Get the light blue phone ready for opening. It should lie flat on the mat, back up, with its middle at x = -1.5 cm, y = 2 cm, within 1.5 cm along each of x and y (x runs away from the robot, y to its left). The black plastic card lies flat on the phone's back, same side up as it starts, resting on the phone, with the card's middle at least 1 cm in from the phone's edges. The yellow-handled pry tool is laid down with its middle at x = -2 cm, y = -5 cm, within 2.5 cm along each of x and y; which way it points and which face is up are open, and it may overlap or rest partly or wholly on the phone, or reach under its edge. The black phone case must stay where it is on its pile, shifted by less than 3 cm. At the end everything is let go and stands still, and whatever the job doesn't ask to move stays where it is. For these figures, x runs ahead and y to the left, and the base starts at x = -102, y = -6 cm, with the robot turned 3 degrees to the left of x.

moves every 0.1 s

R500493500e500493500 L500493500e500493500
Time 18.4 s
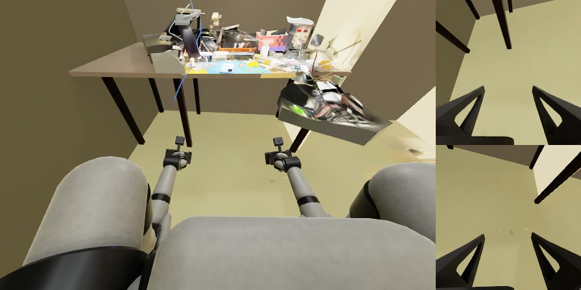C546 R589658381513566574598480500089e576605264 L449660381488567573598518499089e458605265

R500485501e499486501 L501484501e500486501
R499478501e499480501 L501478501e500480501
R500476502e500478501 L501477501e501478501
R500476501e500478501 L501477501e501478501
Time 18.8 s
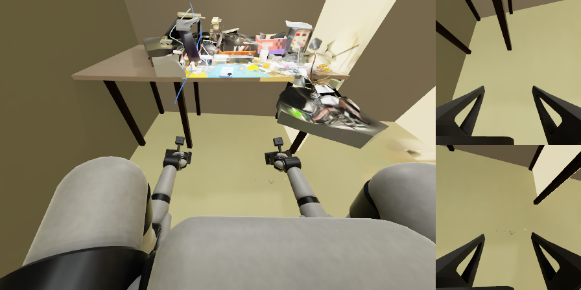C546 R589658381513566574598480500089e576605264 L449660381488567573598518499089e458605265

R500476501e499478501 L501477501e500478501
R500476501e499477501 L501476501e500477500
R500477501e500477501 L501476501e500477500
R500476501e500477501 L501476501e500478500
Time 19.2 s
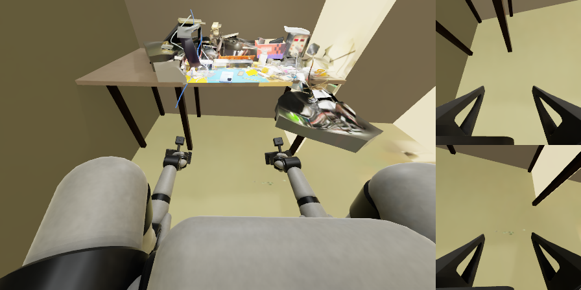C546 R589658381513566574598480500089e576605264 L449660381488567573598518499089e458605265

R500476502e499478501 L501477501e501478500
R500476502e499477501 L501477500e501478500
R500475502e499477501 L501476501e500477500
R501475501e500477501 L501476501e500477500
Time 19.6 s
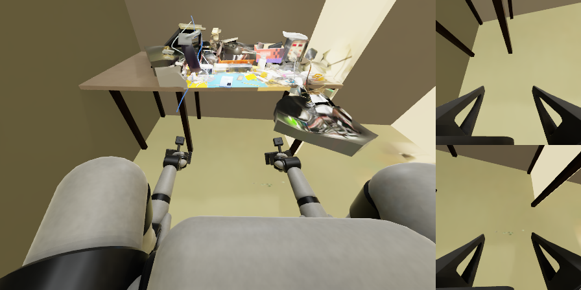C546 R588658381513566574598480500089e576605264 L449660381488567573598518499089e458605265

R501476501e500477501 L501476501e501478500
R500476501e499477501 L501476501e501478500
R500475502e499478501 L501477501e500478500
R500475502e499478501 L500477501e500478500
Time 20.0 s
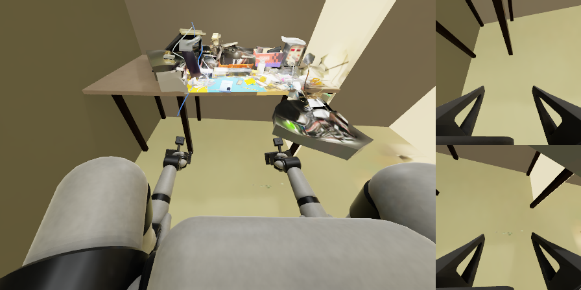C546 R588658381513566574598480500089e576605264 L449660381488567573598518499089e458605265

R501476501e500477501 L501477501e500478500
R501476501e500477501 L501476501e501477500
R500476501e499477501 L501476500e500477500
R500475502e499477501 L501477500e500477500
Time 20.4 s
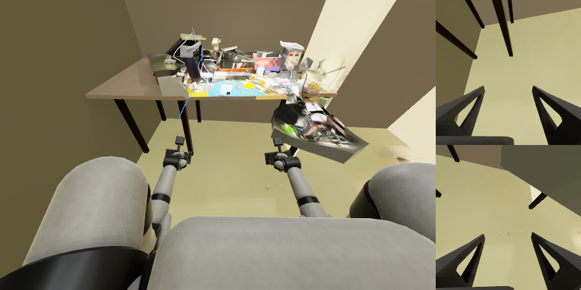C546 R588658381513566574598480500089e576605264 L449660381488567573598518499089e458605265

R500475502e499477501 L501477501e501478500
R501476501e500478501 L501476501e500478501
R500476501e500478501 L501476501e500478500
R500476502e499477501 L501477501e501478500
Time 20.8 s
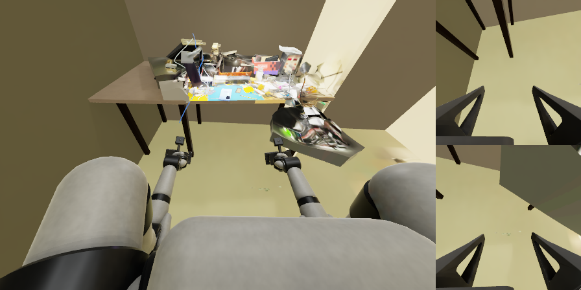C546 R588658381513566574598480500089e576605264 L449660381488567573598518499089e458605265

R500476501e499477501 L501477501e501477500
R500475502e499477501 L501476501e500477500
R500475502e499477501 L501476501e500478500
R501476501e500478501 L501477500e500478500
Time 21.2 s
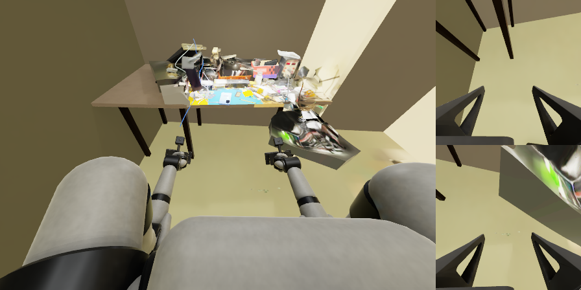C546 R588658381513566574598480500089e576605264 L449660381488567573598518499089e458605265

R501476501e500477501 L501477500e500478500
R500475502e499477501 L501477501e501477500
R500475502e499477501 L501476501e501477501
R500475502e499477501 L501476501e500478500
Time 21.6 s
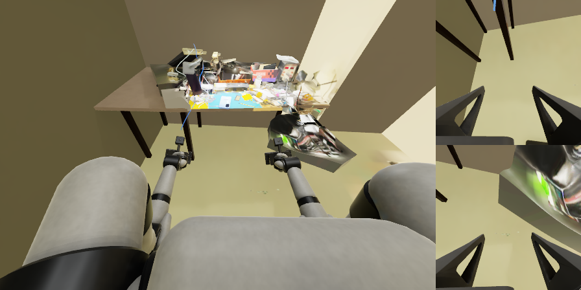C546 R588658381513566574598480500089e576605264 L449660381488567573598518499089e458605265

R501476502e500478501 L501476501e500478500
R501476502e500478501 L501477501e500478501
R500475501e499477501 L501477501e500478500
R500476501e499477501 L501476501e500477500
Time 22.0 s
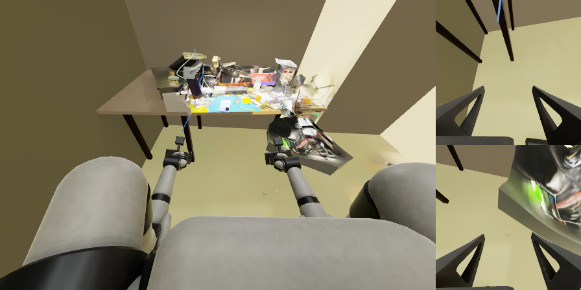C546 R588658381513566574598480500089e576605264 L449660381488567573598518499089e458605265

R500475502e499477501 L501476501e500477500
R500476501e499477501 L501476501e501478500
R500475502e499477501 L501477500e501478500
R500475502e500477501 L501477500e500478500
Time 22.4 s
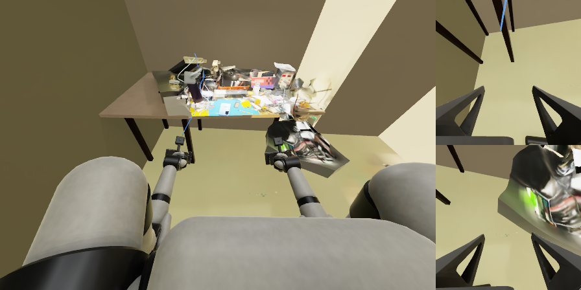C546 R588658381513566574598480500089e576605264 L449660381488567573598518499089e458605265

R500475502e500477501 L501477501e500478500
R500476501e499478501 L501476501e500477501
R500476501e499477501 L501476501e500477500
R500475502e499477501 L501477501e501477500
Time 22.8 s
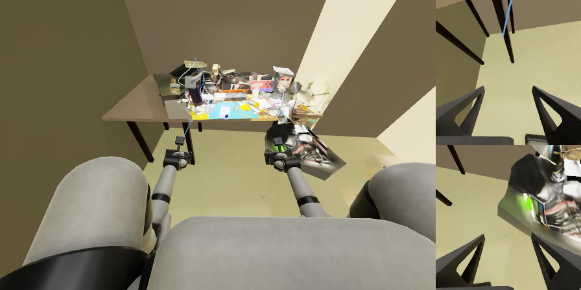C546 R588658381513566574598480500089e576605264 L449660381488567573598518499089e458605265

R501475502e500477501 L501477501e500478500
R501476501e500478501 L501477500e500478500
R500476501e499478501 L501477500e501478500
R500475502e499477501 L501476501e501477500
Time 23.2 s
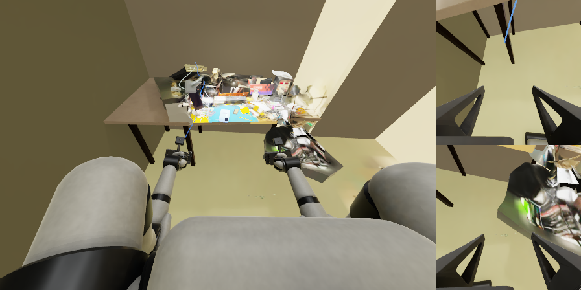C546 R588658381513566574598480500089e576605264 L449660381488567573598518499089e458605265

R500475502e499477501 L501476501e500477501
R501475502e500477501 L501476501e500477500
R501476501e500478501 L501477501e500478500
R501476501e500478501 L501477501e501478500
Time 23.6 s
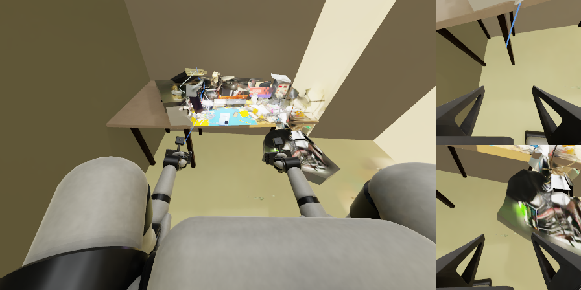C546 R588658381513566574598480500089e576605264 L449660381488567573598518499089e458605265

R500475502e499477501 L501476501e501478500
R500476502e499477501 L501476501e500477500
R501475502e499477501 L501476501e500477500
R501475501e500477501 L501477501e500478500
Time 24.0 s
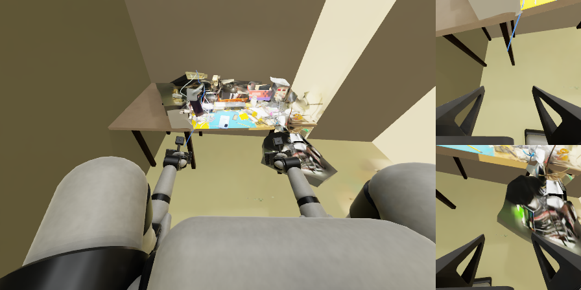C546 R588658381513566574598480500089e576606264 L449660381488567573598518499089e458606265

R501482501e500483501 L501482501e500484500
R500489502e499490501 L501490500e501491500
R500495501e499496501 L501496500e501496500
R500496502e499497501 L501497501e500497500
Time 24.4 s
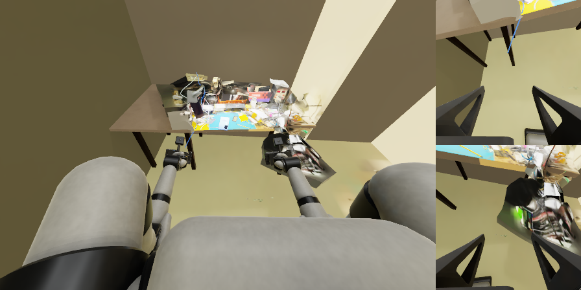C546 R588658381513566574598480500089e576605264 L449659382488567573598518499089e458605265

R500497501e499498501 L501496501e500497501
R500497501e499498501 L501497501e501498500
R501497501 L501498501
R501497501 L500498500
R500498501
L500498500
L500498501
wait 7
R501496491498500501500 L502509479497500499500
R501493483495499502500 L504519458494499498500
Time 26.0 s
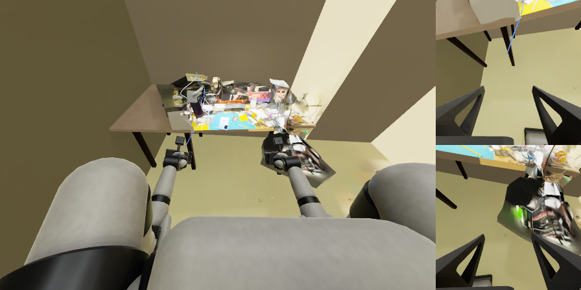C546 R588656380512567573598481501089e577605263 L450659378489568573598518499089e458606262

R502491480495499503500 L504528444492499497500
R505496477493499502500 L502532442492499497500
R503497476493499502500 L501527445493499498500
R502495477494499503500 L502524446493499498500e508506459
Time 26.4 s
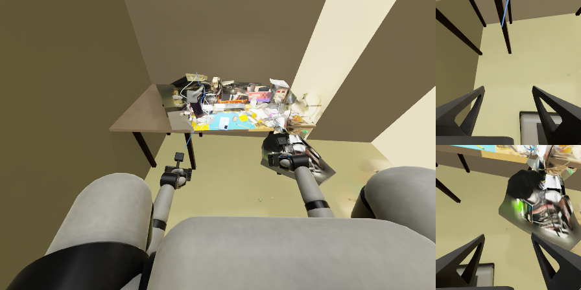C546 R589653372509573567599484503089e580606258 L451671357491575565599514498089e458610246

R503495477494499503500 L503524446493499498500e509504459
R503495476494499503500 L503526445493499498500
R502495477494499502500 L506526446493500497500
R502495478494499502500 L504524446493500498500
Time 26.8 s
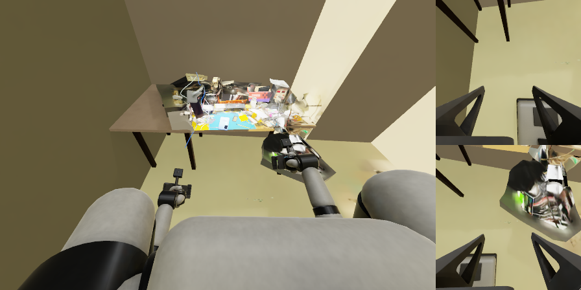C546 R590650364506579561599488505089e583606254 L452681336492581557599511498089e460611231

R502495477493499503500 L504524446493500497500
R503494477494499503500 L505524446493500497500
R502494478494499503500 L504523447493499497500
R501495477494499503500 L505522449494499497500
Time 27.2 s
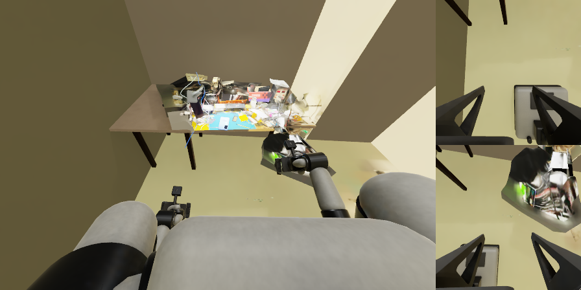C546 R590648357503583555599492507089e586605251 L454690317494587549600508498089e461609220

R501494477494499502500 L506522449494500497500
R501494478494499502500 L505523447494500497500
R501495478493498503500 L504523448494500497500
R502494477493499503500 L504524447494500497500
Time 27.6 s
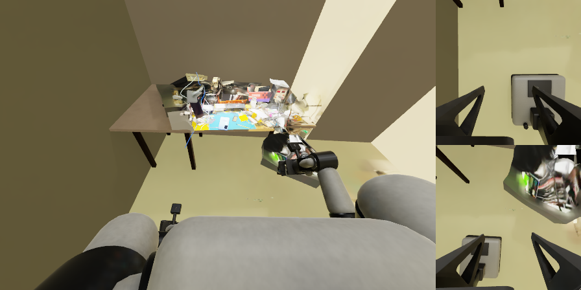C546 R591645348499588547600497509089e589604248 L456700295497591541600504498089e463605208

R502493478494499502500 L504525446493499497500
R500494478494499503500 L505526443492499497500
R500497485496499502500 L503515466495500498500
R501499494e506496496 L500504487e494495496
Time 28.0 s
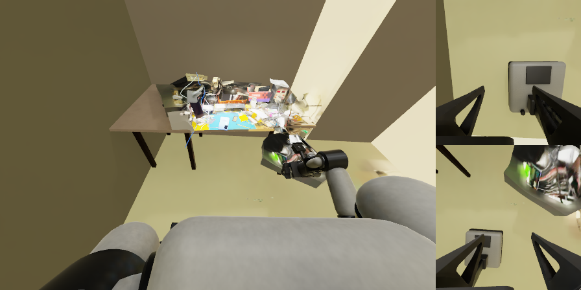C546 R591643342495591542600501510089e591604246 L458708277500595532600500499089e464602202

R499501498 L499498501
R502501498 L498498504
R503501499 L500498503
R503500500 L501498503
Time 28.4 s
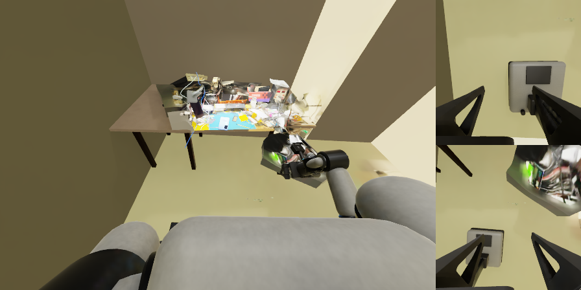C546 R591643341495591541599501510089e592603246 L457708277500595533600500499089e462602202

hold
hold
hold
B504502499
B509504499
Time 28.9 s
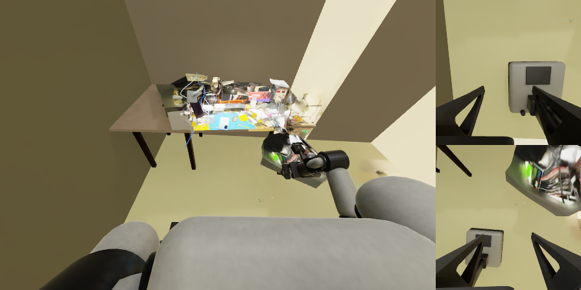C546 R591643341495591541599501510089e592603246 L457708278500594533600500498089e462602202

B513506500
B517508500
B518509500
B518509500
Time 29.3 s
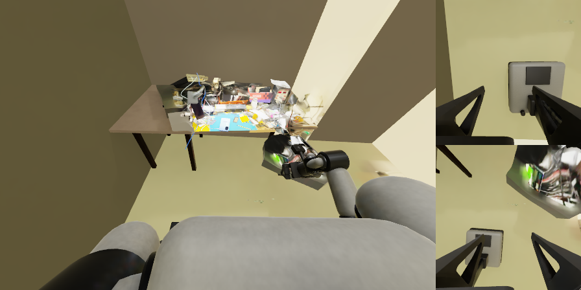C546 R591643341495591541599501510089e592603246 L457708278500594533600500498089e462602202

B518509500
B518509500
B518509500
B518509500
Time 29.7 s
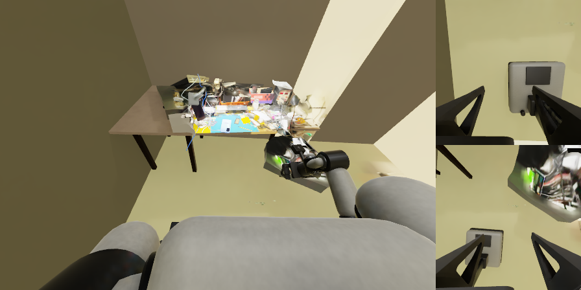C546 R591643341495591541599501510089e592603246 L457708278500594533600500498089e462602202

B518509500
B518509500
B518509500
B517510500
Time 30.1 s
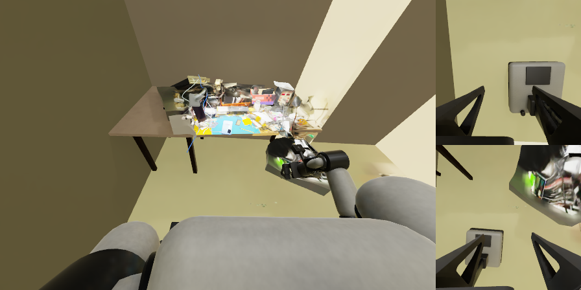C546 R591643341495591541599501510089e592603246 L457708278500594533600500498089e462602202

B517510500
B517510500
B518509500
B518509500
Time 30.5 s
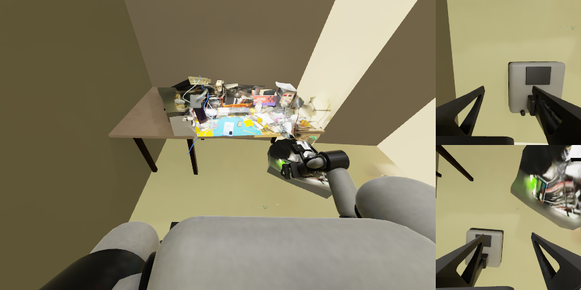C546 R591643341495591541599501510089e592603246 L457708278500594533600500498089e462602202

B518509500
B518509500
B518509500
B518509500
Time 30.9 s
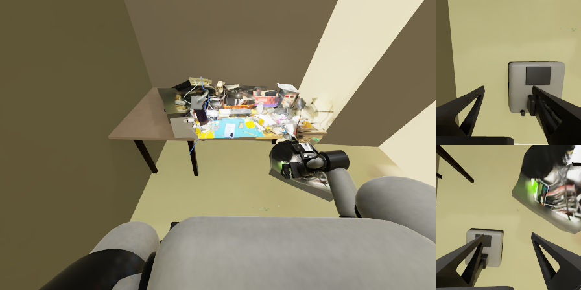C546 R591643341495591541599501510089e592603246 L457708278500594533600500498089e462602202

B518509500
B518509500
B518509500
B518509500
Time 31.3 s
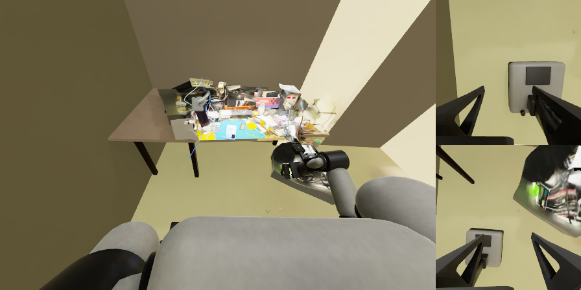C546 R591643341495591541599501510089e592603246 L457708278500594533600500498089e462602202

B518509500
B518509500
B518509500
B518509500
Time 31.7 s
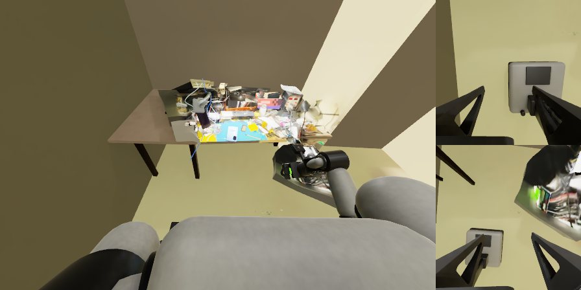C546 R591643341495591541599501510089e592603246 L457708278500594533600500498089e462602202

B518509500
B518509500
B518509500
B518510500
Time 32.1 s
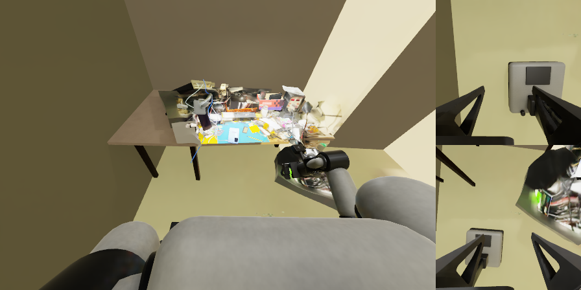C546 R591643341495591541599501510089e592603246 L457708278500594533600500498089e462602202

B518510500
B518510500
B518509500
B517509500
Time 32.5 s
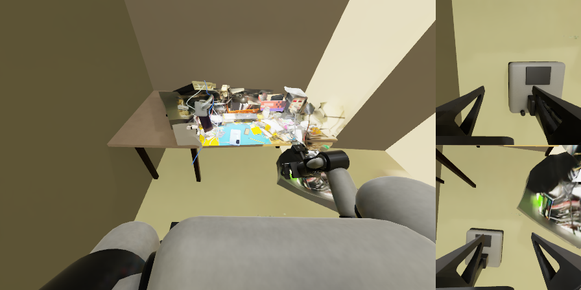C546 R591643341495591541599501510089e592603246 L457708278500594533600500498089e462602202

B517509500
B517509500
B518509500
B518509500
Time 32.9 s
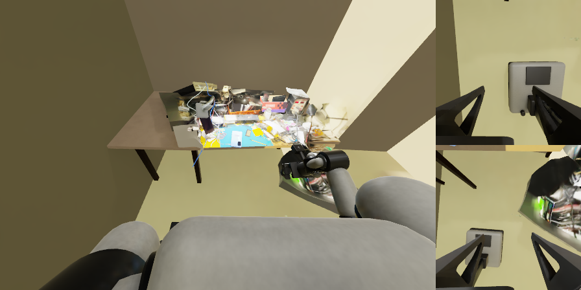C546 R591643341495591541599501510089e592603246 L457708278500594533600500498089e462602202

B518509500
B518509500
B518509500
B518509500
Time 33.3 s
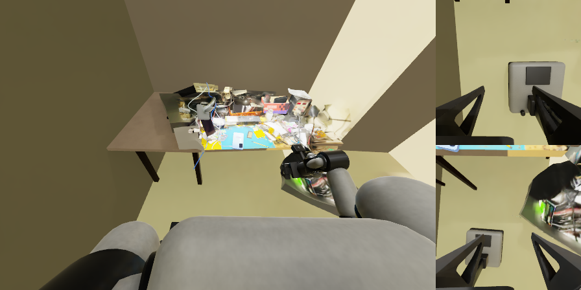C546 R591643341495591541599501510089e592603246 L457708278500594533600500498089e462602202

B518509500
B518509500
B518509500
B518509500
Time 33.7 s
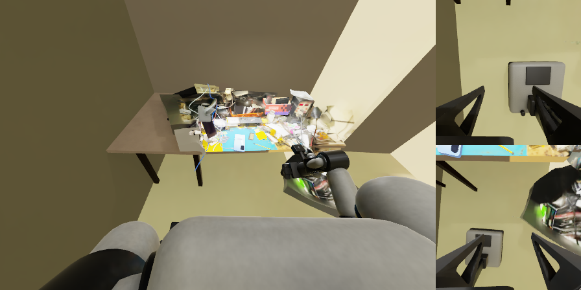C546 R591643341495591541599501510089e592603246 L457708278500594533600500498089e462602202

B518509500
B518509500
B518509500
B518509500
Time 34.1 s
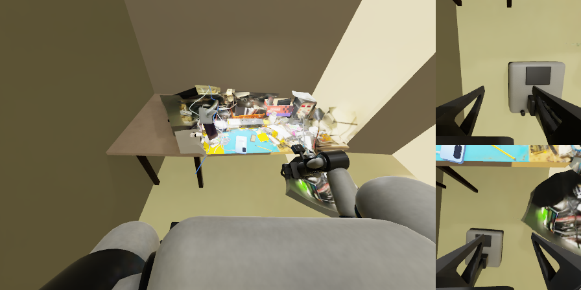C546 R591643341495591541599501510089e592603246 L457708278500594533600500498089e462602202

B518509500
B518509500
B518510500
B517510500
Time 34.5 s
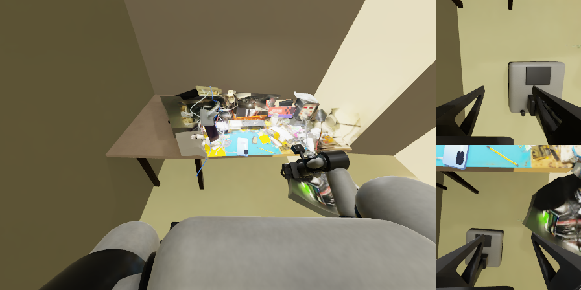C546 R591643341495591541599501510089e592603246 L457708278500594533600500498089e462602202

B517510500
B517509500
B518509500
B518509500
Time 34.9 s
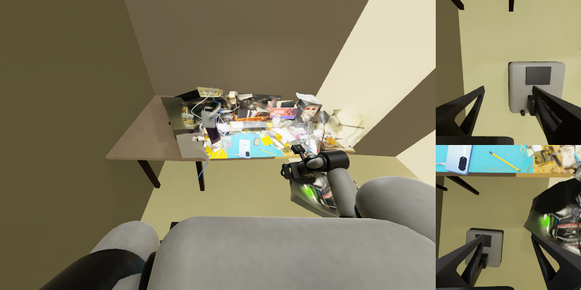C546 R591643341495591541599501510089e592603246 L457708278500594533600500498089e462602202

B518509500
B518509500
B518509500
B518509500
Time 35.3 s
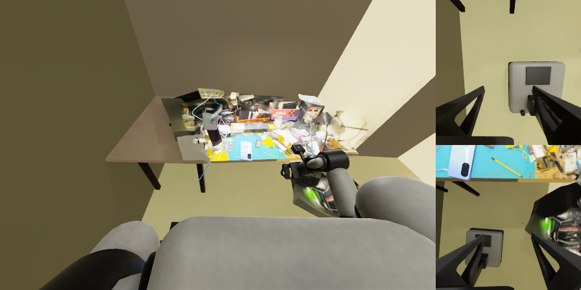C546 R591643341495591541599501510089e592603246 L457708278500594533600500498089e462602202

B518509500
B518509500
B518509500
B518509500
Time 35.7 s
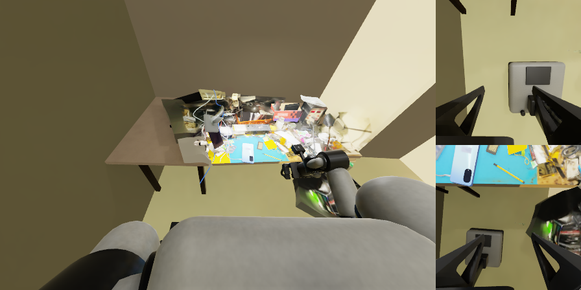C546 R591643341495591541599501510089e592603246 L457708278500594533600500498089e462602202

B518509500
B518509500
B518509500
B518509500
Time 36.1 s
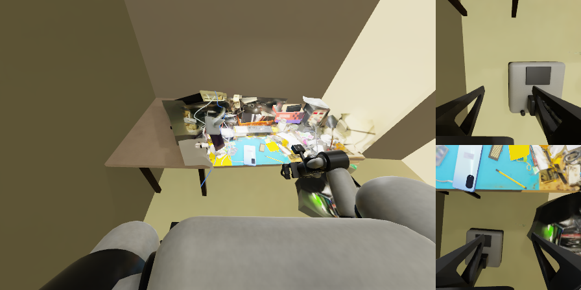C546 R591643341495591541599501510089e592603246 L457708278500594533600500498089e462602202

B518509500
B518509500
B518509500
B518509500
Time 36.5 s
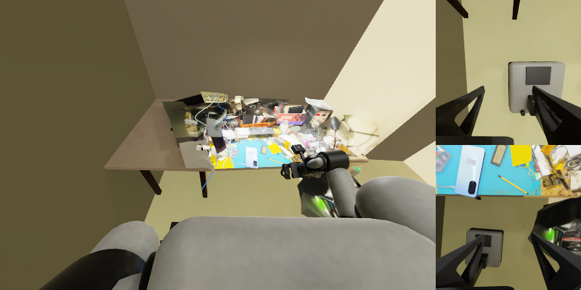C546 R591643341495591541599501510089e592603246 L457708278500594533600500498089e462602202

B518510500
B517510500
B517510500
B517509500
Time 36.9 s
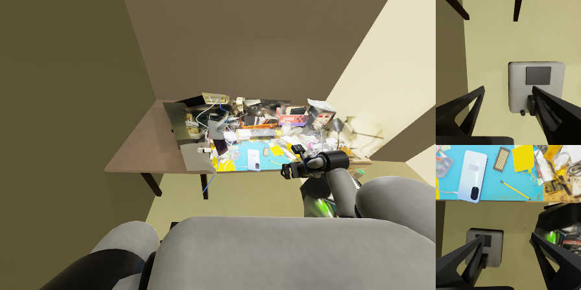C546 R591643341495591541599501510089e592603246 L457708278500594533600500498089e462602202

B518509500
B518509500
B518509500
B518509500
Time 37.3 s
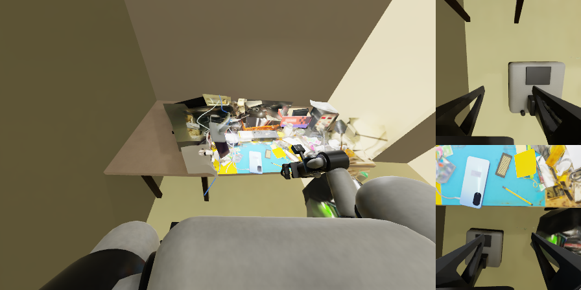C546 R591643341495591541599501510089e592603246 L457708278500594533600500498089e462602202

B518509500
B518509500
B518509500
B518509500
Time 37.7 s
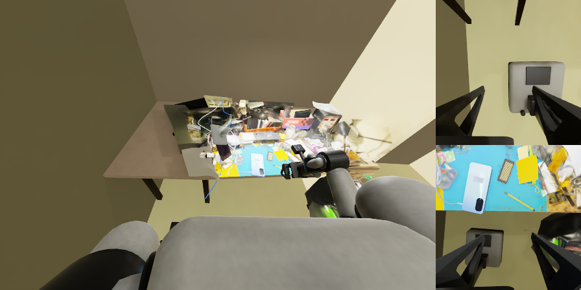C546 R591643341495591541599501510089e592603246 L457708278500594533600500498089e462602202

B518509500
B518509500
B518509500
B518509500
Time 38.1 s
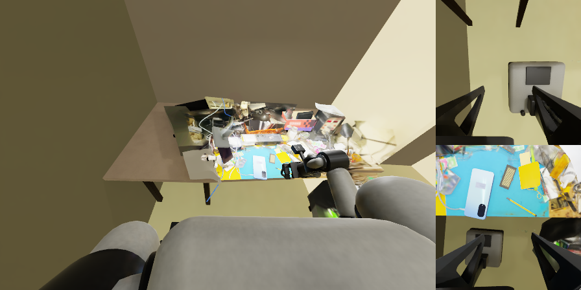C546 R591643341495591541599501510089e592603246 L457708278500594533600500498089e462602202

B518509500
B518509500
B518509500
B518509500
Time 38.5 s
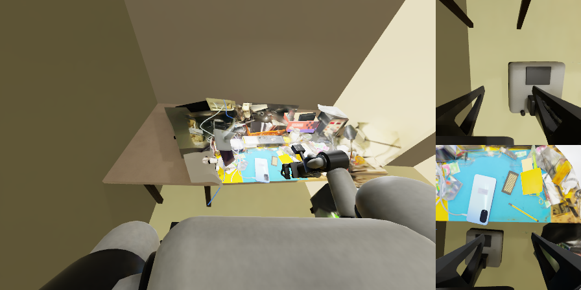C546 R591643341495591541599501510089e592603246 L457708278500594533600500498089e462602202

B518509500
B518509500
B517510500
B517510500
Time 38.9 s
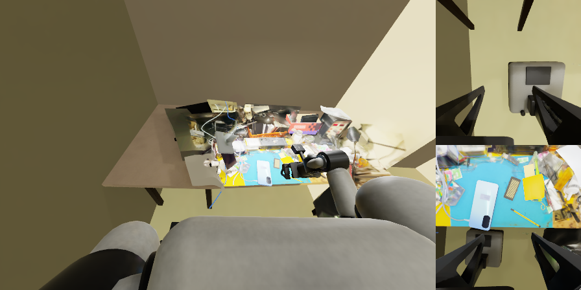C546 R591643341495591541599501510089e592603246 L457708278500594533600500498089e462602202

B517510500
B518509500
B518509500
B518509500
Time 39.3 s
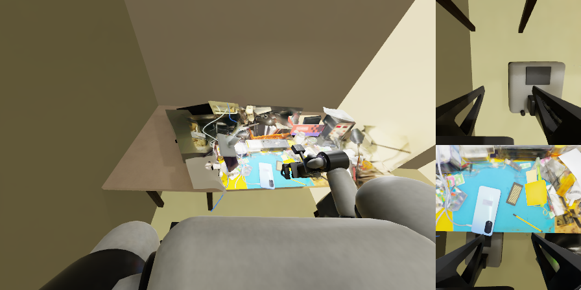C546 R591643341495591541599501510089e592603246 L457708278500594533600500498089e462602202

B518509500
B518509500
B518509500
B518509500
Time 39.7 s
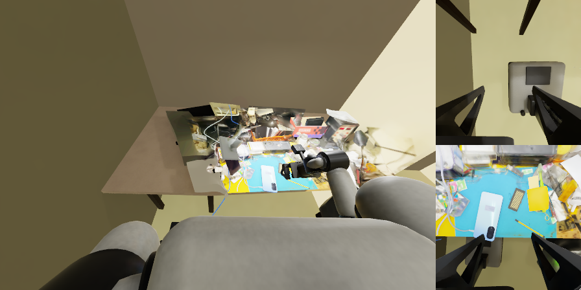C546 R591643341495591541599501510089e592603245 L457708278500594533600500498089e462602202

B513507500
B509505500
B505503500
hold
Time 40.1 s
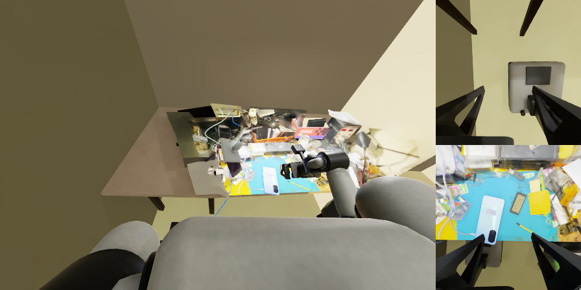C546 R591643341495591541599501510089e591604246 L457708278500594533600500498089e462602202

hold
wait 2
R478507499497509500500
R456515498494518500500
R446522498493517503500
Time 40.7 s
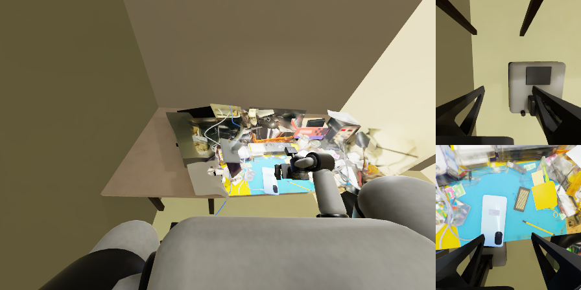C546 R582649341503593537600499495089e580609249 L457710277500594533600500498089e462603203

R457519499495514504500 L500497500
R483520498497508501500 L501497501
R491525497498503501500
R500526498
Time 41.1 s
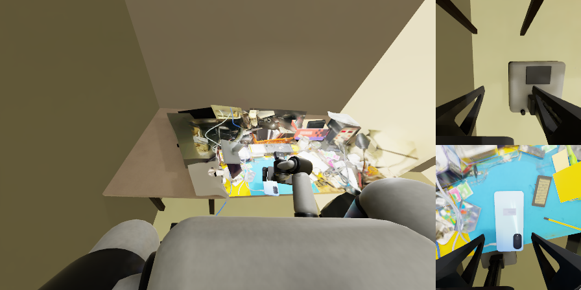C546 R574658341505594534599501485089e566612250 L457710277500594533600500499089e462603203

R502526497
R499516497
R499506497e494500499
Re493500500
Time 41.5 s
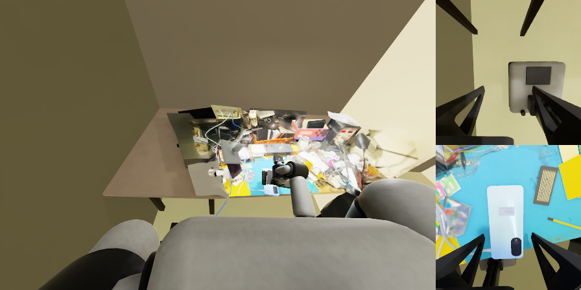C546 R575664341506594534599499485089e566612249 L457710278500594533600500499089e462603203

R497499500
R498499499
R498499499
R499499499
hold
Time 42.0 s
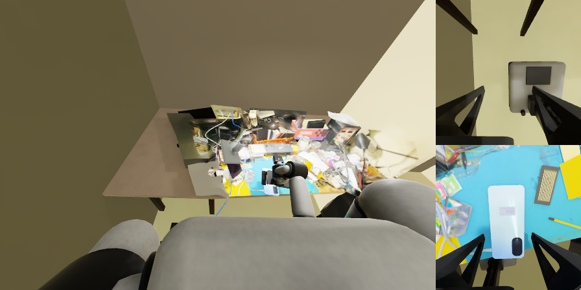C546 R575664341505594534599500485089e565612249 L457710277500594533600500498089e462603203

hold
hold
hold
R500502499500499501500
R499505498
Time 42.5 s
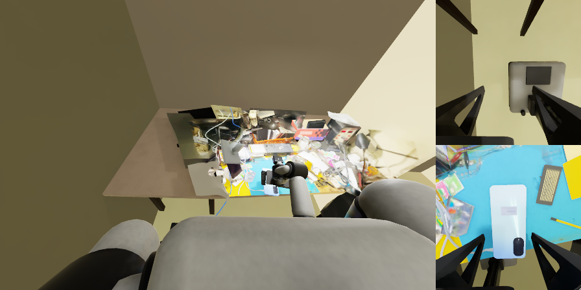C546 R574664340504594534599501486089e565612249 L457710277500594533600500498089e462603203

R500505498
R500505500e492500500
R501506501e491500501
R499505500
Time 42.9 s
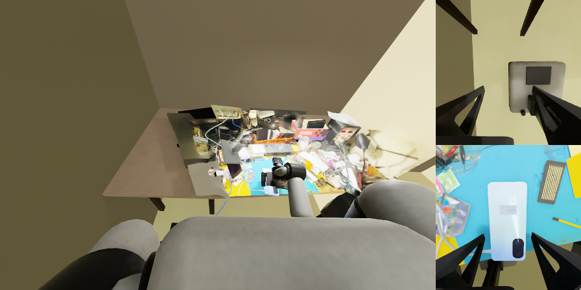C546 R574666340504594534599501487089e564612248 L457710277500594533600500498089e462603203

R499505500
R501506501
R500507500
R500506501
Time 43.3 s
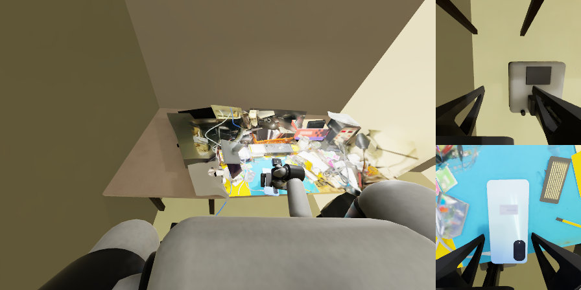C546 R574668340504594534599501486089e563612248 L457710277500594533600500498089e462603203

R501506501e493499501
R501506500e493499501
R499505501
R499505501
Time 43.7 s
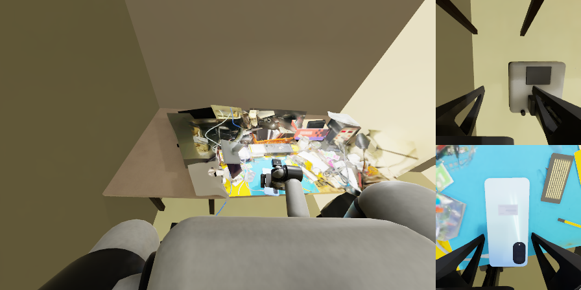C546 R575670340504594534599500486089e562613248 L457710277500594533600500498089e462603203

R500500500
hold
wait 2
R500502500500501500494
R500502500500501499494
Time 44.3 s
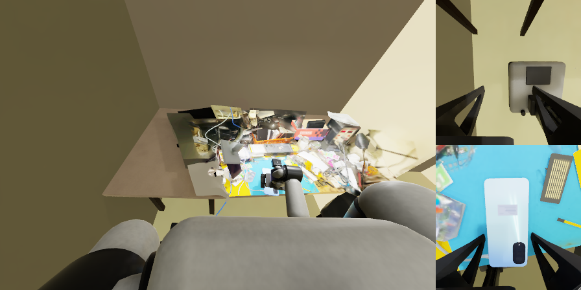C546 R575670340505594534599500486085e562613248 L457710277500594533600500498089e462603203

R500502500500501499477
R499501499499500500480
R499501499499500500490
R500502499499500500491
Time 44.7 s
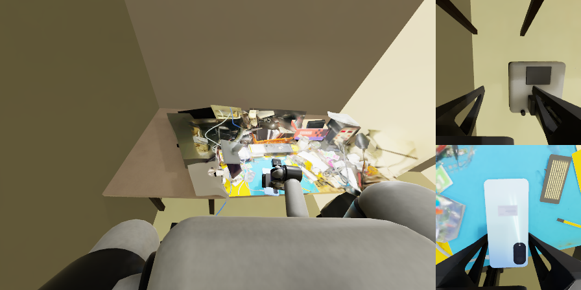C546 R575670340505594534599500485073e561613248 L457710277500594533600500498089e462603203

R500502499499500500491
R500501499499500500491
R500498499
R500494499
R500490499
R500489500
R501490503
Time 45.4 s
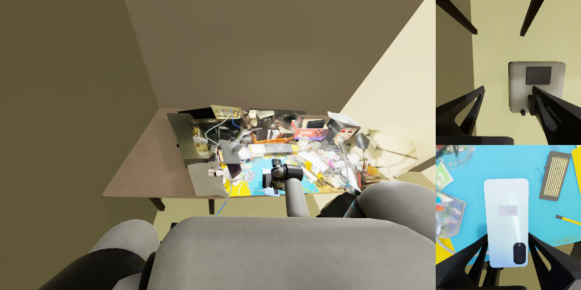C546 R574669339505595532599500486073e561613248 L457710277500594533600500498089e462603203

R500494503
R500495503
R501495503
R500495503
R501495503
R500496503
R500497502
R500497502
R501497502
R501498502
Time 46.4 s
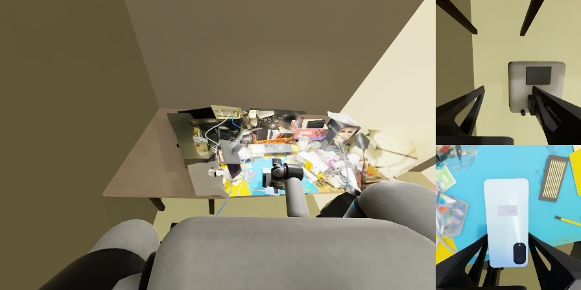C546 R574668340505594533599500486073e561613249 L457710277500594533600500498089e462603203

R501498501
hold
hold
R497499509
R493499518
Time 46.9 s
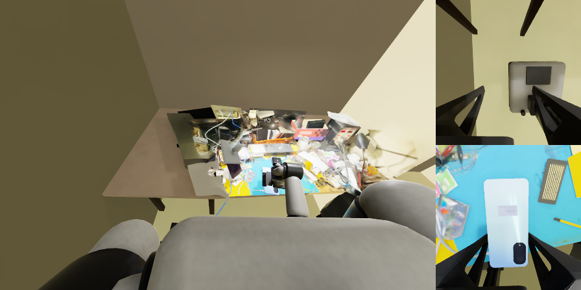C546 R574667342505594533599500485073e561612251 L457710277500594533600500498089e462603203

R490498525
R491498526501499500490
R493498527
R493498527
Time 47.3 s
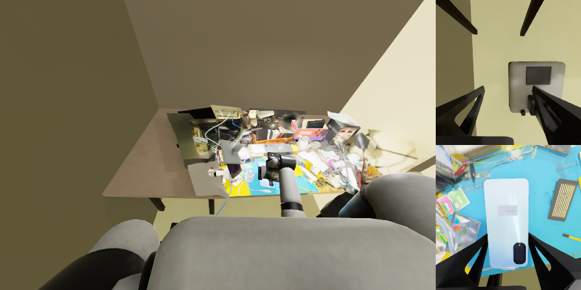C546 R570668351504595532599501486073e559610259 L457710277500594533600500498089e462603203

R494502520
R496506512
R499508504
R500507500
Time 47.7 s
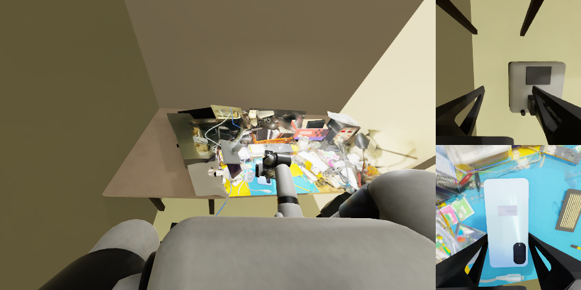C546 R569670355504594533599501486073e558609263 L457710277500594533600500498089e462603203

R501502501501499499514e494499500
R501501501501499499512e494500500
R497501500500500501509
R498502498
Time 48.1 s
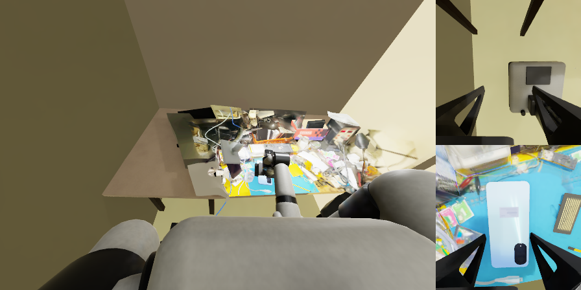C546 R569669356505594534599500487084e557609264 L457710277500594533600500498089e462603203

R499503497
R499503497
R499503497
R499502498
R499502498
hold
R500488499
R500476499
R517472504497503501493
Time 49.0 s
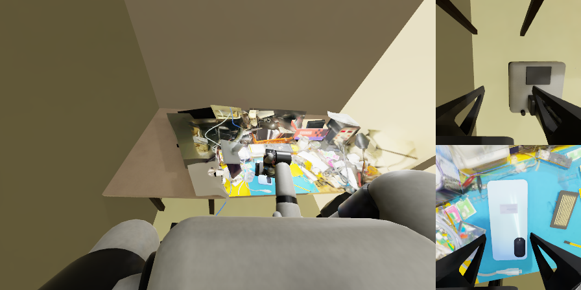C546 R570665354504595532599501486083e557608265 L457710277500594533600500498089e462603203

R532476510495505501493
R549479515493508501487
R550483516491508502491
R551485517491509502485
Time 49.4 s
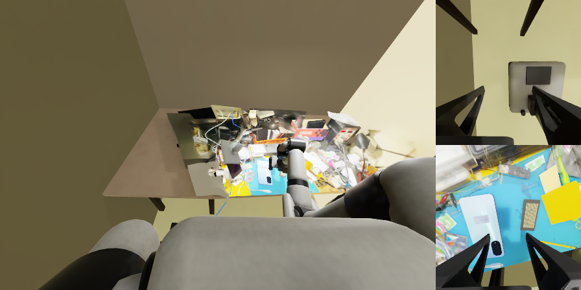C546 R587661357504598520597501475066e564602276 L457710277500594533600500498089e462603203

R552484518491509502490
R533495514495505501494
R517504511
R503516505
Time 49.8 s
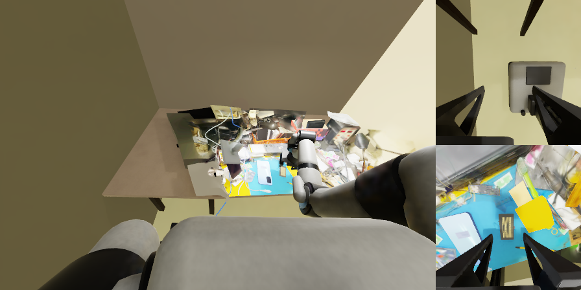C546 R599662361504599513595500469057e570593287 L457710277500594533600500498089e462603203

R501520500
R502509502
R502499504
R502493507
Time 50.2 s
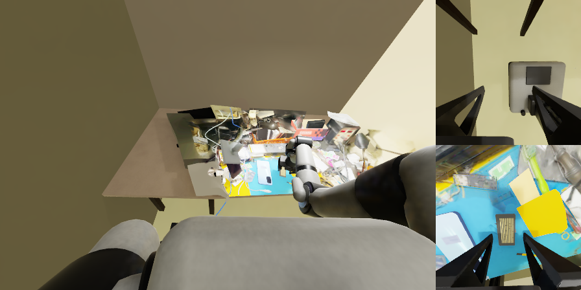C546 R599668360504599512595500469057e570592287 L457710277500594533600500498089e462603203

R502493507
R502494505
R503495504
R502496503
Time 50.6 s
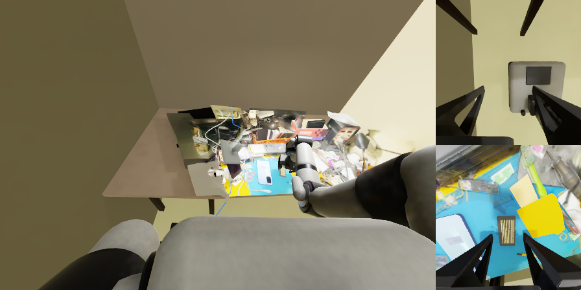C546 R599666361504599513595500469057e570592287 L457710277500594533600500498089e462603203

R502497501
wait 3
R499502499
R498505499
R499505500499499500500
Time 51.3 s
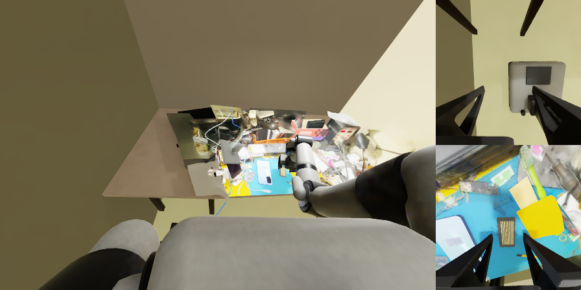C546 R599667361504599513595500469057e570592288 L457710277500594533600500498089e462603203

R499506499
R500504502
R500503503
R500503501
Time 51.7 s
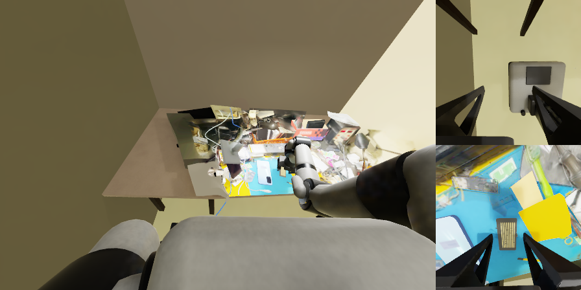C546 R599670361504599512595500469057e570591289 L457710277500594533600500498089e462603203

R500504501
R501504501
R500500500
R500500500500500500500
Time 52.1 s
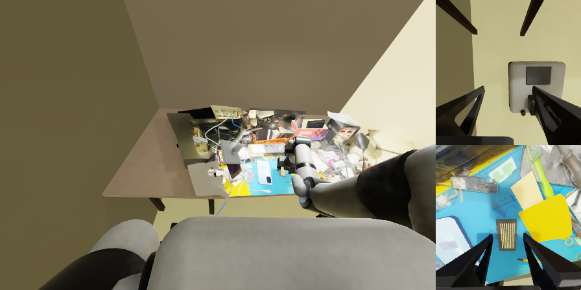C546 R599670361504599512595500469057e571590289 L457710277500594533600500498089e462603203

R499502498
hold
R499502500
R499504500
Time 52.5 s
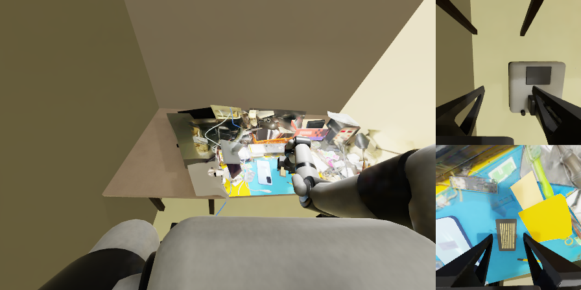C546 R599670361504599511595500469057e571590290 L457710277500594533600500498089e462603203

R499504500500500500470
R499504500501500500470
R496503497500500501482
R497501497499500501495
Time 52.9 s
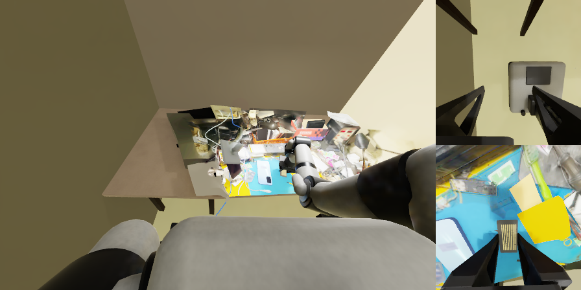C546 R599670362504599512595500469033e571590290 L457710277500594533600500498089e462603203

R498502496499500501495
R498502496499500500495
R497497497499500500505
R498493496
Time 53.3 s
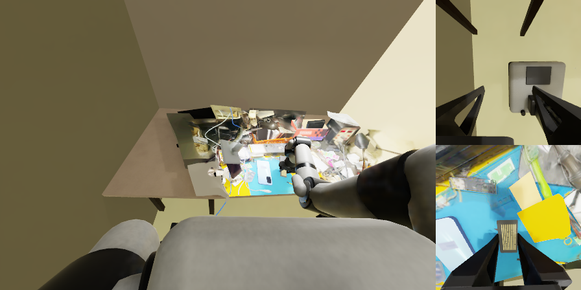C546 R599670361504599511595500469033e570590289 L457710277500594533600500498089e462603203

R498489498
R498487499
R498493498
R498499497
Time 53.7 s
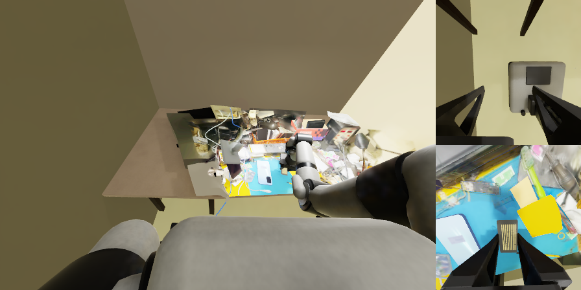C546 R599666361504599512595500469033e570591288 L457710277500594533600500498089e462603203

R498502497
R498501498
hold
hold
hold
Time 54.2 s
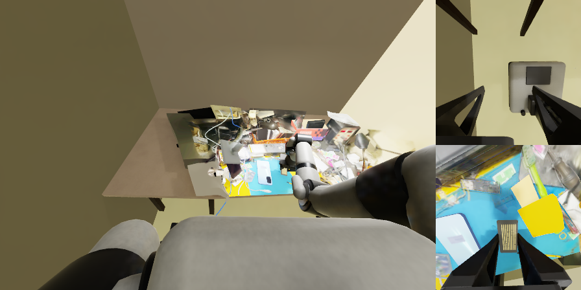C546 R598666361504599512595500469033e570592288 L457710277500594533600500498089e462603203

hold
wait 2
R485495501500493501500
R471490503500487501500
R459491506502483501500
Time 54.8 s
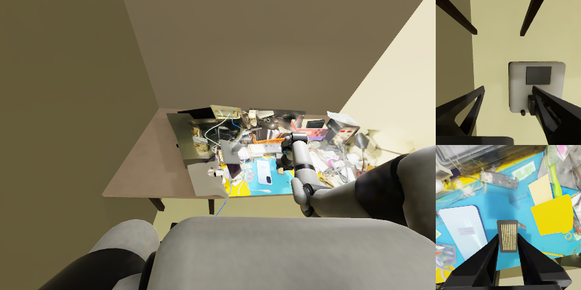C546 R590664362502599512598500481030e571593286 L457710277500594533600500498089e462603203

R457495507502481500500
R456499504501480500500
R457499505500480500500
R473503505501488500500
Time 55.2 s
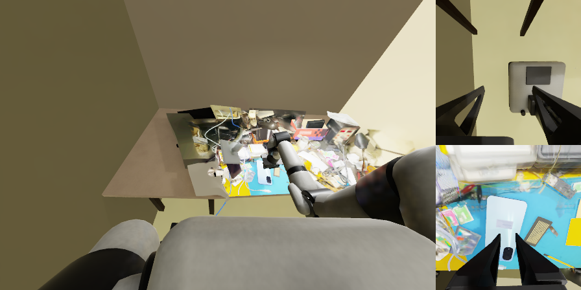C546 R572665363498599512600501509027e572594284 L457710277500594533600500498089e462603203

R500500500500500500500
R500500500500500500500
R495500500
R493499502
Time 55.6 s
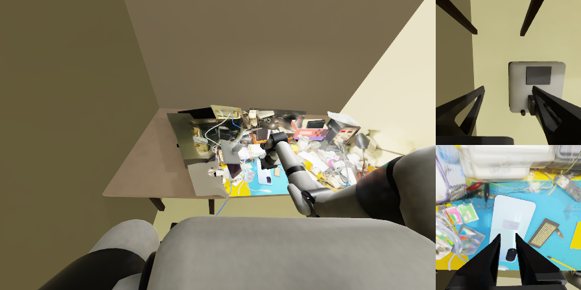C546 R570665362498599511599501511027e572594284 L457710277500594533600500498089e462603203

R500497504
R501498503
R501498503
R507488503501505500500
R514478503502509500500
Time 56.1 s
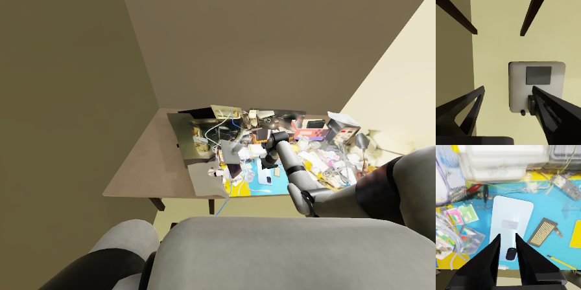C546 R572663363498599512600501506027e571594284 L457710277500594533600500498089e462603203

R527479501502517499514
R533486500501523499514
R536493496500526500519
R532496496500525500511
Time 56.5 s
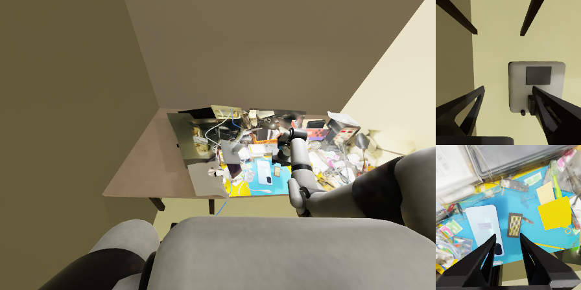C546 R588657363504599514597500474047e568595285 L457710277500594533600500498089e462603203

R515505500500514500507
R503514502500504500500
R498518503
R500520502e495496504
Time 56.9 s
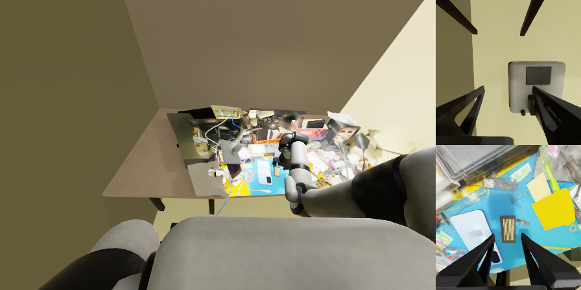C546 R591664362505599513594499466050e565594287 L457710277500594533600500498089e462603203

R500511502e494497504
R498501503
R498496504
R500496504
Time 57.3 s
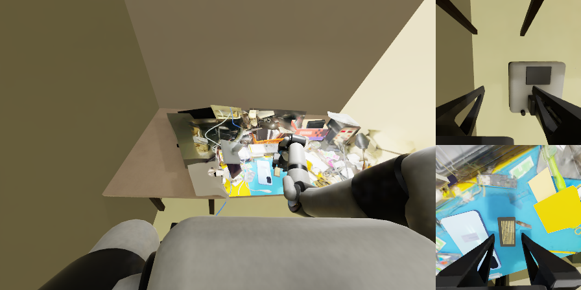C546 R591666362505599512594499466050e564593288 L457710277500594533600500498089e462603203

R500497503
R500497503
R500497502
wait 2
R499502501
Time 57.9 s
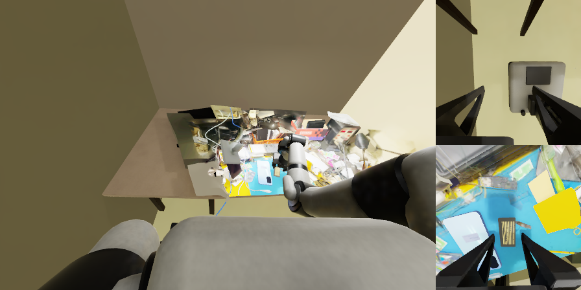C546 R591666362505599513594499466050e564593288 L457710277500594533600500498089e462603203

R499505500
R499506500500499501500
R500507498
R501507499
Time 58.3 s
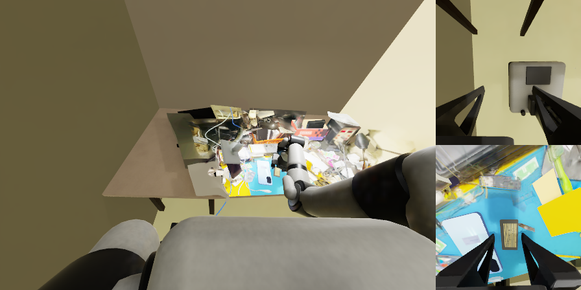C546 R590668363504599514594501467050e564593288 L457710277500594533600500498089e462603203

R501505500
R501504500
R501504499
R501505499
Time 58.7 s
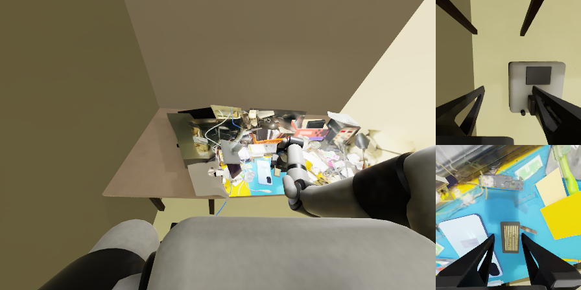C546 R589670363504599514594501467051e564592289 L457710277500594533600500498089e462603203

R502506499
R502506498
R500500500
R500500500
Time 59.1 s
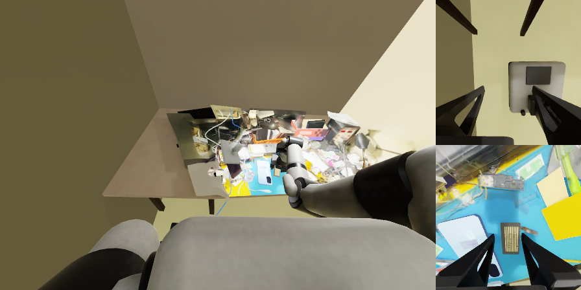C546 R589670364504599513594501467051e564591289 L457710277500594533600500498089e462603203

hold
R501502497
R501504497
R501506497
R501504498499500500477
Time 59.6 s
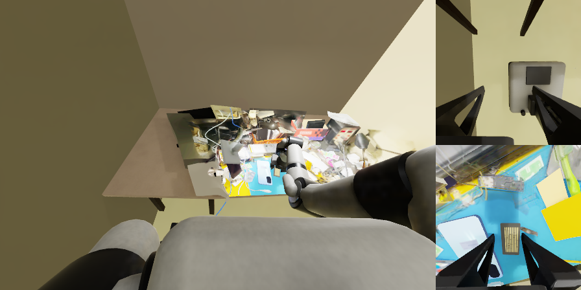C546 R590670364505599514594500467046e564591290 L457710277500594533600500498089e462603203

R501504499499500500477
R499504497499500501486
R499504495499500501494
R500504495499500501494
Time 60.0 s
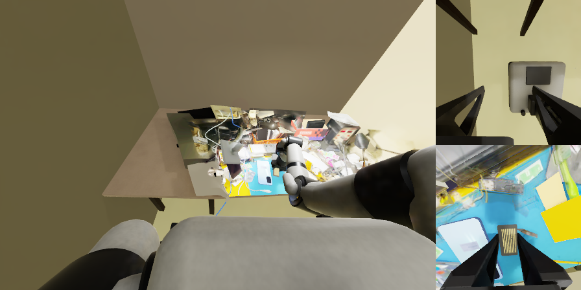C546 R590670365505599514594500467034e564591290 L457710277500594533600500498089e462603203

R499505494499500501494
R499499495499500501504
R499495494
R499491495
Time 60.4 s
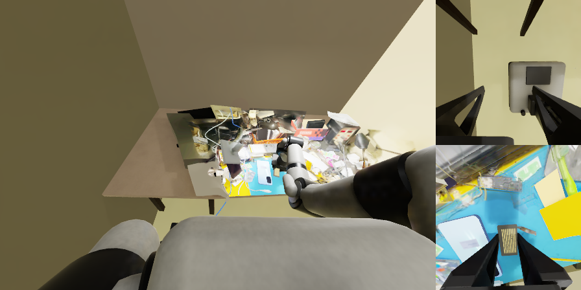C546 R590670364504599514594500467034e564592289 L457710277500594533600500498089e462603203

R499489498
R499494498
R499500497
R499502496
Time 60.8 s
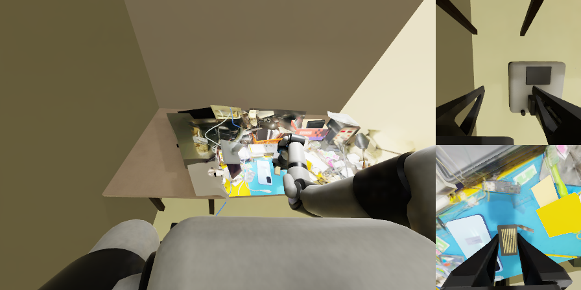C546 R590666364504599514594501467034e564592289 L457710277500594533600500498089e462603203

R499501497
R499501497
R499501497
R499501497
R499500498
hold
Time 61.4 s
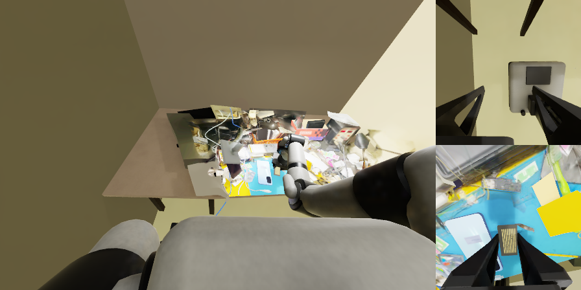C546 R590667363504599513594501467034e564592289 L457710277500594533600500498089e462603203

hold
R486494502500496500500
R471489504500491499500
R458490507500487500500
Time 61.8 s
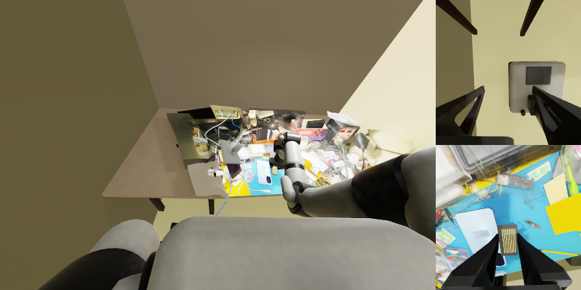C546 R585665364504599513596499473034e563594288 L457710277500594533600500498089e462603203

R453495507500486500500
R469504504500491500500
R485509502500496500500
R499508502
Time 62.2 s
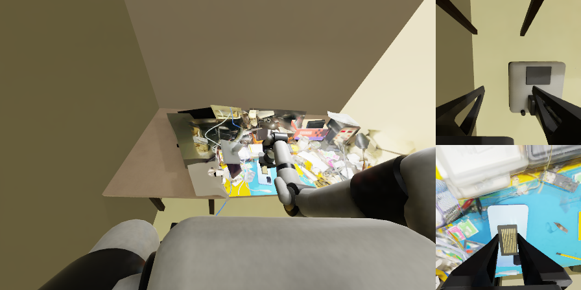C546 R571667365501599512599500487034e560594287 L457710277500594533600500498089e462603203

R501504502
R503498505502500500514
R502496505502500500512
R503496505502500499509
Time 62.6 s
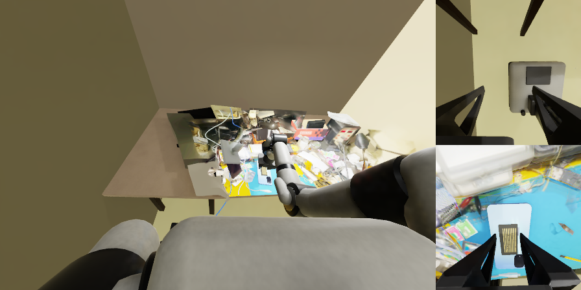C546 R570668365500599512599501487044e560594287 L457710277500594533600500498089e462603203

R504497504
R503497504
R503497504
R503498503
R501498501
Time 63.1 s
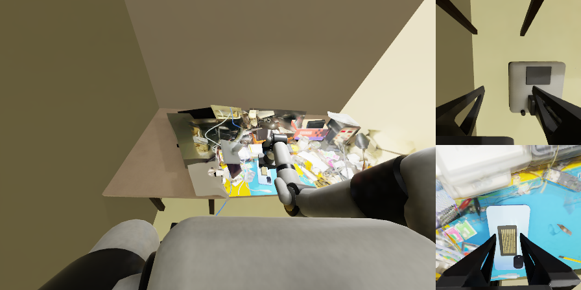C546 R571668365501599513599500487044e561594287 L457710277500594533600500498089e462603203

R501498501
R501498501
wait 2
R503487498499497500500
R507476496499494500500
R520480486498484500500
R532492476496475499500
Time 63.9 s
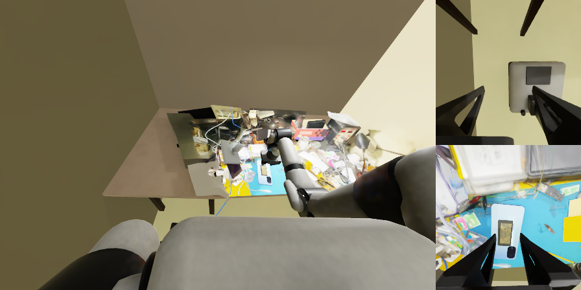C546 R573660364498599514600501505044e572593284 L457710277500594533600500498089e462603203

R546500467494471496494
R553498470495472495494
R550492477497472496493
R547490478497472497500
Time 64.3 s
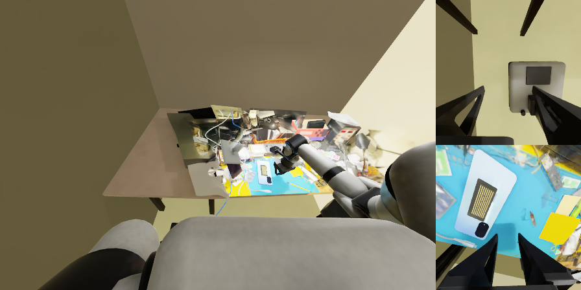C546 R589661352498600506589499545037e600580277 L457710277500594533600500498089e462603203

R545491476497471497495e547444487
R545492475497471497500e537447486
R545490477497472497494
R545490478497472497500
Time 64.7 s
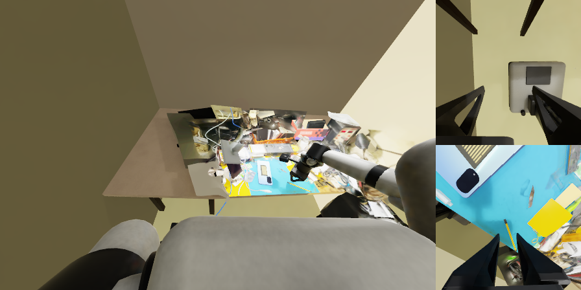C546 R605659342498600501563500578030e614563271 L457710277500594533600500498089e462603203

R535499482497478497500
R526508484497484498500
R510518491499492500500
R505524493
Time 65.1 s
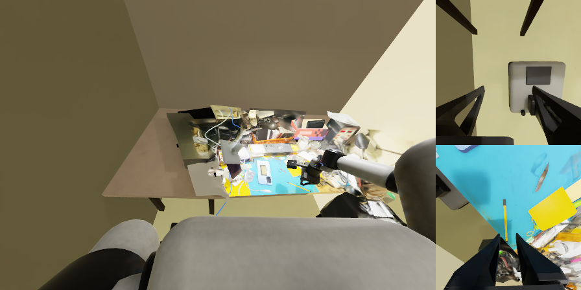C546 R613662338500600500546500589029e617558268 L457710277500594533600500498089e462603203

R502519495
R497508499
hold
R501498502
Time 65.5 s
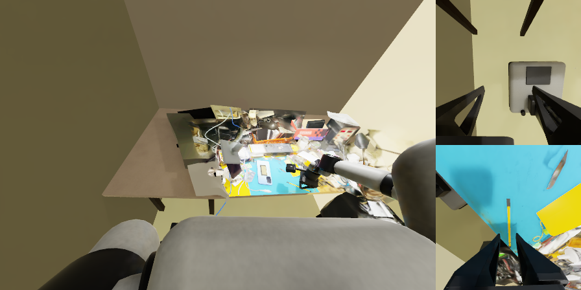C546 R613666336500600498546502589029e616561268 L457710277500594533600500498089e462603203

R501499502
hold
hold
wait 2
R500502500
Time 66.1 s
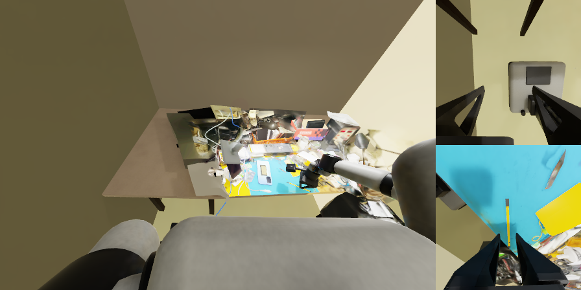C546 R613666337500600499546501589029e616561268 L457710277500594533600500498089e462603203

R500505501500499500500
R499506500
R499507499
R498508498
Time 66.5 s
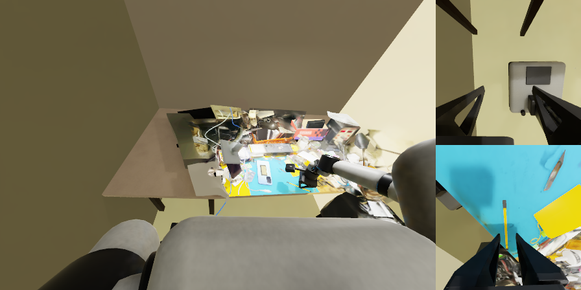C546 R613668338500600500546500589029e615562269 L457710277500594533600500498089e462603203

R499508497
R499507497
R499507498
R499507498
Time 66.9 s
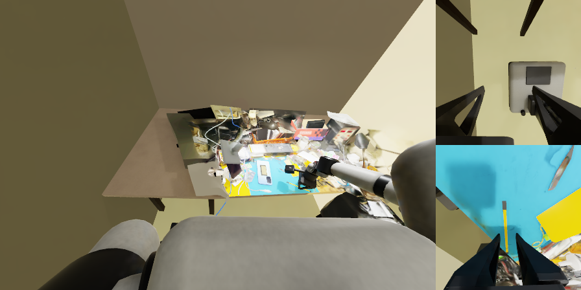C546 R613670337500600499546501589029e614564269 L457710277500594533600500498089e462603203

R499507498
R499507498
R500500500
R500500500
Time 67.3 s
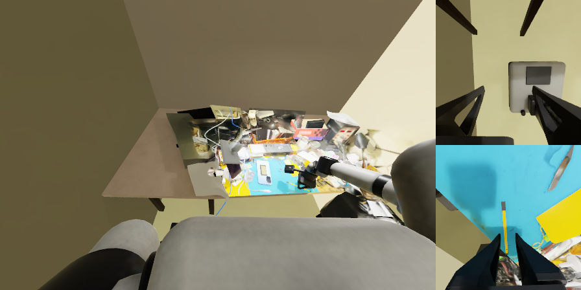C546 R613670338500600499546501589028e614565269 L457710277500594533600500498089e462603203

hold
R500500498
R500499498
hold
R500501499
R500504499
R500503498500500500472
R500502499500500500472
R498503496499500501485
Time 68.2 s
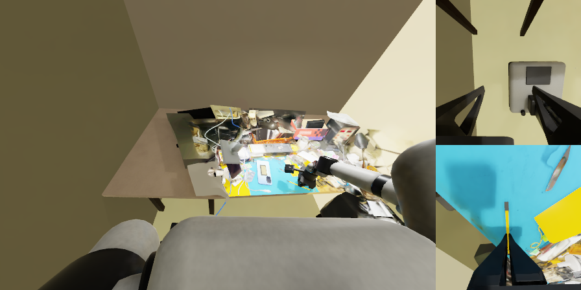C546 R614670339500600500546500589001e614565270 L457710277500594533600500498089e462603203

R498502496
R498502496
R498502496
R499502497
R499497497
R499492497
R499488498
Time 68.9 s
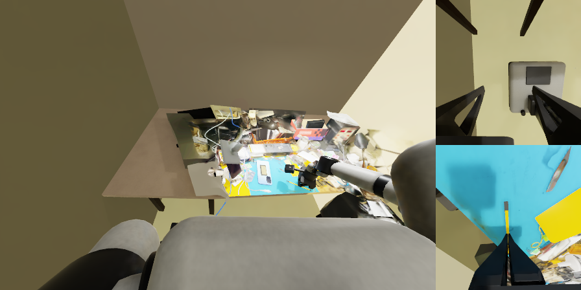C546 R613669338499600500545501589001e614564269 L457710277500594533600500498089e462603203

R501486500
R502489500
R502492502
R501496500
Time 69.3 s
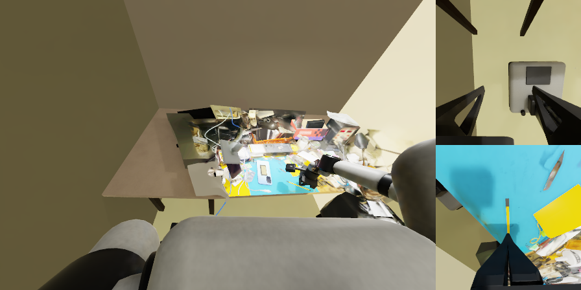C546 R613667338499600500545501589000e615562269 L457710277500594533600500498089e462603203

R500497500
R500497500
R500497500
R500497501
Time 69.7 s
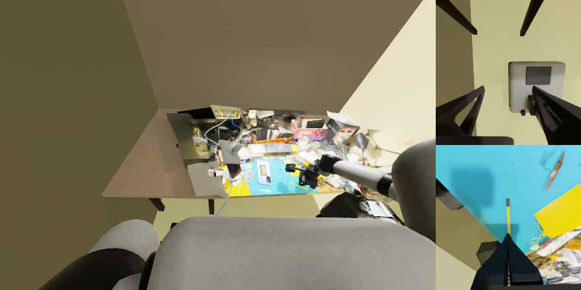C546 R613667338499600499546501589000e615562269 L457710277500594533600500498089e462603203

R500497501
R501498500
hold
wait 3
R499499500500500500522
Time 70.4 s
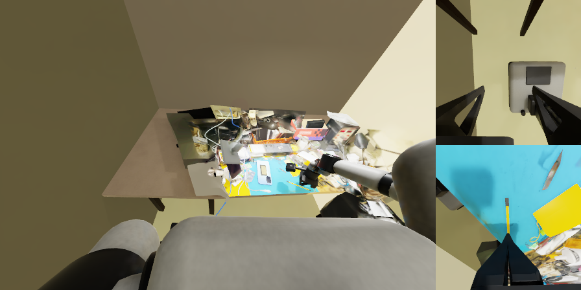C546 R613667338500600499546501589002e615562269 L457710277500594533600500498089e462603203

R499499500500500500522
R500499500500500500518
hold
hold
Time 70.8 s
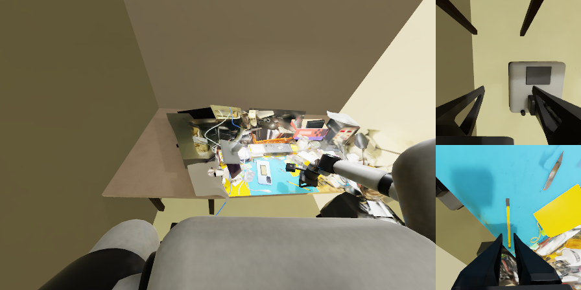C546 R613667338499600499546501589021e615562269 L457710277500594533600500498089e462603203

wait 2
R500502501
R500505501
R500506500
R500506500
R500506500
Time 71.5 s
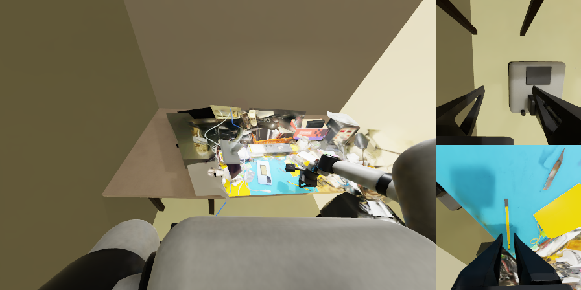C546 R613668338500600499546501589021e615563269 L457710277500594533600500498089e462603203

R499507499
R499507499
R499507500
R500507500
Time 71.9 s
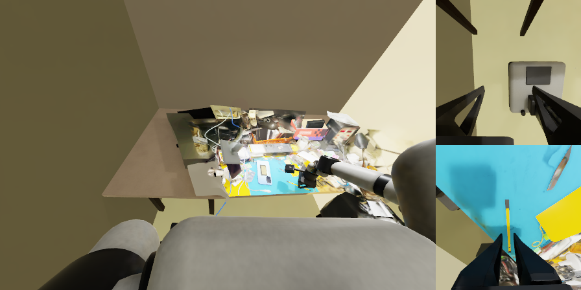C546 R613670338499600499546501589021e614564269 L457710277500594533600500498089e462603203

R499507500
R499507499
R500500500
hold
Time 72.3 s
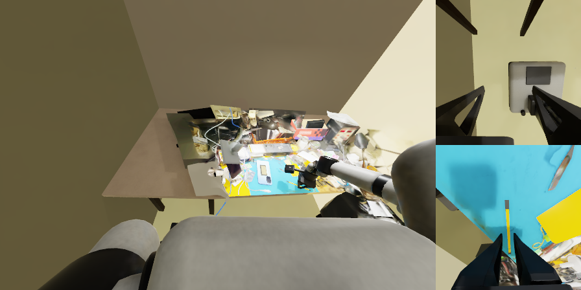C546 R613670338499600498546502589021e614565270 L457710277500594533600500498089e462603203

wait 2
R500503500
R500505500
R499504500
R500504500
R500504500
R500504500
R500504500
R500504500
R500504500
R500504500
R500504500500500500479
R500504500500500500479
R499504498500500500490
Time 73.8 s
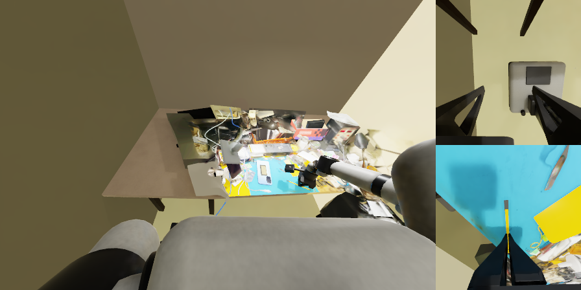C546 R614670339499600499547501588001e613565270 L457710277500594533600500498089e462603203

R498503498
R498503497
R499503497
R498503497
R498503497
R498503497
R498503497
R498503497
R498503497
R498503497
R498503497
R498503497
R498503497
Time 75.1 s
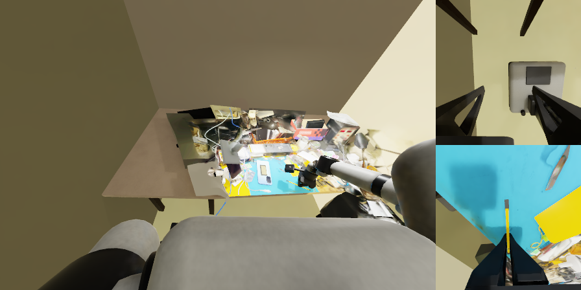C546 R614670339499600499547501588004e613565270 L457710277500594533600500498089e462603203

R499503498
R499503498
R499500498
R499496498
R500491498
R500487499
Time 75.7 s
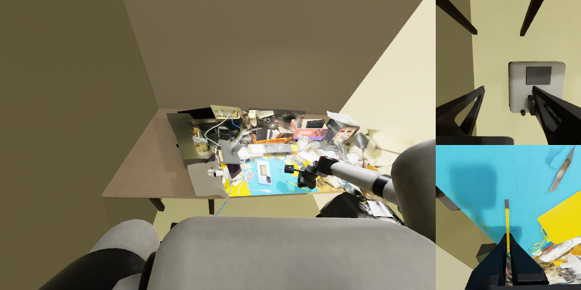C546 R613670337499600499546502589004e614564269 L457710277500594533600500498089e462603203

R503489502
R503493503
R502495503
R502495502
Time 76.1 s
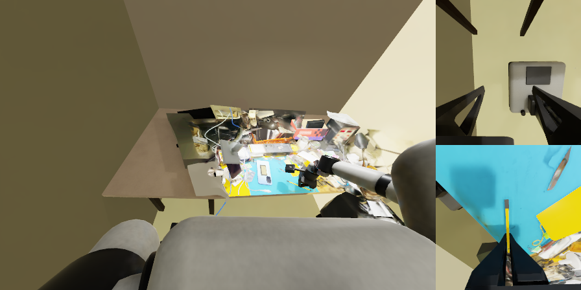C546 R613668337499600499546502589004e615563269 L457710277500594533600500498089e462603203

R501495502
R501496503
R500497502
hold
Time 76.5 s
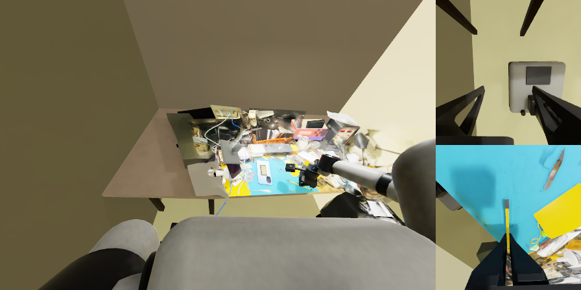C546 R613668338499600499546501589004e614563269 L457710277500594533600500498089e462603203

hold
R490499507500511500496
R480499513500521500496
R470498521501525501496
R469498522501525501496
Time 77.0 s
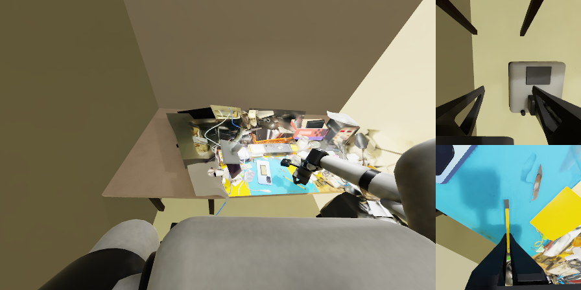C546 R606667342500600498569502572004e610568273 L457710277500594533600500498089e462603203

R473498521501526500496
R472500519501526501496
R470501518500525501496
R470504514499526501496
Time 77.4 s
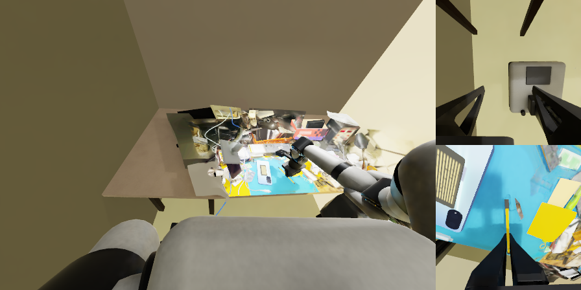C546 R598665351501600500591499542005e599577281 L457710277500594533600500498089e462603203

R468505512499526502496
R468504513500525502496
R476510507499516502496
R484515501499507501496
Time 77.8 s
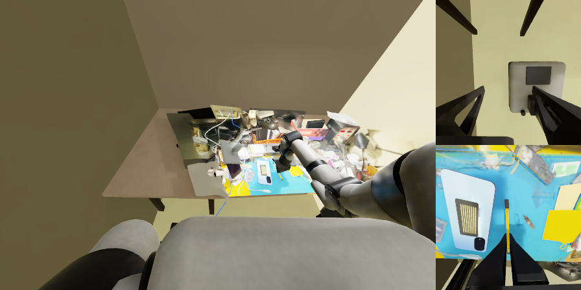C546 R588667356499600500599501515005e585585286 L457710277500594533600500498089e462603203

R495514497
R501507500e499496503
R502504500500500500516e502495503
R503501501500500500516
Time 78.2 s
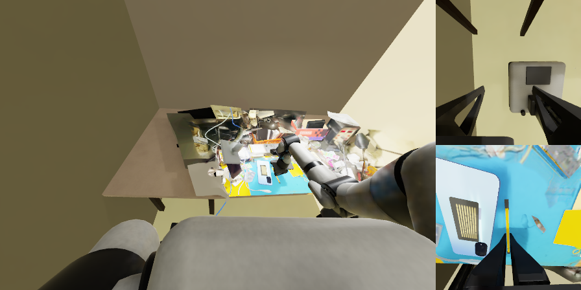C546 R587670355499600498599501513012e584585287 L457710277500594533600500498089e462603203

R504498503501500499513
R502499502
hold
hold
hold
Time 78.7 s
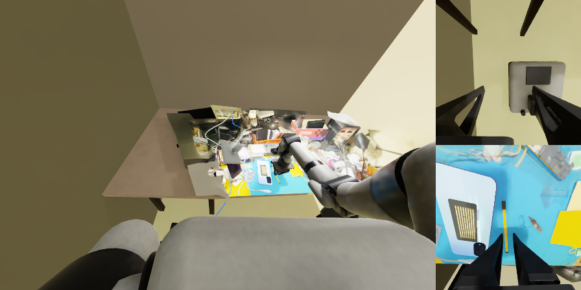C546 R588670356499600499599501513019e584585287 L457710277500594533600500498089e462603203

hold
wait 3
R500489499
R500478499
R502471493506499501500
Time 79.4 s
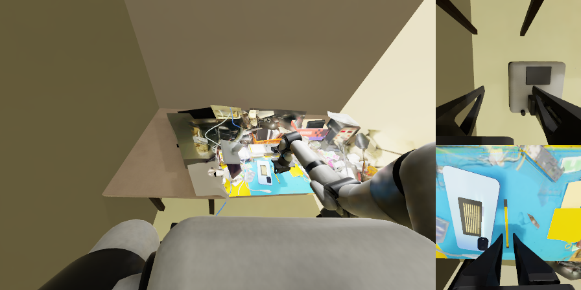C546 R587664357499600502599501514019e586587283 L457710277500594533600500498089e462603203

R505471487512498502500
R508478471515496503500
R508484461516495504500
R507482461519495504500
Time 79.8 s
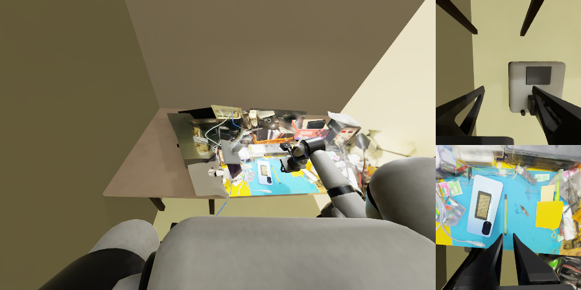C546 R590651350494596528598500519019e596595262 L457710277500594533600500498089e462603203

R504480465520494504500
R499492475510496503500e515499455
R495504485500498502500e510494485
R498503497
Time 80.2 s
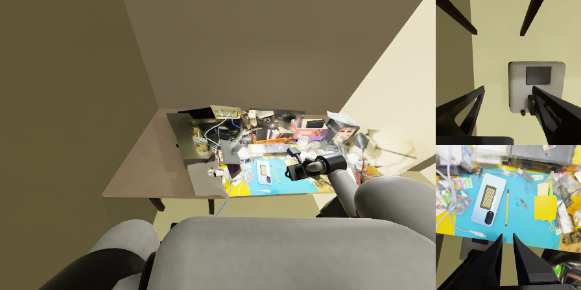C546 R590648342490591540597501523019e600597245 L457710277500594533600500498089e462603203

hold
R500498501
R500498501
hold
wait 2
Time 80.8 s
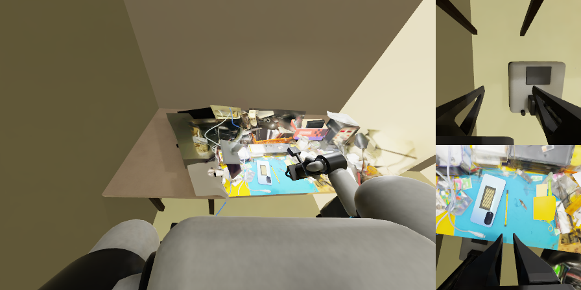C546 R590648342490591540597501523019e600597245 L457710277500594533600500498089e462603203

hold
hold
hold
hold
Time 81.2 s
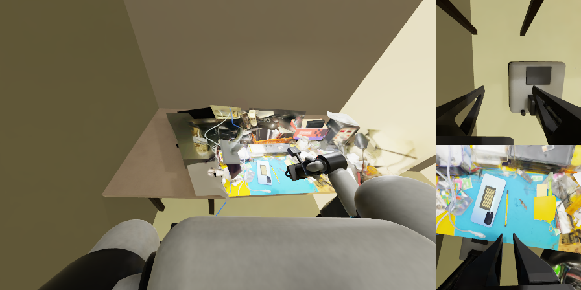C546 R590648342490591540597501523019e600597245 L457710277500594533600500498089e462603203

hold
hold
hold
hold
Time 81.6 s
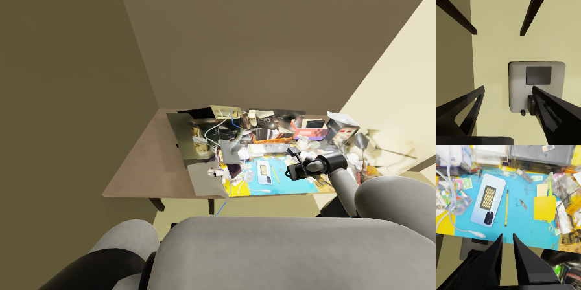C546 R590648342490591540597501523019e600597245 L457710277500594533600500498089e462603203

hold
hold
hold
hold
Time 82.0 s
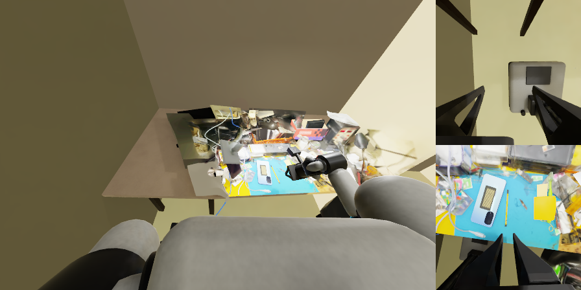C546 R590648342490591540597501523019e600597245 L457710277500594533600500498089e462603203

done
